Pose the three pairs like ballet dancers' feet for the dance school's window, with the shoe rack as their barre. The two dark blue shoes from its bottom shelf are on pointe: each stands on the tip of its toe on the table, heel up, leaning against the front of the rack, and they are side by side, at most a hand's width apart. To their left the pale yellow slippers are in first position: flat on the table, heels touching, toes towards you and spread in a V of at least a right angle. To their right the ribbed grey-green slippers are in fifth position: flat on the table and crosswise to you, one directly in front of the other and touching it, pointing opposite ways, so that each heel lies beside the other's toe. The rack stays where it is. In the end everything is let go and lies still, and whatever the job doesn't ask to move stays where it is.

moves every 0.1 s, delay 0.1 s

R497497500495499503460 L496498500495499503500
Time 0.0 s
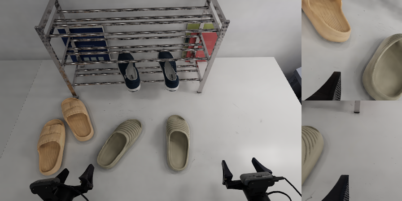C557 R573665291494536593600496508100 L434666285513542590593463503100

R493494500491498506460 L493497501490498506500
R490490501485498508462 L488494502484498509500
R488488502481498509482 L486493504481499511500
R486489505479498509494 L483494506479499511500
R484490506478499510500 L480495507478499511500
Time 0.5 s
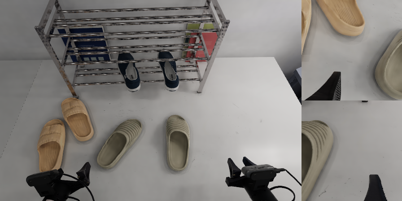C557 R569661291488553584599506511048 L430665286505561579596475513100

R482492508478500509500 L478497508477499509500
R481492509477500508500 L477498508476500508500
R480495511477502506500 L476500509476501506500
R481496513476502504500 L474501510476501505500
R480499515476503502500 L471504509475501504500
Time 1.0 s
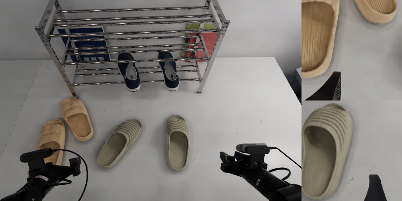C557 R561657295480575564598521506048 L419664290496584555597491521100

R478501515476503501500 L469506509475501503500
R474505515476504500500 L467509508475501501500
R473508515476504499500 L465511507475502500500
R472511515477505497500 L464514505475502498500
R472513514478505495500 L466515503476502497500
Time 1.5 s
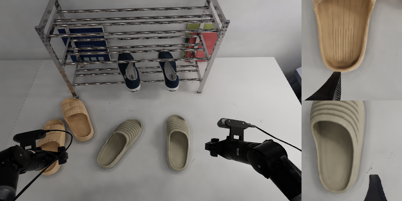C557 R551657302482590539598521495048 L407667293495597525597499523100

R480511508484504496500 L477512500483501497500
R484512506487504496500 L483509499488501498500
R486512505488503495500 L486508498490501498500
R485512505489502495500 L487507499491501498500
R488510504490502495500 L489506498492501498500
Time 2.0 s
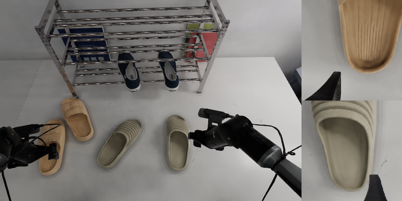C557 R541663306489598518598513486048 L396672294499600504597500522100

R491509503492502496500 L494504499495501498500
R493508501493502496500 L497502499497501498500
R494508500494501496500
R494507500495501496500
R495507501495501496500
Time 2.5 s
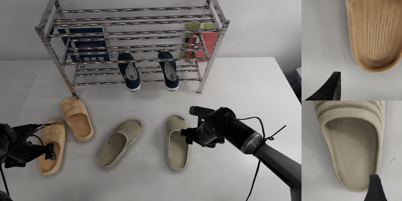C557 R537665307493599511598509483048 L395673294500600500598500522100

R495507501495501496500
R498505500496501497500
R500504500497501498500
R501503499
R502502499
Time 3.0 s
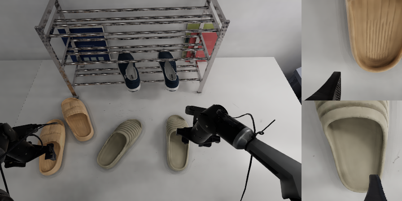C557 R535667308495600508598507482048 L395673294501600499598500521100

R502502499
R502502499
R501502499
hold
hold
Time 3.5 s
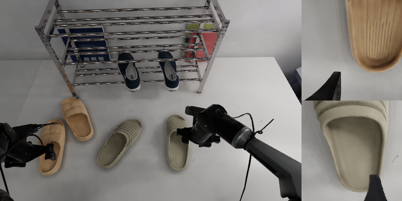C557 R535667308496600506598505481048 L395673294501600499598500521100

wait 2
R501510508498500498500 L499511507
R501521516495500496500 L497523513
R501530516495500496500 L497532514500501501500
R502533514496499497500 L498535514
R501531509 L500534508
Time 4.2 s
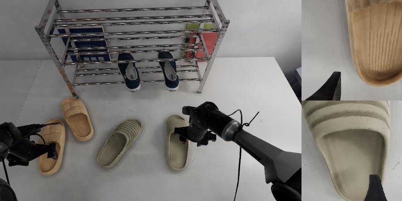C557 R536675311501600499598499480048 L393681297501600498598499520100

R500530507 L501532503
R501527503 L502528501
R501524502 L502525500
R501519502 L502520500
R501516502 L502517499
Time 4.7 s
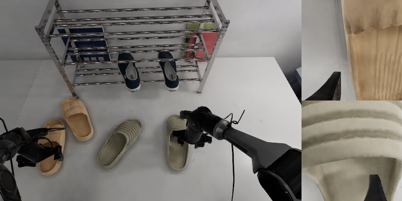C557 R535685312501600498598498481048 L393691298501600498598500520100

R501510501 L502511499
R502506501 L502506499
R502503501501500500460 L502503499500500500460
R501503501501500500460 L502503499500500500460
R501503501501500500469 L502503498500500500460
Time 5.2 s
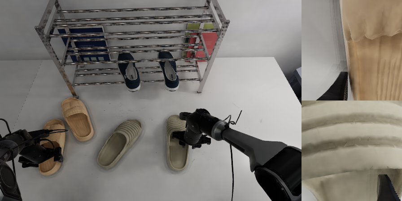C557 R535687312501600499598498481012 L393694298501600498598500520087

R501503501500500500489 L503503498500500500460
R501502500500500501492 L502502499500500500460
R501502500501500501492 L502502499
R501502501500500500492 L502502499
R500493501 L502493499
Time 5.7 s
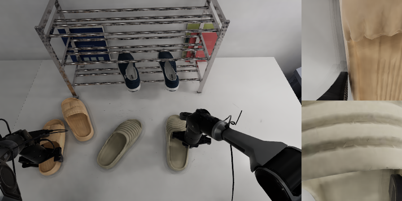C557 R536688312501600499598499481009 L393694298501600499598500520087

R500483501 L502483499
R500471500 L502471499
R500460500 L501460500
R500465500 L498467503
R499476500 L497478504
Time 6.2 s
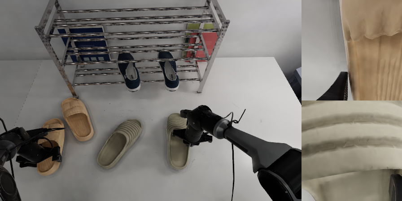C557 R536681313502600498598498481009 L394687297502600497598499520087

R499486500 L497487504
R499488500 L497489504
R499488501 L496490505503500502490
R499488501 L496490505503500502490
R499491501 L497492504
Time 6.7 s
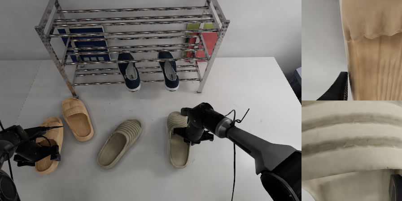C557 R536679313502600499598498481009 L394685297501600498598499520087

R499494500 L498495502
R499497500 L499498501
hold
hold
hold
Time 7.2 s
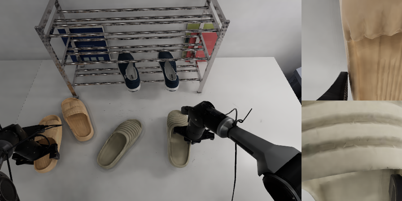C557 R536677313501600499598498481009 L394684298500600499598500520087

hold
L500500502500494500490
L500500504500488500490
L500500506500482500490
L500501508499478499490
R503501503500494501492 L501503509499477499490
R507501507500489501492 L501504508498476499490
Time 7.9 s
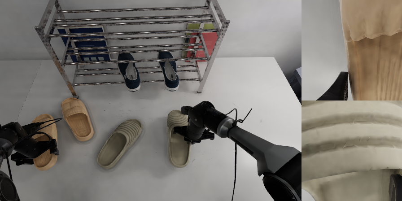C557 R536677313501600499598498483009 L393682301500600500590500543087

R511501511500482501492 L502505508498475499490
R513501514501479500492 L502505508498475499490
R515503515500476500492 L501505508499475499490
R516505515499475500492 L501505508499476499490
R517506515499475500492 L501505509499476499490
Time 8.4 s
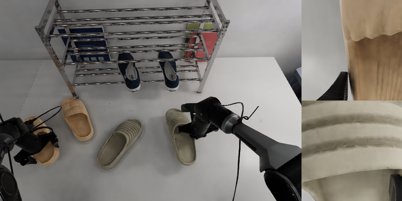C557 R541676318500600501599500512009 L393683304500600500569500572083

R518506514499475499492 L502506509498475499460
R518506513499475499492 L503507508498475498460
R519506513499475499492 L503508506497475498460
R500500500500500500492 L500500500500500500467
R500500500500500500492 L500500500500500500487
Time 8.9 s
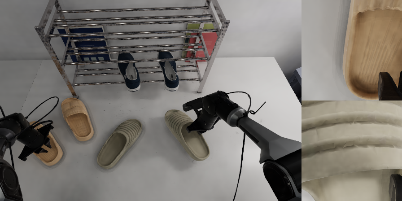C557 R548677324500600501591500541009 L392682309499600501543499590000

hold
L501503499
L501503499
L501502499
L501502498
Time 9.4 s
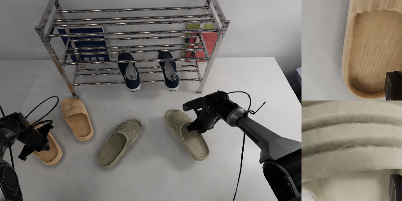C557 R547677323500600501592500539009 L392682309499600502546499589000

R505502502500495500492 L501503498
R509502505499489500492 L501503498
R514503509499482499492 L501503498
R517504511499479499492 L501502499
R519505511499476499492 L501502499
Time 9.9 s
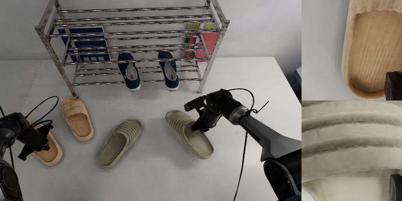C557 R551676326500600501584499554009 L392682309499600502546499589000

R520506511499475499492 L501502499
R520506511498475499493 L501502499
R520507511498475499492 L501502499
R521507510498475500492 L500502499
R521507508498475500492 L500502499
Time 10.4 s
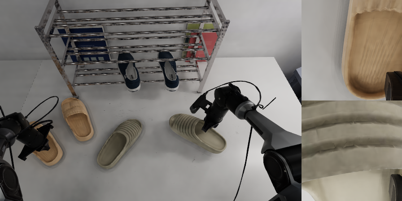C557 R558677331500600501564499577009 L392682309499600502546499589000

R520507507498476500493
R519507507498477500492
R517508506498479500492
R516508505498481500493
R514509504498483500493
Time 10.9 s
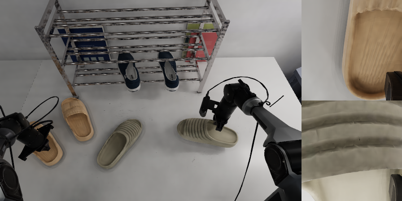C557 R567679334500600500535500594009 L392682309499600501546499589000

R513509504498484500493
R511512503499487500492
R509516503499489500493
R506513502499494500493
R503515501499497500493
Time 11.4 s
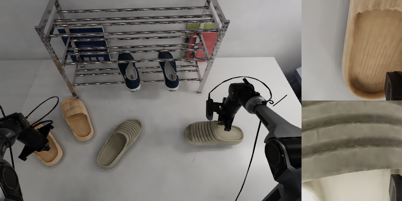C557 R572682336500600499515501599009 L392682308499600501546499589000

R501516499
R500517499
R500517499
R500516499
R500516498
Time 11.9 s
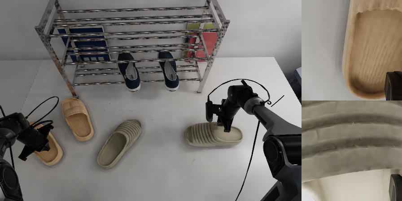C557 R572685336500600499515501599009 L392682308499600501546499589000

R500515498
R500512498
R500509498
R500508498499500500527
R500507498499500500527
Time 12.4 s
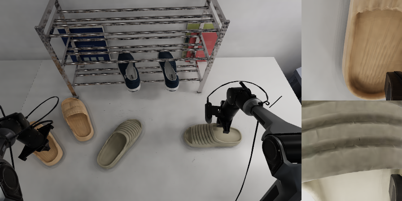C557 R572688336500600499515501599016 L392682308499600501546499589000

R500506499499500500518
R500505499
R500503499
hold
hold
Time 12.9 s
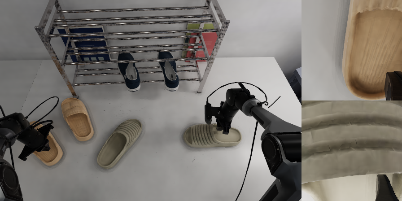C557 R572689335500600498514502599034 L392682308499600501546499589000

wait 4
R500488500 L500498499499503500540
R500476501 L499497498499507500540
R500463502503500501500 L499496498499509500540
R500457501506500501500 L499495499499509500540
R500459501507500500500 L498495500499507500540
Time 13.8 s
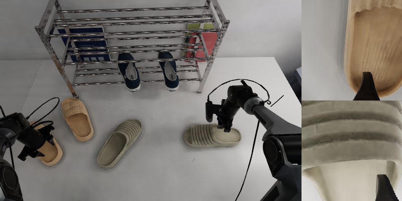C557 R573683336500600500514500599034 L392682308500600500551500586053

R499468500505500500500 L497495500500505500538
R499473500505500501500 L497494501500504500522
R499476499504500501500 L497494501501504500508
R499477499504500501500 L497494502501504500500
R499480499504501501500 L497494502501504501500
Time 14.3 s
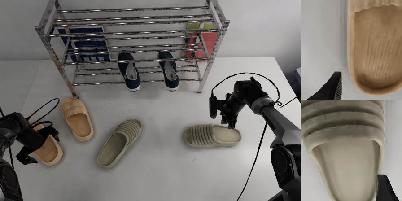C557 R573674336500600506514494599034 L392682307501600498557501582098

R499482499504501500500 L498494503501503501500
R499483499503501500500 L498494503
R498483499503501501500 L498494503501503501500
R499486499 L497493502500506500500
R499489499 L497492501500508500500
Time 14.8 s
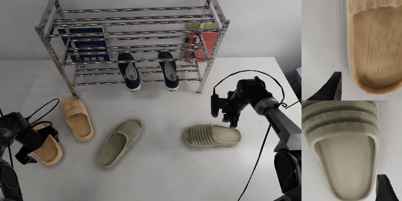C557 R573669336500599510514490598034 L392681307501600498561501579098

R498491500 L498494500500506500500
R498491500 L498497499500503500500
R499491499 L499497500
R499492499 L499497500
R499494499 L499497501
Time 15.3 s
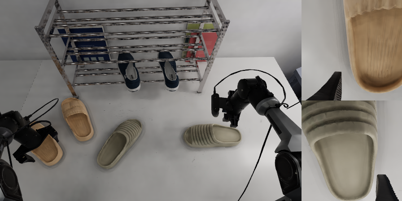C557 R573668336500599511514489598034 L392680307502600497565501576098

R499496500 L499497501
R499498500 L499498501
L499498500
hold
hold
hold
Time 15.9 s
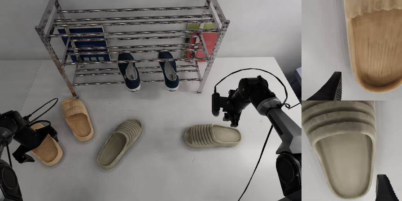C557 R572667336499599511515489598034 L391680307501600498565501576098

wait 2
L499510501501502501500
L498521501501503501500
L499529500
L499533500
L500532499
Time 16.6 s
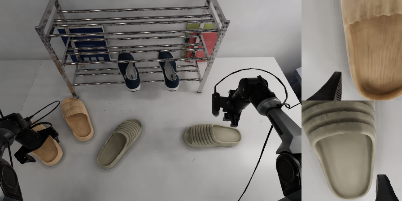C557 R572667336499599511515489598034 L391684307500600499567500574098

L501529498
L501525497
L502522497
L502516497
L502511497
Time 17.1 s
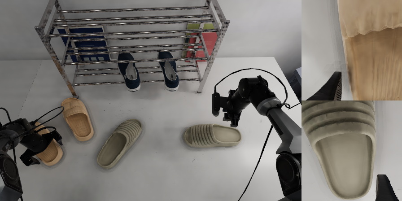C557 R572667336499599511515489598034 L391692307500600500567500574099

L502509497499500499460
L502508497499500499460
L502508497499500499460
L502508497498500499460
L502508497498500499460
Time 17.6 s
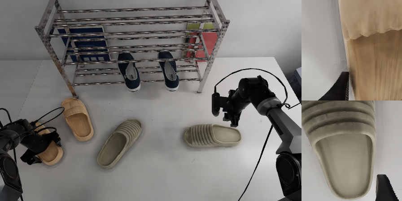C557 R572667336499599511515489598034 L391692307500600500567500574085

L502498497
L502488497
L502476497
L501464498
L500467500
L498475504503500502490
L498484505503500502490
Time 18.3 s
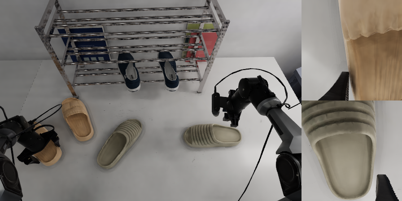C557 R572667336499599511515489598034 L392687305502600496567502574085

L497486505503500502490
L497487505503500502490
L497487506503500502490
L497489505503500502490
L499493502
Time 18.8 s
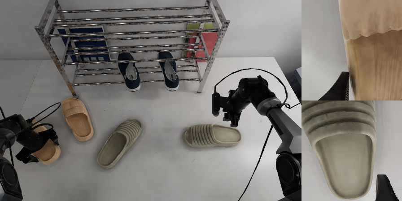C557 R572667336499599511515489598034 L391684307501600499567501574085

L500497500
hold
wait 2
L500500502500494500490
L500501504500489500490
L501501506500482500490
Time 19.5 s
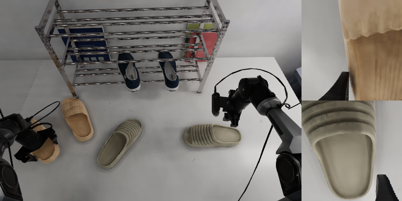C557 R572667336499599511515489598034 L391683307500600499565501576085

L502503507500479499490
L503504507499477499490
L504506507499476499490
L505506507499475499490
L504507507499475499490
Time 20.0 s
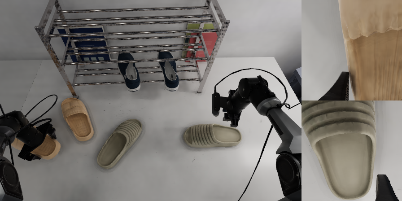C557 R572667336499599511515489598034 L391682310499600501536500593085

L503507508499475499490
L503507508498475499490
L504507507498476499490
L505507507498476499490
L504507506499476499490
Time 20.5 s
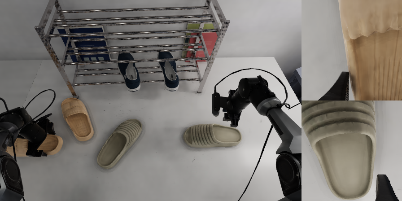C557 R572667336499599511515489598034 L392683314499600501502499600085

L504507506499476499490
L504508506498477499490
L504508506498478499490
L504509505498480499490
L504509504498481499490
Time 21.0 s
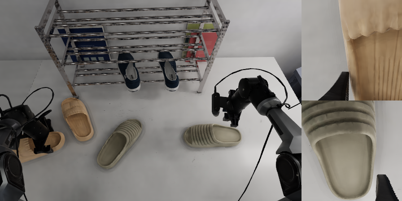C557 R572667336499599511515489598034 L392684316499600501470499595085

L504510504498483499490
L503510504499485499490
L503514503499488499490
L503517503499490499490
L503519502499494499490
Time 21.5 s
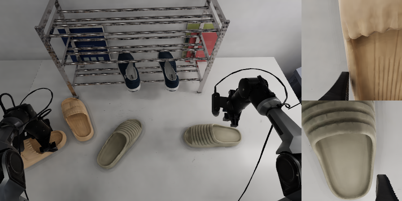C557 R572667336499599511515489598034 L393686317500600500452500588085

L503519500499497499490
L504519498
L504518497
L504518497
L505518496
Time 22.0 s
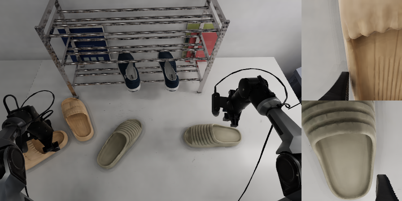C557 R572667336499599511515489598034 L392690319499600501449499586085

L505517496
L505514496
L505511496
L504510496497500499515
L504510496497500499515
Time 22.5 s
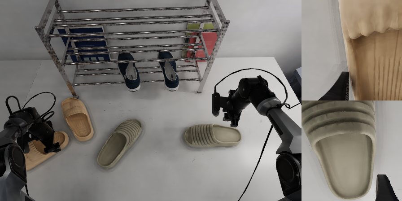C557 R572667336499599511515489598034 L393692319499600501449499586086

L504509496498499499512
L503506497
L501502498
hold
hold
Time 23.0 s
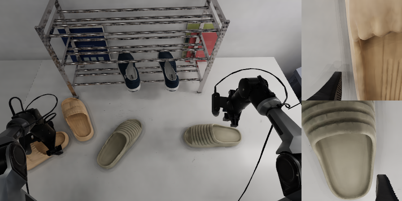C557 R572667336499599511515489598034 L393694318500600499448501586098

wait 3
R506499499501505500540 L500487500
R512498498503511501540 L500475500
R516497497504516501540 L500461502
R518498497504517502531 L500452503502501501500
R517498498505516502518 L500452503503501501500
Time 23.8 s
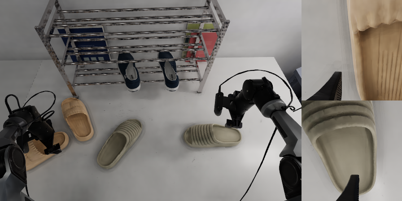C557 R576666335500599513526487596088 L394688318500600499448501586098

R520498497505518502505 L508458504504509501500
R521497497506521502500 L516463505504517501500
R523497496507524503500 L522471506505524501460
R523497495507524503500 L523478506505526502460
R523497494507524503500 L524483505505526502462
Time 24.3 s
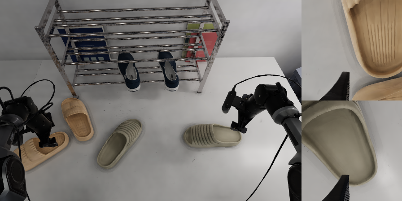C557 R585665332502598520555482582099 L399674320499600504468496595065

R523497494508524503500 L525487504504526501481
R522497494508524503500 L525490503504526501493
R522497493508524503500 L524492503505526501500
R522497492508524504500 L525492503505525501500
R522497492508524504500 L525493503505525501500
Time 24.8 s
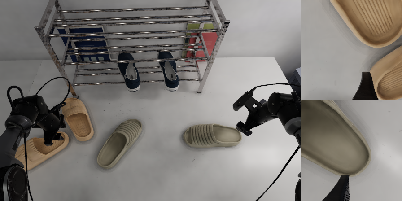C557 R594663328506596528580479557099 L409672321499600507503493600046

R522498492509524504500 L525493503506525502500
R521498491509524504500 L524493502506526502500
R521498490509524504500 L524492502506526502500
R520497490509524504500 L524492502506526502500
R520497490509524503500 L525492501506525501500
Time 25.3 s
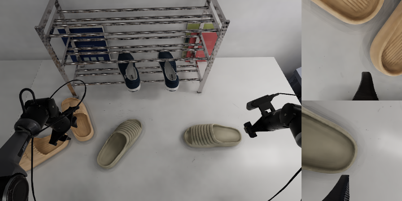C557 R602663324511593534594479528099 L418671321500599511534490593046

R520497489509524503500 L525492500506525501500
R520497489510523503500 L525493499506525502500
R520497488510523503500 L524493499507526502500
R520498487510523503500 L524493499507526502500
R519498487510523504500 L523492498507526502500
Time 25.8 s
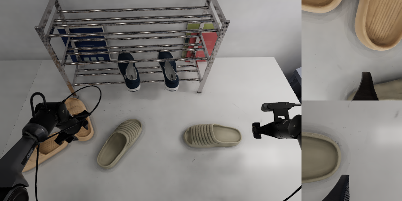C557 R609662318518590540598484493099 L428671320503599515565486575046

R519498486510523504500 L524492498507525502500
R518498486510523503500 L524492497507525502500
R517498487511522503500 L524492496507525502500
R516497487511521503500 L524492496507525501500
R515497488510519502500 L523493495507525501500
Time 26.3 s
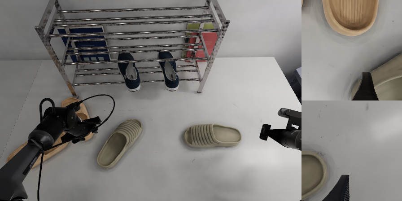C557 R616662310527585544590494457099 L439670318506598520589485544046

R513498489509517502500 L523493495507525502500
R509498494506510501500 L523493494508525502500
R506499498503505500500 L523492494508525502500
R504498501 L522492493508525502500
R503499502 L522492493508525502500
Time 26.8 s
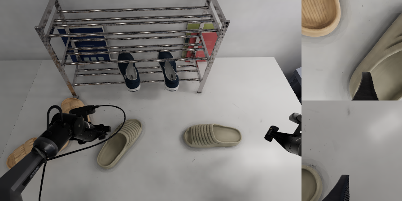C557 R618661307531583545583500444099 L447669314511597523599487510046

R503499502 L522492492508525502500
R503498502 L522492492508525502500
R502499502 L521493491508525501500
L521493490508525501500
L521493490509525501500
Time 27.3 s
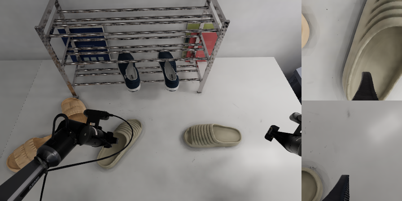C557 R619661308532583546583500444099 L456669310516595526596491474046

L520492490509523501500
L514493494507517501500
L512493495506514500500
L511493496506513500500
L511493495506512500500
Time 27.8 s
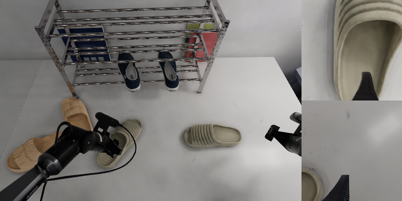C557 R619661308532583546583500444099 L461668306520594527587496450046

L510493496505511500500
L509493496505510499500
L509494496505510499500
L509494496506510499500
L508494498505508499500
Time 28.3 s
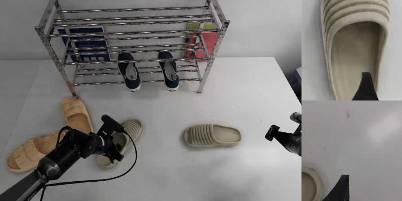C557 R619661308532583546583500444099 L464668304522593528580499440046

L505493500504504499500
L503493501503502499500
L503494501502501498500
L502494502
L502494502
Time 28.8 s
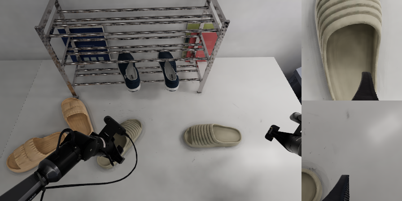C557 R619661308532583546583500444099 L465668303524593528576500436046

L502495502
L501496502
L501497502
L500498501
L500498501
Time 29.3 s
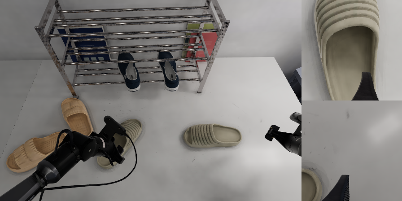C557 R619661308532583546583500444099 L466667303525592529576500435046

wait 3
L506510507
L511521513
L512532515
L511538511
L507539504
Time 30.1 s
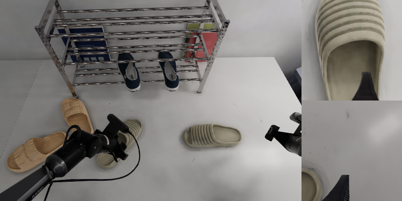C557 R619661308532583546583500444099 L468671308526591532577501436046

L503539498
L501534496
L500531495
L500526495
L499523494
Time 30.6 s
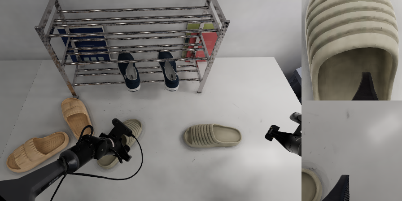C557 R619661308532583546583500444099 L470684310526591532577500436046

L499517494
L499513494
L499510494498500502460
L498509493498500502460
L498509493497501502469
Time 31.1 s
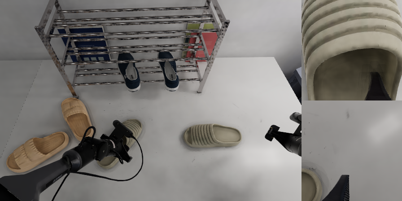C557 R619661308532583546583500444099 L470686310526591532577500436011

L498509493497501502489
L498508494498501502494
L498508494498501502494
L498507494498501502494
L498497495497501502494
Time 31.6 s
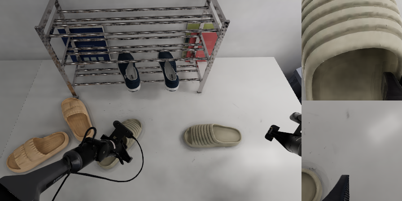C557 R619661308532583546583500444099 L470686310526591533577501436007

L498488495497501502494
L498476495497501502494
L498464497
L500468501
L503475506504499498494
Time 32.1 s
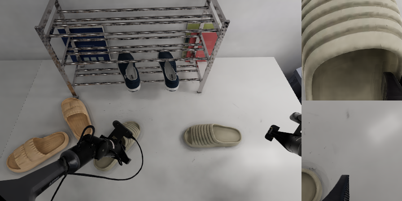C557 R619661308532583546583500444099 L469681306523594526576499435007

L503483507504499497494
L504485507504499497494
L504485507504500497494
L504485507504500497494
L503488506504500498494
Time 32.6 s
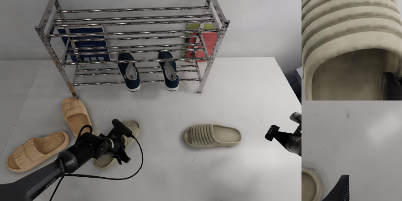C557 R619661308532583546583500444099 L469679307523593527576500435007

L502493504
L501497502
L500498502
hold
hold
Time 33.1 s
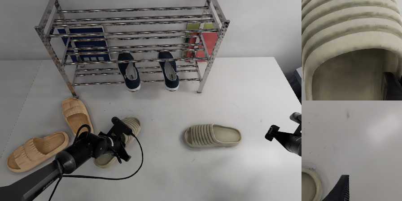C557 R619661308532583546583500444099 L469677308525592529576500435007

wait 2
L502486501
L504471502500501500494
L517468504500505500494
L528474504499509500494
L534480504499511501494
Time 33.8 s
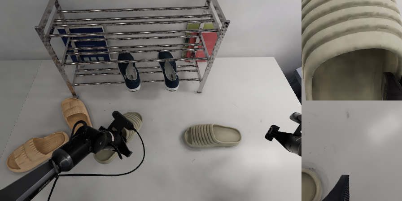C557 R619661308532583546583500444099 L474666311527591531574501432007

L538489503498512502494
L540493501498513502494
L541496500498513502494
L542497498498514502494
L543499497499514502494
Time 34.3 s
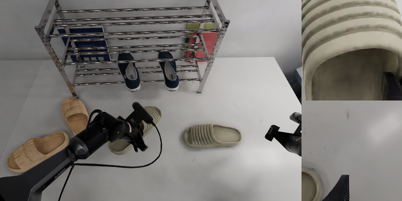C557 R619661308532583546583500444099 L489660313531591526563501422007

L543500495499514501494
L544501492498514501494
L544502490498514501494
L545503488498513501494
L544504485498513501494
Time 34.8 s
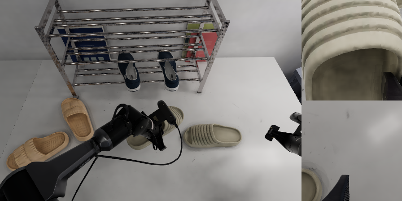C557 R619661308532583546583500444099 L507658312535591521547502412007

L544505483498513501494
L543506482498514500494
L542507480498514500494
L542508478498514501494
L541508476498513501494
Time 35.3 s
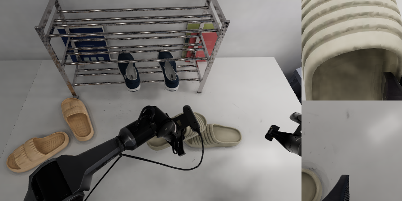C557 R619661308532583546583500444099 L526659307539591514528502404007

L540510474498513501494
L539512473498513501494
L538513472498514501494
L536515470498514501494
L534516468498513501494
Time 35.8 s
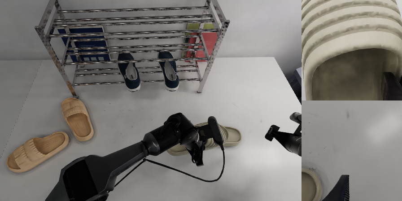C557 R619661308532583546583500444099 L541661299541591507513502401007

L533517468498513500494
L531521468498513501494
L530524468499513501494
L525524471499511501494
L520531476498509502494
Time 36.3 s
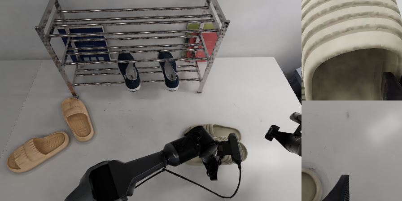C557 R619661308532583546583500444099 L555669287541591500494503400007

L516537482498507502494
L511530488498504501494
L507532495498502501494
L503533500
L501529500
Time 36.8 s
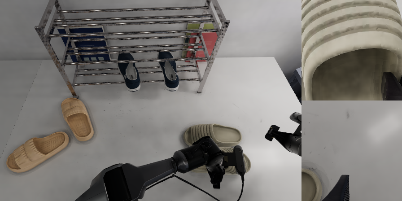C557 R619661308532583546583500444099 L559678284539592497488502401007

L498528504498501502494
L498525508
L498522509
L499517510
L498515510
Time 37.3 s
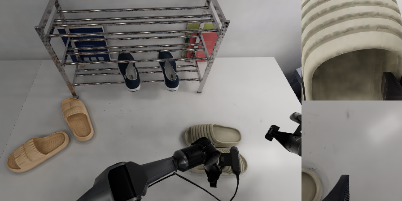C557 R619661308532583546583500444099 L559685287539592496487501401007

L497515510498499503494
L496516510498499503494
L495516506498500503494
L494516507498500503494
L494516509498500503494
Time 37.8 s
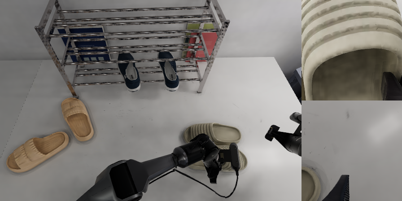C557 R619661308532583546583500444099 L560686289540591496487501401007

L494517511499500504494
L493517509499500504494
L493517506499500504494
L493517504499500504528
L493517503498500504528
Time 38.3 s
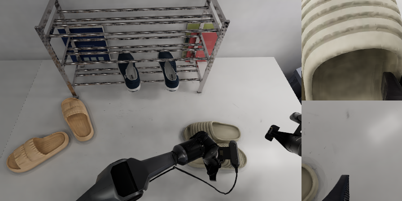C557 R619661308532583546583500444099 L560686291541591496487501401010

L493516502498500504519
L495514500498500503500
L496510498
L497506497
L498504497
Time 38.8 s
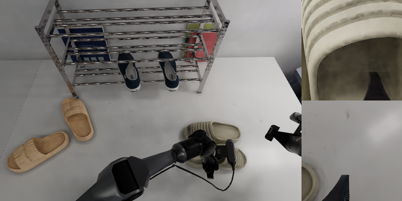C557 R619661308532583546583500444099 L558689293539592496488500401033

L498504497
L499503498
L500501498
hold
hold
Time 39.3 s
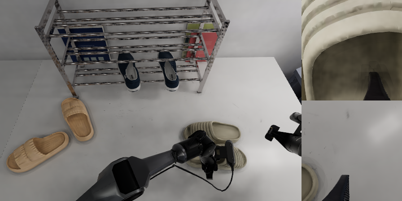C557 R619661308532583546583500444099 L558690293537593495488499401033

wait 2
L501487500
L501475500
L502457501502500497500
L502444502503499495500
L493448514503494495500
L485457525502490497500
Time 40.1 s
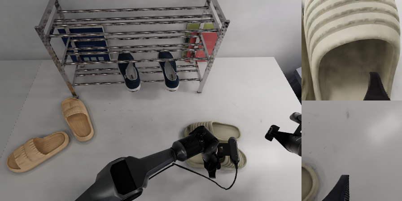C557 R619661308532583546583500444099 L558677292539592494488499401033

L481470530501488498500
L474482536500485501540
L470488537499484502540
L470491535499484502540
L469492535498484502532
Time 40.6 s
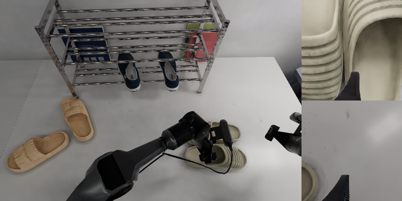C557 R619661308532583546583500444099 L550671303540592500505497400073

L468492535498483502519
L468492532499484502507
L466494531499483503500
L465495531499483503500
L466495530499484503500
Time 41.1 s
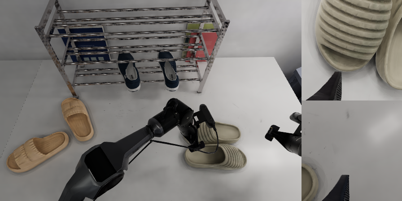C557 R619661308532583546583500444099 L536670317535594504530493405098

L465495528498484503500
L462495528498483503500
L464495525499484502500
L462495524499483502500
L461496524499483502500
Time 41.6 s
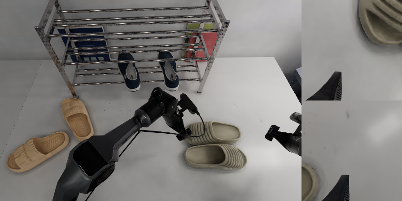C557 R619661308532583546583500444099 L521671326530595506550490414098

L464495523499484502500
L463495523500484502500
L460495522499483502500
L462496519499484503500
L461496518499483503500
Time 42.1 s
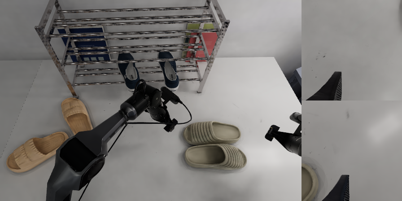C557 R619661308532583546583500444099 L507671334525596508568488428098

L458496517499483503500
L461496514499484502500
L459496513499484502500
L457496512499482503500
L462496511499484503500
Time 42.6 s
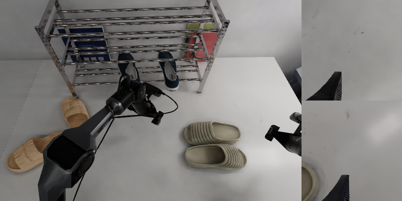C557 R619661308532583546583500444099 L492672338520598509583488446098

L460496510499484503500
L456497509499483503500
L460497506499484503500
L459497505499483503500
L457497504499482503500
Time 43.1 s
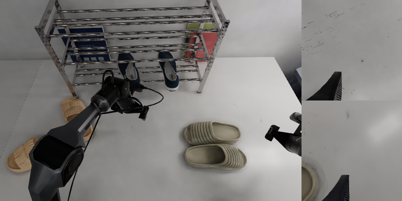C557 R619661308532583546583500444099 L478672341515598509593489464098

L462496503499485502500
L460496503499484502500
L457497501499483503500
L462497500499485503500
L460497498499484503500
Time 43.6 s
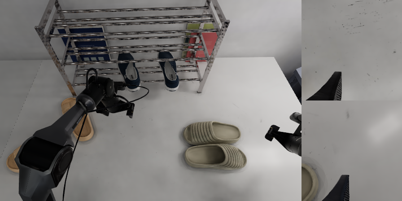C557 R619661308532583546583500444099 L463673341511599508599490487098

L458497496499482503500
L464497496499485503500
L461498495499484503500
L458498492498482503500
L465498493499485503500
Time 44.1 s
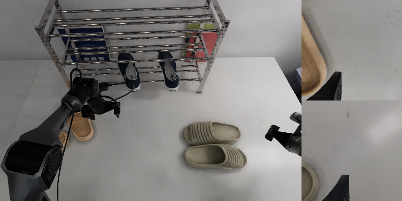C557 R619661308532583546583500444099 L447673339507600506599492512099

L463498491499484503500
L461498489499483503500
L467498490499485503500
L468497491499486503500
L472497491499487503500
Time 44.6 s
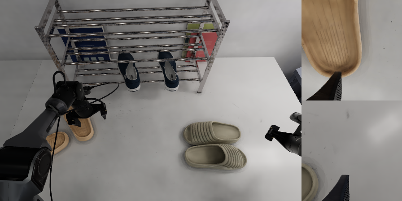C557 R619661308532583546583500444099 L434674335504600503594495533099

L474497490499488503500
L477498492500490503500
L483497494500493503500
L486497495500494502500
L487497495501495502500
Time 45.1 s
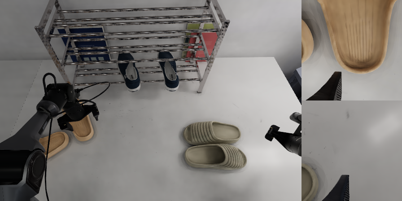C557 R619661308532583546583500444099 L427674332502600502589497545099

L487497495500495502500
L487497495500495502500
L487497495500495503500
L487497494500495503500
L489497495501496502500
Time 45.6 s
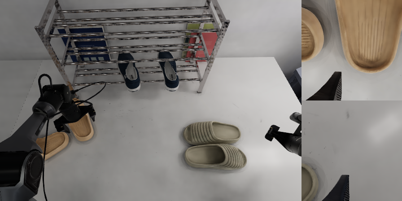C557 R619661308532583546583500444099 L424674330502600501587498550099

L491497497501497502500
L493497499
L495497499
L495497500
L495497500
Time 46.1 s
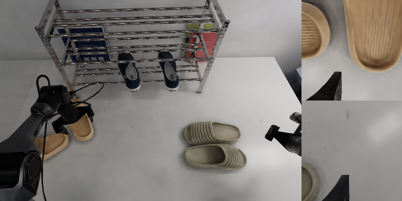C557 R619661308532583546583500444099 L423674329501600500585499552099

L495497500
L497498500
hold
hold
hold
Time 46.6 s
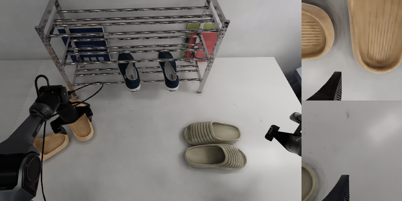C557 R619661308532583546583500444099 L422673329500600501585500552099

hold
L497510507499500500500
L494521515498500500500
L493531517
L494535517498500500500
L497534513
L498532509
L499528506
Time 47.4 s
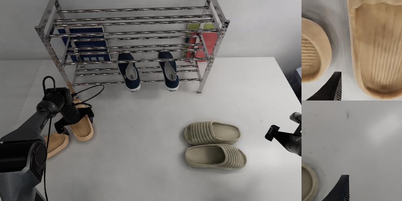C557 R619661308532583546583500444099 L420686333500600498584501554099

L500527502
L500523501
L500520501
L500514501
L500510501
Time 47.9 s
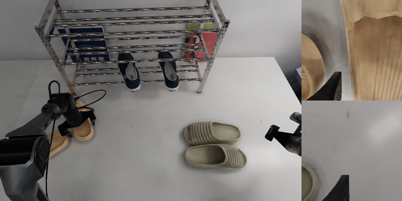C557 R619661308532583546583500444099 L420693334500600499584501554099

L500507500500501500460
L500506500499501500460
L500506500499501500460
L500506500499501500460
L500505500499501500460
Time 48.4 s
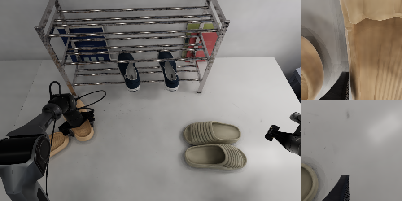C557 R619661308532583546583500444099 L420693334500600499584501554085

L500496500
L500486500
L500474500
L500462501
L500466503
L500474504503500500490
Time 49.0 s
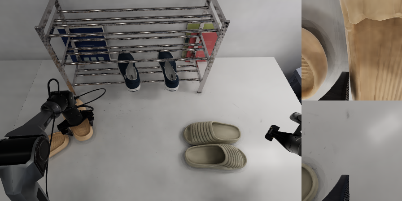C557 R619661308532583546583500444099 L420689333500600496585502553085

L500483503503500500490
L500486503503500500490
L500487503503500500490
L500487504503500500490
L500489504
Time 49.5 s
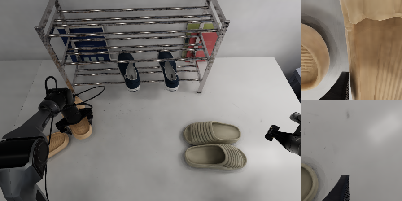C557 R619661308532583546583500444099 L420685334500600497585502553085

L500493503
L500497501
hold
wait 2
L501500497500505500490
L502499493500511500490
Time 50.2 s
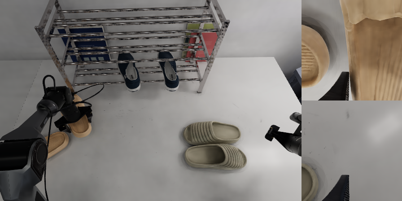C557 R619661308532583546583500444099 L420683334500600499585501552085

L503500488500518500490
L503502485499522500490
L504503483499524500490
L504503484500525500490
L504504485501525500490
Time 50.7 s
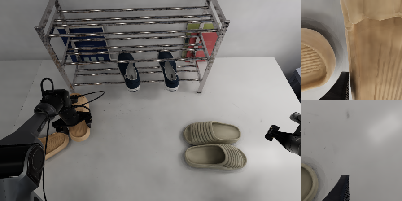C557 R619661308532583546583500444099 L420682328500600497597501526085

L505504485501525500490
L505504485500525500490
L506504484500526500490
L506504484500526500490
L505504484500526500490
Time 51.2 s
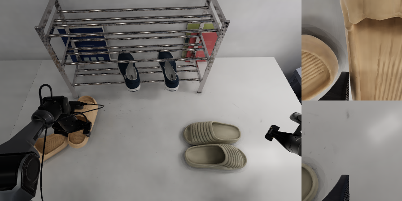C557 R619661308532583546583500444099 L421682322500600498600500491085

L505504486500526500490
L505504487500526500490
L505505488500526500490
L505505489500526500490
L505505491500526500490
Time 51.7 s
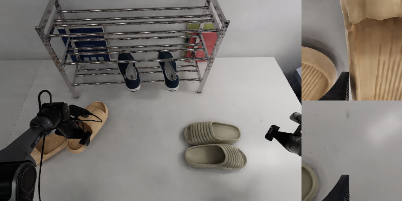C557 R619661308532583546583500444099 L422683316500600498590499457085

L505505492500526500490
L505505493500526500490
L505505494500526500490
L505505496500526500490
L505505497500526500490
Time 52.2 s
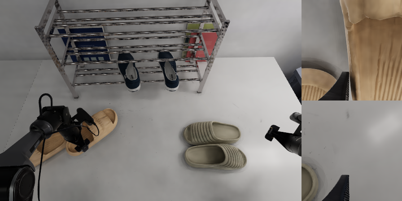C557 R619661308532583546583500444099 L423683314500600498570499428085

L505505498500526500490
L505505499500526500490
L505505501500526500490
L505505502499526500490
L505505504499526500490
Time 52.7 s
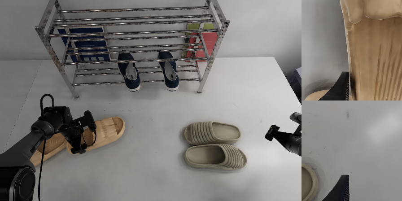C557 R619661308532583546583500444099 L424683314499600499540499408085

L505506506499526500490
L505507507499526500490
L505508506498526500490
L505508506498526500490
L505508506498525500490
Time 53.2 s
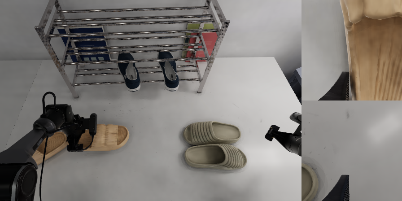C557 R619661308532583546583500444099 L425683317499600500505500400085

L505509506499524500490
L505510506499523500490
L504512506498522500490
L504513505498521500490
L500518504498517500490
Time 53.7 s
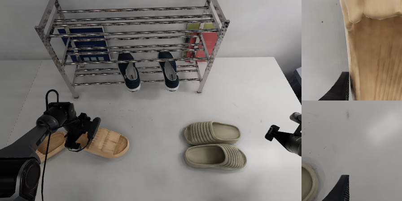C557 R619661308532583546583500444099 L426685320499600500477499403085

L497523503499514500490
L490524501499508500490
L486523498498504500490
L486521494497501500490
L488517492496500500490
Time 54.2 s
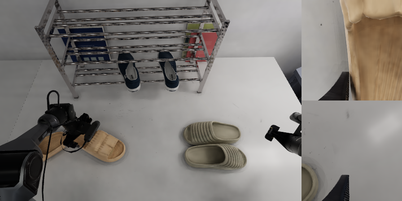C557 R619661308532583546583500444099 L422690323499600502462502407085

L489513493497500500490
L490511493497500500490
L491511493497500500490
L492512492496500500490
L492512492496500500490
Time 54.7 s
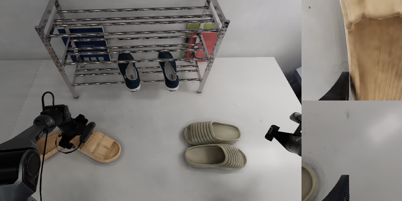C557 R619661308532583546583500444099 L418691322499600503462502407085

L492511492496500499490
L495511492496500499490
L498510492496500499490
L500510493497500499515
L500510493497500499515
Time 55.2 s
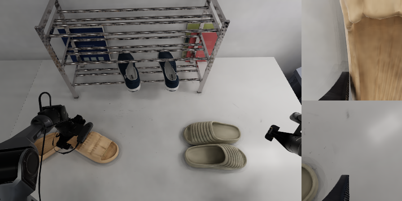C557 R619661308532583546583500444099 L416692322499600502463501407086

L500510493497500499513
L500510492496500499500
L501509494497500499500
L500506496
L500503498
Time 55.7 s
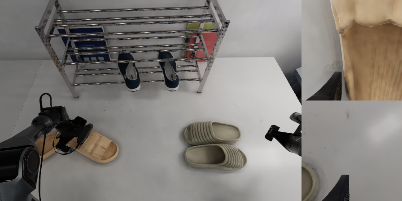C557 R619661308532583546583500444099 L416694321499600500463499407099

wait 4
L500487499
L500474500
L500455500501498500500
L500439503503496501500
L501447503504489504500
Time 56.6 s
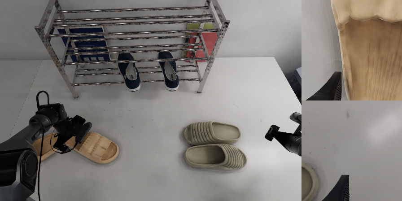C557 R619661308532583546583500444099 L416687320499600498463498407099

L501461502504482507500
L501476502504478510493
L501483503505477511493
L502487505507477511500
L502488507509477510500
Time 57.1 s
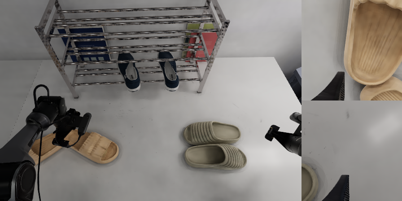C557 R619661308532583546583500444099 L416676320487599500491499400093

L503490507511477509500
L504492508512477509500
L505493509514478509500
L506492510515478508500
L507492511517479507500
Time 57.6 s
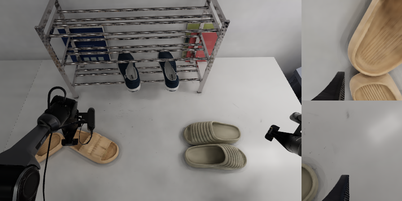C557 R619661308532583546583500444099 L417676322472596505521511403093

L507491512518479506500
L509491515519480504500
L510490516520481503500
L513489518521481502500
L514490519522482501500
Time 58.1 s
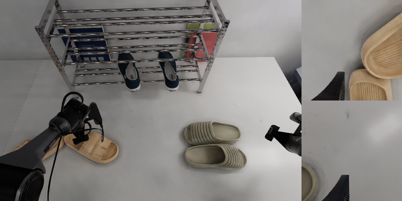C557 R619661308532583546583500444099 L420675326463591515543532415093

L516490521522483499500
L517491523522483498500
L520491524522484497500
L522491526523485495500
L525489529524486494500
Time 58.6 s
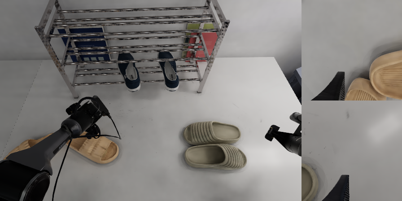C557 R619661308532583546583500444099 L426673332456585529560552439093

L526487531524486492500
L529487532524487491500
L531487532524488490500
L533487532524489488500
L534487532524489487500
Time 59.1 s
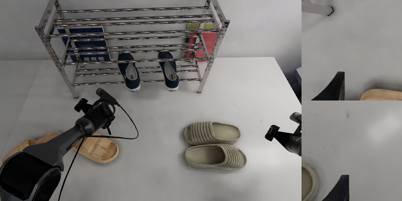C557 R619661308532583546583500444099 L436672344456577547575560472093

L536486532524490486500
L538486532523490485500
L540486530522491484500
L541486529522492483500
L543487527522492482500
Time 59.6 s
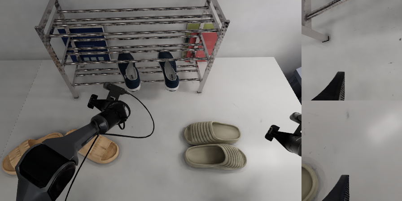C557 R619661308532583546583500444099 L450670355461569562587549499093

L544487526521493481500
L545487523520494480500
L543487521519495480500
L533487515514497485500
L530488512512498487500
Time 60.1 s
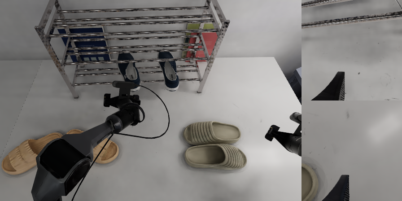C557 R619661308532583546583500444099 L463669363469561573594529516093

L527488511511498488500
L527488510510498488500
L525488509509499489500
L518489507507500492500
L516489506506500493500
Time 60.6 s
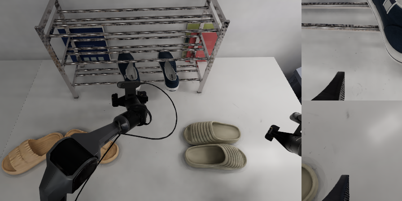C557 R619661308532583546583500444099 L472669366474557578597514522093

L515489505506500493500
L516489505506500493500
L517489505506500493500
L517489505506500494500
L517489505506500494500
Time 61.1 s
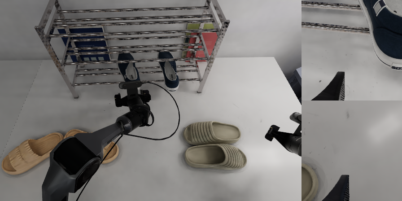C557 R619661308532583546583500444099 L475669367477555580597507524093

L513489504505501495500
L509489504504501496500
L507489503503501497500
L507489503503500498500
L506489503503500498500
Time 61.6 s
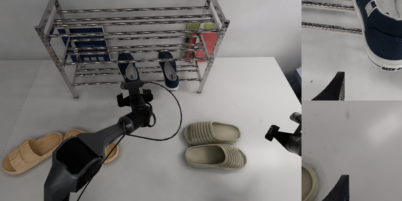C557 R619661308532583546583500444099 L477669367478554581597504524093

L506489502503500498500
L504492501
L503494501
L501495501
L500496501
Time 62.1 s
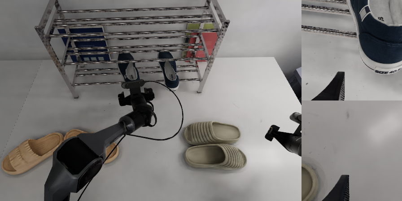C557 R619661308532583546583500444099 L479667368479553582597502523093

L499498500
hold
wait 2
L499503512
L498507524500499500500
L496514531
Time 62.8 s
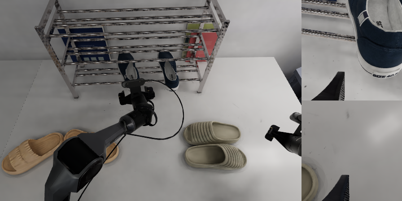C557 R619661308532583546583500444099 L479665371479551583597501524093

L493521530
L494520520
L496518517
L496515516
L497515515
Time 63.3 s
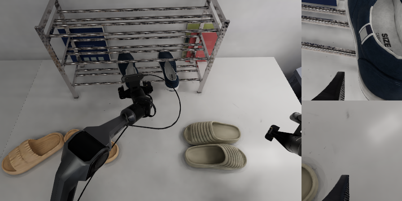C557 R619661308532583546583500444099 L477671380478551583597502525093

L497514513
L496513511
L497512510
L497512509
L497512508498500499494
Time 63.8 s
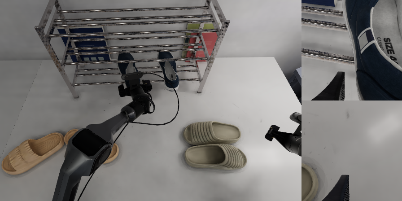C557 R619661308532583546583500444099 L476673385478551583597502525093

L497512508498500499494
L497511507498500499490
L498509505498501499489
L499508503498501500489
L499507502499501500489
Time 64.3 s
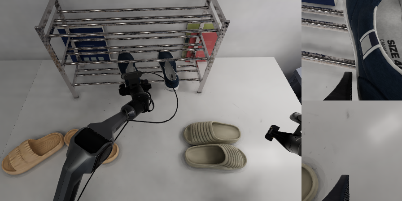C557 R619661308532583546583500444099 L475675386478551583597502525075

L499507501499501499489
L499507501498500499489
L499507501499501500489
L498506501499500500494
L499506501499500500494
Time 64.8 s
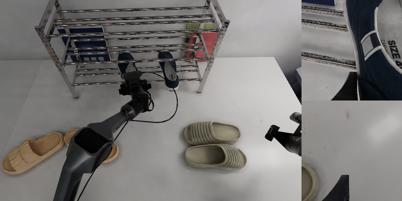C557 R619661308532583546583500444099 L475675387478552583597502525070

L499506501499500500494
L499506501499500500504
L499505500
L499505500
L499505500
L499505500
L499504500
L499504500
L499504500
L499504499
L499503499
L499504499
L499504499
L499503499
L499503499
L499503499
L500497497
L501491494
L504486484498500500500
L507480473497500499500
L509478461496499499500
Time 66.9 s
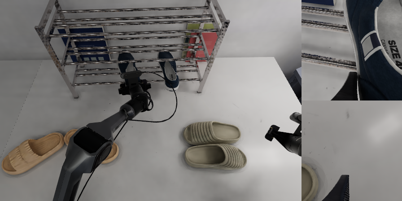C557 R619661308532583546583500444099 L475675385479554582597502524070

L514475453496499499500
L514476464
L514473464500500499500
L513468462
L511469469
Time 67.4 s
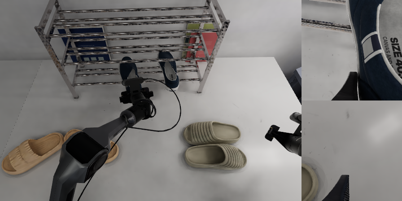C557 R619661308532583546583500444099 L478675371479561577597504524070

L512465468504499499500
L511460464505499499500
L508461471505499499500
L508455471507499499500
L508450470509499499500
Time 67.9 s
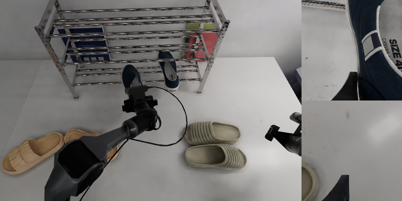C557 R619661308532583546583500444099 L482671360479561576597504523070

L507441470511499500500
L507433474513499500500
L503427484515499501500
L500424492516499502500
L498423498517499502500
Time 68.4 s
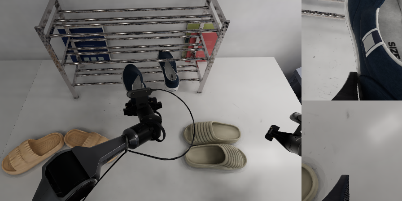C557 R619661308532583546583500444099 L485657351477554581597504525070

L498420502518500502500
L497420505518500502500
L497419507519501502500
L495419509519500502500
L493418512519500502500
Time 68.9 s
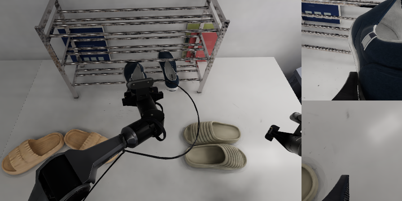C557 R619661308532583546583500444099 L486639355477541588597504524070

L491419515519500502500
L488421518520499502500
L487426521519499502500
L487431522517499502500
L487439521515499502500
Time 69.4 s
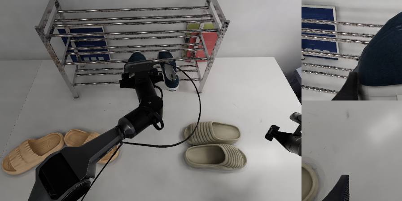C557 R619661308532583546583500444099 L484621365477525594597503523070

L487445520513499502500
L488451515511499501500
L490456510510499501500
L493467498505500500500
L495477489500501500500
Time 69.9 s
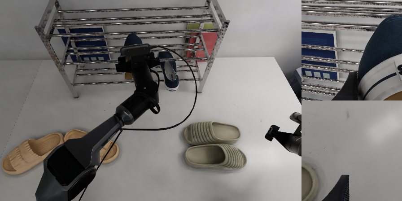C557 R619661308532583546583500444099 L481614374476518596597503523070

L498487480494503499500
L500494474489505497500
L503499473486506496500
L504502476485507495500
L506506485485507495500
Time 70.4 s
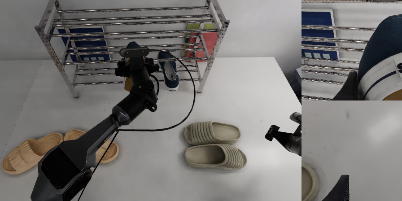C557 R619661308532583546583500444099 L482622370480535591598506519070

L506506493487507496500
L504497497492505497500
L504493502495505497500
L505491503497505497500
L506489503498505497500
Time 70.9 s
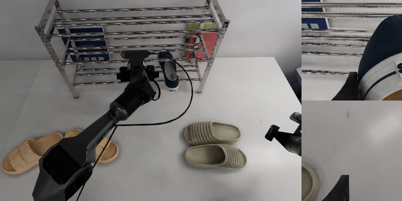C557 R619661308532583546583500444099 L483633369488555583599506511070

L505486502499504497500
L505481500501503497500
L505479499502503497500
L505479499502503498500
L505480499502503498500
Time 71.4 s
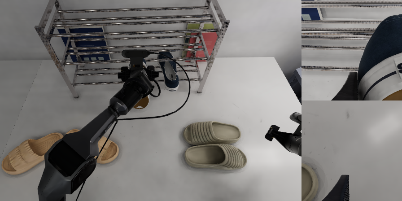C557 R619661308532583546583500444099 L484637372491561579600505507070

L505480500502503497500
L504480500502503497500
L504477498503503497500
L504475496504502498500
L504473495505502498500
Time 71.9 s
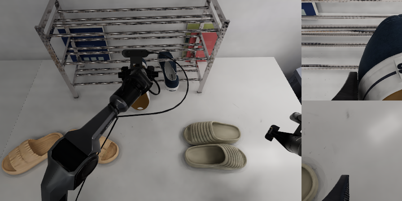C557 R619661308532583546583500444099 L484640374493564577600504505070

L504472495505502498500
L504472495505502498500
L504472495505502498500
L503475495505501498500
L502479496504501498500
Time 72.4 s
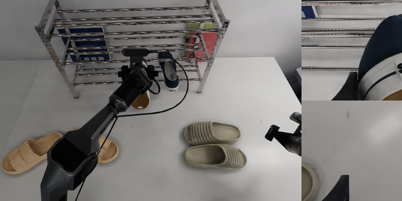C557 R619661308532583546583500444099 L484638374494563578600503505070

L502487497
L501494499
hold
hold
hold
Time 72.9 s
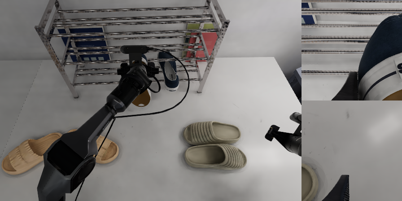C557 R619661308532583546583500444099 L485634373496561579600501504070

L500504505499501500500
L500508510498502500500
L500514514497502500500
L500522516496502500500
L499521513496501500500
L499521509496501499500
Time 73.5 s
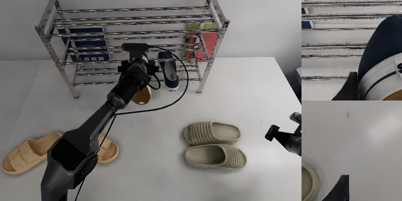C557 R619661308532583546583500444099 L485636377498561579600502501070

L500519506497501499500
L500518505
L499520503
L498523502497499500500
L498523502497499500500
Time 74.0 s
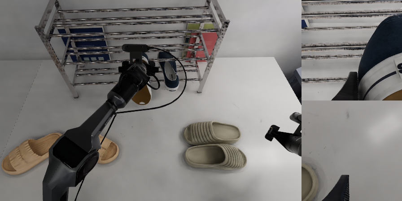C557 R619661308532583546583500444099 L486638378500562579600501499070

L497521502498499500509
L497519502
L496516502
L496511501
L496509501
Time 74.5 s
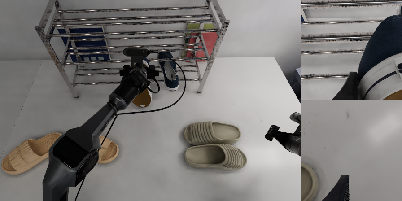C557 R619661308532583546583500444099 L486642378500562578600501499070

L496508501
L496508501
L496508501
L496506501
L498504501
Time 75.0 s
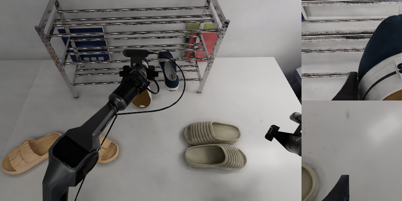C557 R619661308532583546583500444099 L486643378500563578600501500070

L499503501
L500503500
L500503500
L500502500
hold
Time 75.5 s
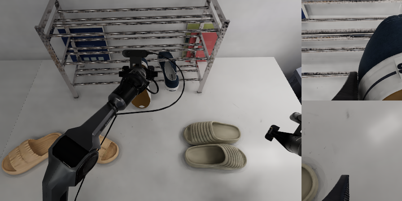C557 R619661308532583546583500444099 L485644378500563578600501500070

hold
R498500514499498497493 L500501501499500500522
R495500529498496495493 L500501500499500500522
R497499527499496496500 L500501500499500500511
R495498530501496495500 L501503499
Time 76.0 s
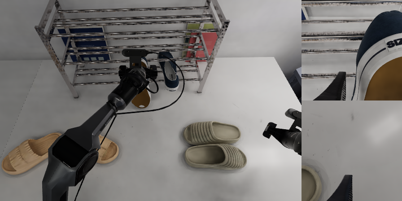C557 R618661313533583546584497446093 L485643378500562578600500500091

R491498535501495494500 L501503499
R488498540502494493500 L500503499
R485497541503494494500 L500498493
R482497540504494494500 L500492486
R480497540504494495500 L499487481
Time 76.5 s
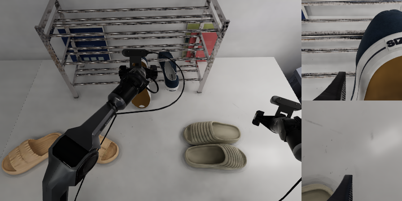C557 R613661327535580549588491453093 L485643378500563578600500500091

R477497538505493496500 L500479473
R475497537505493496500 L501474468
R473497536505493496500 L500472465
R471498534505492497500 L486480470499499501500
R469498533506492498500 L472489476497499503500
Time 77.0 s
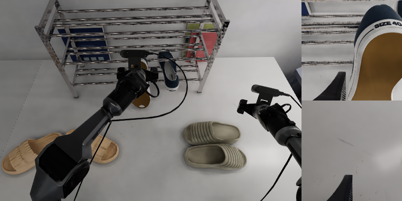C557 R602661342534575557591488461093 L485635368500564577600500500091

R468498531506492498500 L463496481496499504500
R466498529506492498500 L459503483495499504500
R465498528506492498500 L457506484494499503500
R464499527506492499500 L459508485494500502500
R463499525506492500500 L461508485495501501500
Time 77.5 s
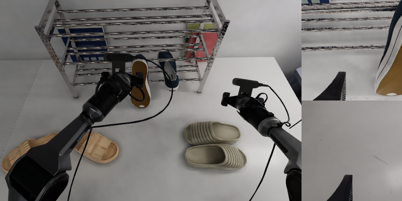C557 R588661354529570566595488471093 L470635360495569572600505502091

R461499523505492500500 L462508485495501500500
R461499521505492500500 L463508484496500500500
R460500519505492500500 L464509482496500500500
R459500518505491501500 L465510481496500500500
R458500517505491501500 L466511481496500500500
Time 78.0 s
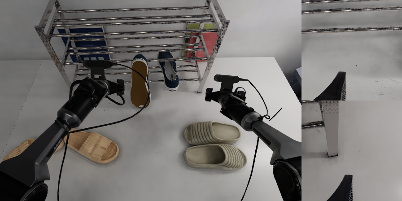C557 R570662364520565574598490482093 L452640353493575565600507502091

R457501514505491501500 L467511479497500499500
R456501512505491501500 L467512477497499499500
R457501511504492502500 L468512477497499498500
R456501510504492502500 L469512476498499498500
R456501508504491502500 L471513474498499498500
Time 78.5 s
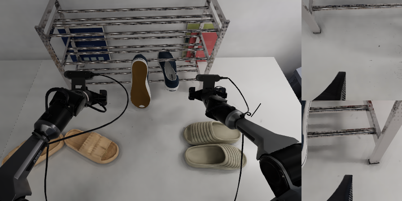C557 R552664368509561579600493494093 L437646344493580560600506504091

R456502507504491502500 L472513473498499498500
R456502505504491502500 L473514472498498498500
R457502503503492502500 L474515471499498498500
R458502502503492502500 L475515471499497498500
R463502500503493502500 L478515471500497498500
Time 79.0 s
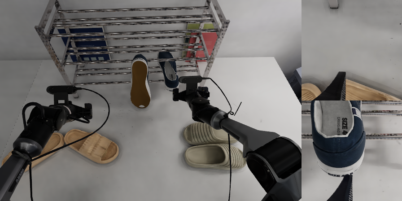C557 R534665370497558582600496506093 L425652332493582556600504507091

R470501500502494502500 L481514472500497498500
R476500499502495502500 L484512476
R482500500502496501500 L487510480501498499500
R488499500 L493505488
R494499500 L495504490
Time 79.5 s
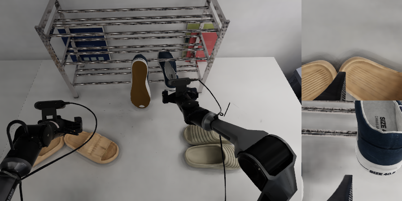C557 R524667369490556582599499513093 L418657322492583555599503510091

R498498501 L496504490501499499500
R499498501 L496505489
R499498501 L496505490501498499500
R499498500 L496505491
L496504492
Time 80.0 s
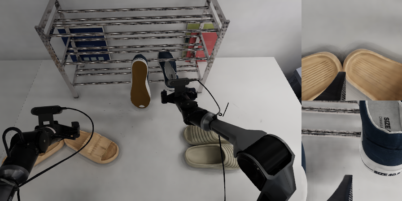C557 R524667369489556582599499513093 L416659319492583555599502512091

L497504492
L498503493
L499502495
L500501497
hold
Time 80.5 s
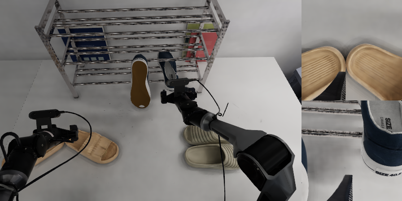C557 R523667369489556582599499514093 L415660317492583555599501513091

hold
hold
hold
hold
hold
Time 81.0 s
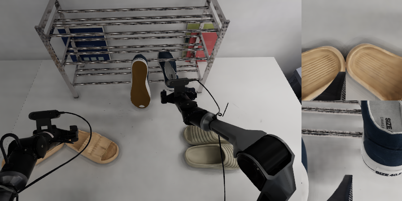C557 R523667369489556582599499514093 L416660316492583556599501513091

hold
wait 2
R501503513
R500507525
R499514532
R500519531
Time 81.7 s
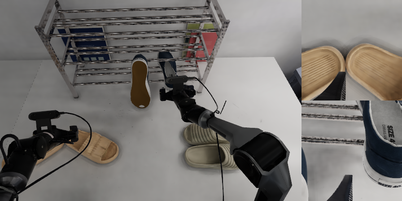C557 R523667375490554583599498513093 L416660316492583556599501513091

R499517520
R498515517
R497513515
R497512515
R498512513
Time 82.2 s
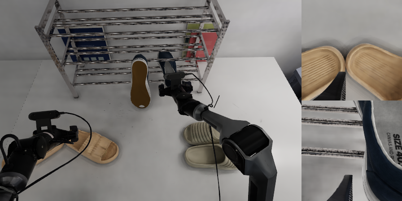C557 R522672383490555583599498513093 L416660316492583556599501513091

R499511511
R499510509
R499509508
R498509507498498501494
R499509508498498501494
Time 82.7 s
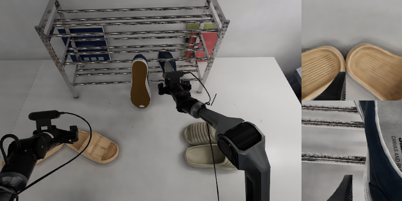C557 R522675387490555583599498513090 L416660316492583556599501513091

R499508507499499501490
R499506505499499501489
R499505502499499502489
R499503501499499501489
R500503501499499502489
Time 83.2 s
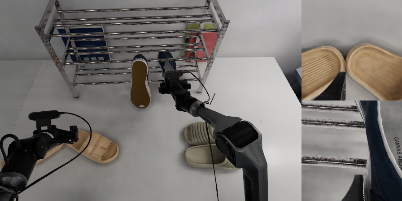C557 R522677388490556583599498513071 L416660316492583556599501513091

R500503501499499501489
R499503501499499501489
R499503501499499501494
R499503500500499501494
R499502500500500501494
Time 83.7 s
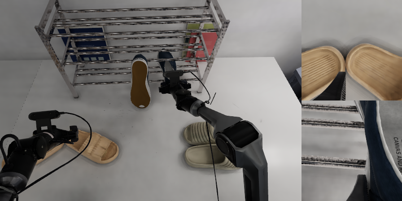C557 R522677389489556582599498514069 L416660316492583556599501513091

R499502500500500500504
R499502499
R499502499
R499502499
R500502499
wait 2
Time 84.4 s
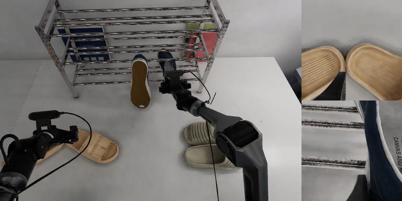C557 R522677389489555583599499514069 L416660316492583556599501513091

hold
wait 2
R501495497
R501489495
R502484484499500500500
R504478474498500500500
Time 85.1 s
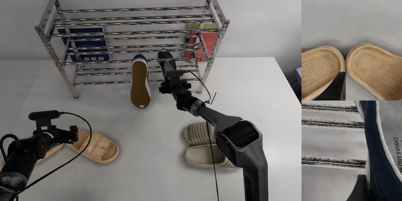C557 R522677388489557582599498514069 L416660316492583556599501513091

R504476464
R502474460500500501500
R500474473
R501472474
R504470470503501500500
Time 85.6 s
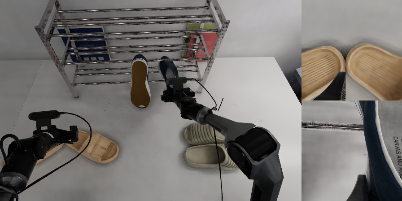C557 R524675374488561578599500515069 L416660316492583556599501513091

R503471477504501500500
R504468476505501500500
R505465472506502501500
R505468479506501500500
R505463479507501500500
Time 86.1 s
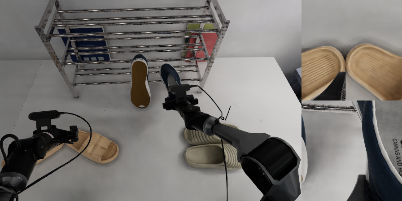C557 R525671360488562577599500514069 L416660316492583556599501513091

R506457477508501500500
R506446478511501500500
R505439483513501501500
R504435492515501502500
R504433498515502501500
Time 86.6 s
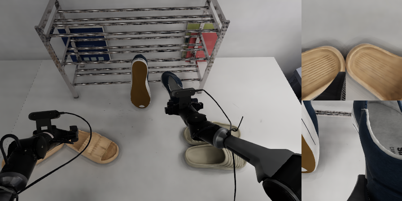C557 R526658352487556582599500516068 L416660316492583556599501513091

R504433503515502501500
R503431507517501501500
R503428511517501503500
R502427513518501503500
R502427516518502502500
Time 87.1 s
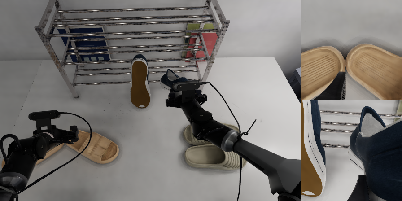C557 R525641354486543589599500516068 L416660316492583556599501513091

R503428518518502502500
R504429521518502501500
R504432523518502501500
R505437527517502501500
R503441528516502501500
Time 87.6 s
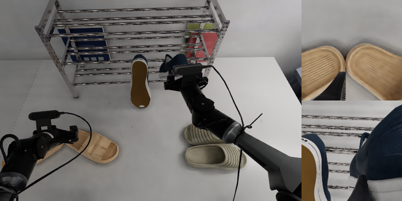C557 R523624362485529595599500516068 L416660316492583556599501513091

R502447527514501501500
R502451525512501501500
R503457519510501501500
R504462515509501500500
R505472504504502501500
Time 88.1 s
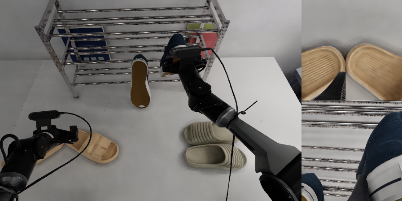C557 R521614373485518597599499515068 L416660316492583556599501513091

R506480496500504501500
R505491487494506501500
R505498481490507500500
R500506481486506499500
R496509483484504499500
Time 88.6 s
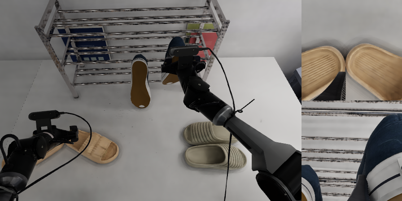C557 R521620371492532594600499509068 L416660316492583556599501513091

R494510493484503500500
R493511501486502500500
R494504504490501500500
R495499506494500500500
R497494506496500501500
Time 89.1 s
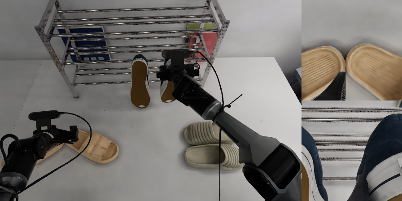C557 R519631370497553585600498505068 L416660316492583556599501513091

R497491507498500501500
R499489506499500501500
R500485504
R501483503502500502500
R500483504502500502500
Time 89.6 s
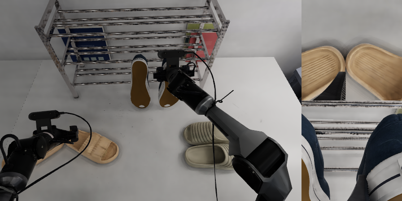C557 R517637372498560580600497504068 L416660316492583556599501513091

R500483504501499502500
R500484504
R500484504501499502500
R500482503
R501479502503500502500
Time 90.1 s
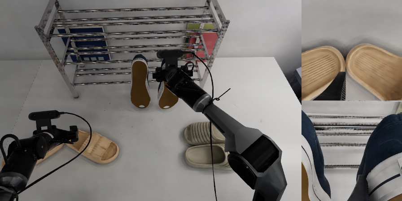C557 R516640374498563578600497505068 L416660316492583556599501513091

R501477501504499502500
R501476500505499502500
R501476500505499502500
R501476500505499502500
R501477500505499502500
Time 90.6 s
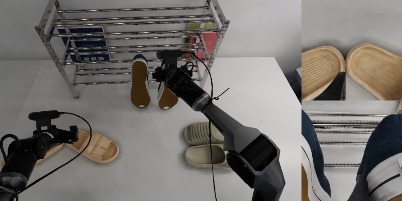C557 R516640374498564577600497504068 L416660316492583556599501513091

R501480500504500501500
R501486501
R500494500
hold
hold
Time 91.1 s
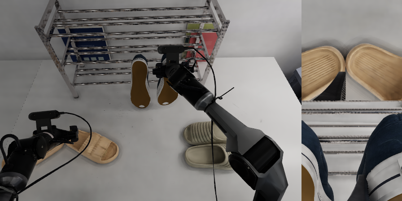C557 R516634374497560580600499505068 L416660316492583556599501513091

R501502500
hold
hold
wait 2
R500504506498500498500
R500506512497501496500
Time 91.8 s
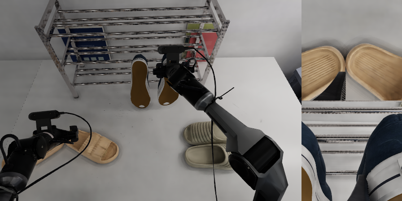C557 R517634374498560580600498504068 L416660316492583556599501513091

R499511515495501494500
R500518516494502494500
R500518510494501495500
R500519506495501497500
R499517503496500499500
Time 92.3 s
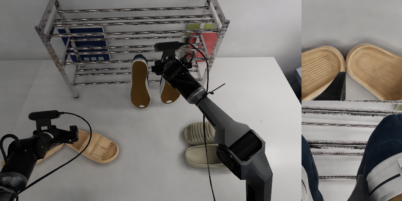C557 R517637380504563577599490503068 L416660316492583556599501513091

R499515503
R499514502
R498515502
R498515502
R497514502500499501509
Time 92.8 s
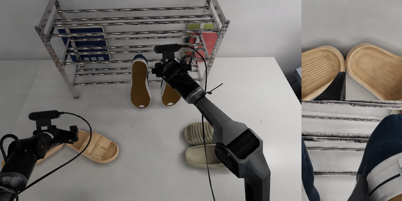C557 R517641380505566575599489503068 L416660316492583556599501513091

R497514502
R498510501
R499505500
R499505500
R499505500
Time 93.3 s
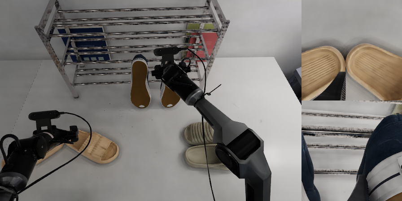C557 R517643380504565576599489504068 L416660316492583556599501513091

R499505500
R499505500
R499505500
R499505500
R499505500
R499504499
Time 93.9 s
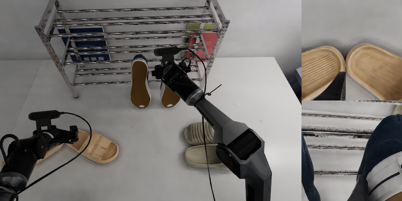C557 R517643380504564576599489504068 L416660316492583556599501513091

R499504499
R499504499
R500503499
R500503499
R500503500
R500503500
R500503499
R500503499
R500503500
R500502500
R500502500
R500502500
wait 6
R500501499499500499524
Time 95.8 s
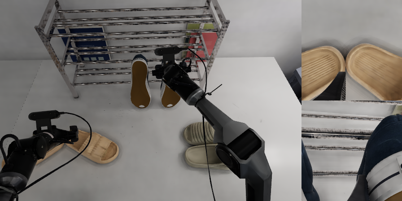C557 R517643380504564576599490504068 L416660316492583556599501513091

R500501499499500499524
R500500500500500499512
R500497501
R500496501
R500496501
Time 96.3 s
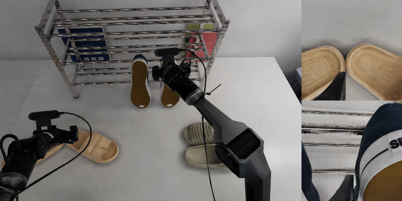C557 R517645380504566575599490503091 L416660316492583556599501513091

R500497500
R500498500
R499490491
R498482481
R498471467
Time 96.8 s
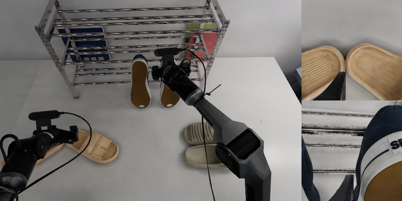C557 R516643378504565576599489504091 L416660316492583556599501513091

R499462458
R515473463498501500500
R530486472496502499500
R537498481494502499500
R542506485493501499509
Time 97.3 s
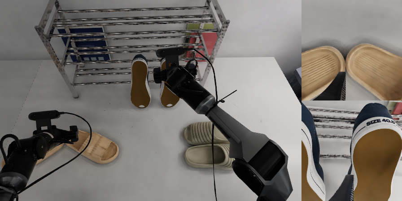C557 R522632365505566575599488504091 L416660316492583556599501513091

R543510486493501499509
R541510487493500500500
R539510487494500501500
R538511486495500502500
R536511486496500502500
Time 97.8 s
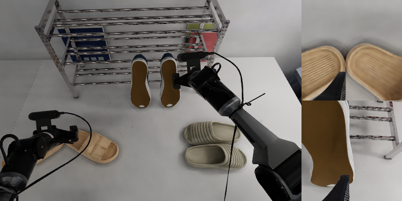C557 R540637360508574567599486503099 L416660316492583556599501513091

R535512484496500503500
R535512482496500503500
R534512482496501503500
R533512480497501503500
R532513479498502504500
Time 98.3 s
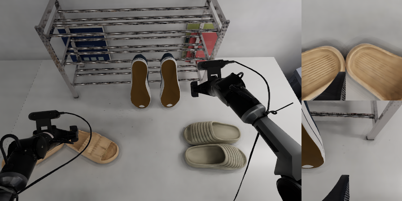C557 R555642353508579561599488502099 L416660316492583556599501513091

R531513478498502504500
R530514477498502504500
R529515475498502504500
R527515475499502504500
R526515474500503505500
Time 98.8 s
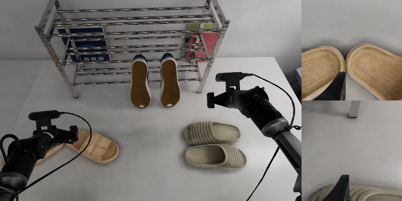C557 R569649342508582557600491499099 L416660316492583556599501513091

R525515473500504505500
R524515473500504505500
R522515472501504504500
R519514474501504504500
R515513478502504503500
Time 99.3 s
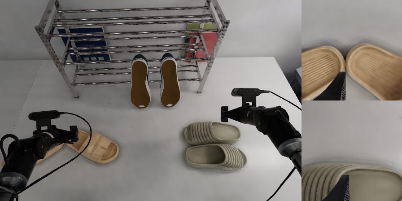C557 R580656330507583555600495494099 L416660316492583556599501513091

R512510482502504503500
R507506489502503502500
R506504491502502502500
R505504492502502502500
R505505492502503502500
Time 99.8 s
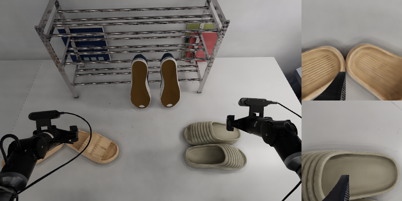C557 R584659325508583555600497491099 L416660316492583556599501513091

R504504493502503502500
R504504493502503502500
R504503493502502502500
R504504493502502502500
R503503495502502502500
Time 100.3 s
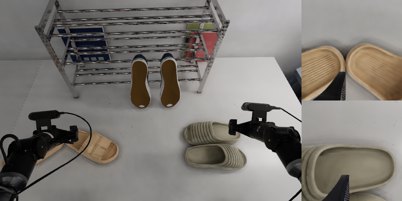C557 R585661321508583555599497489099 L416660316492583556599501513091

R502502497502502502500
hold
hold
hold
hold
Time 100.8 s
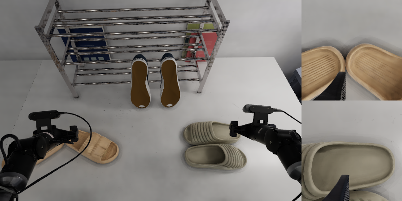C557 R586661321508583555599498488099 L416660316492583556599501513091

hold
hold
hold
hold
hold
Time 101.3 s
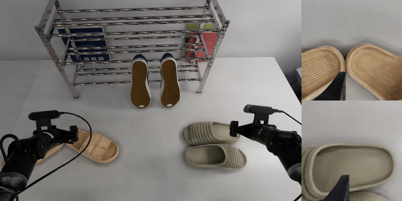C557 R586661321508582556599499487099 L416660316492583556599501513091

hold
hold
hold
hold
hold
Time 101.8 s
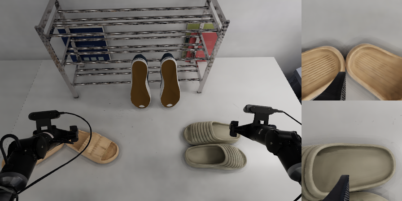C557 R586661321508582556599499487099 L416660316492583556599501513091

hold
hold
hold
hold
hold
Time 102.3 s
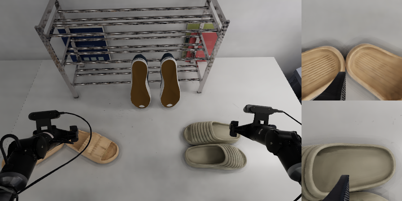C557 R586661321508582556599499487099 L416660316492583556599501513091

done
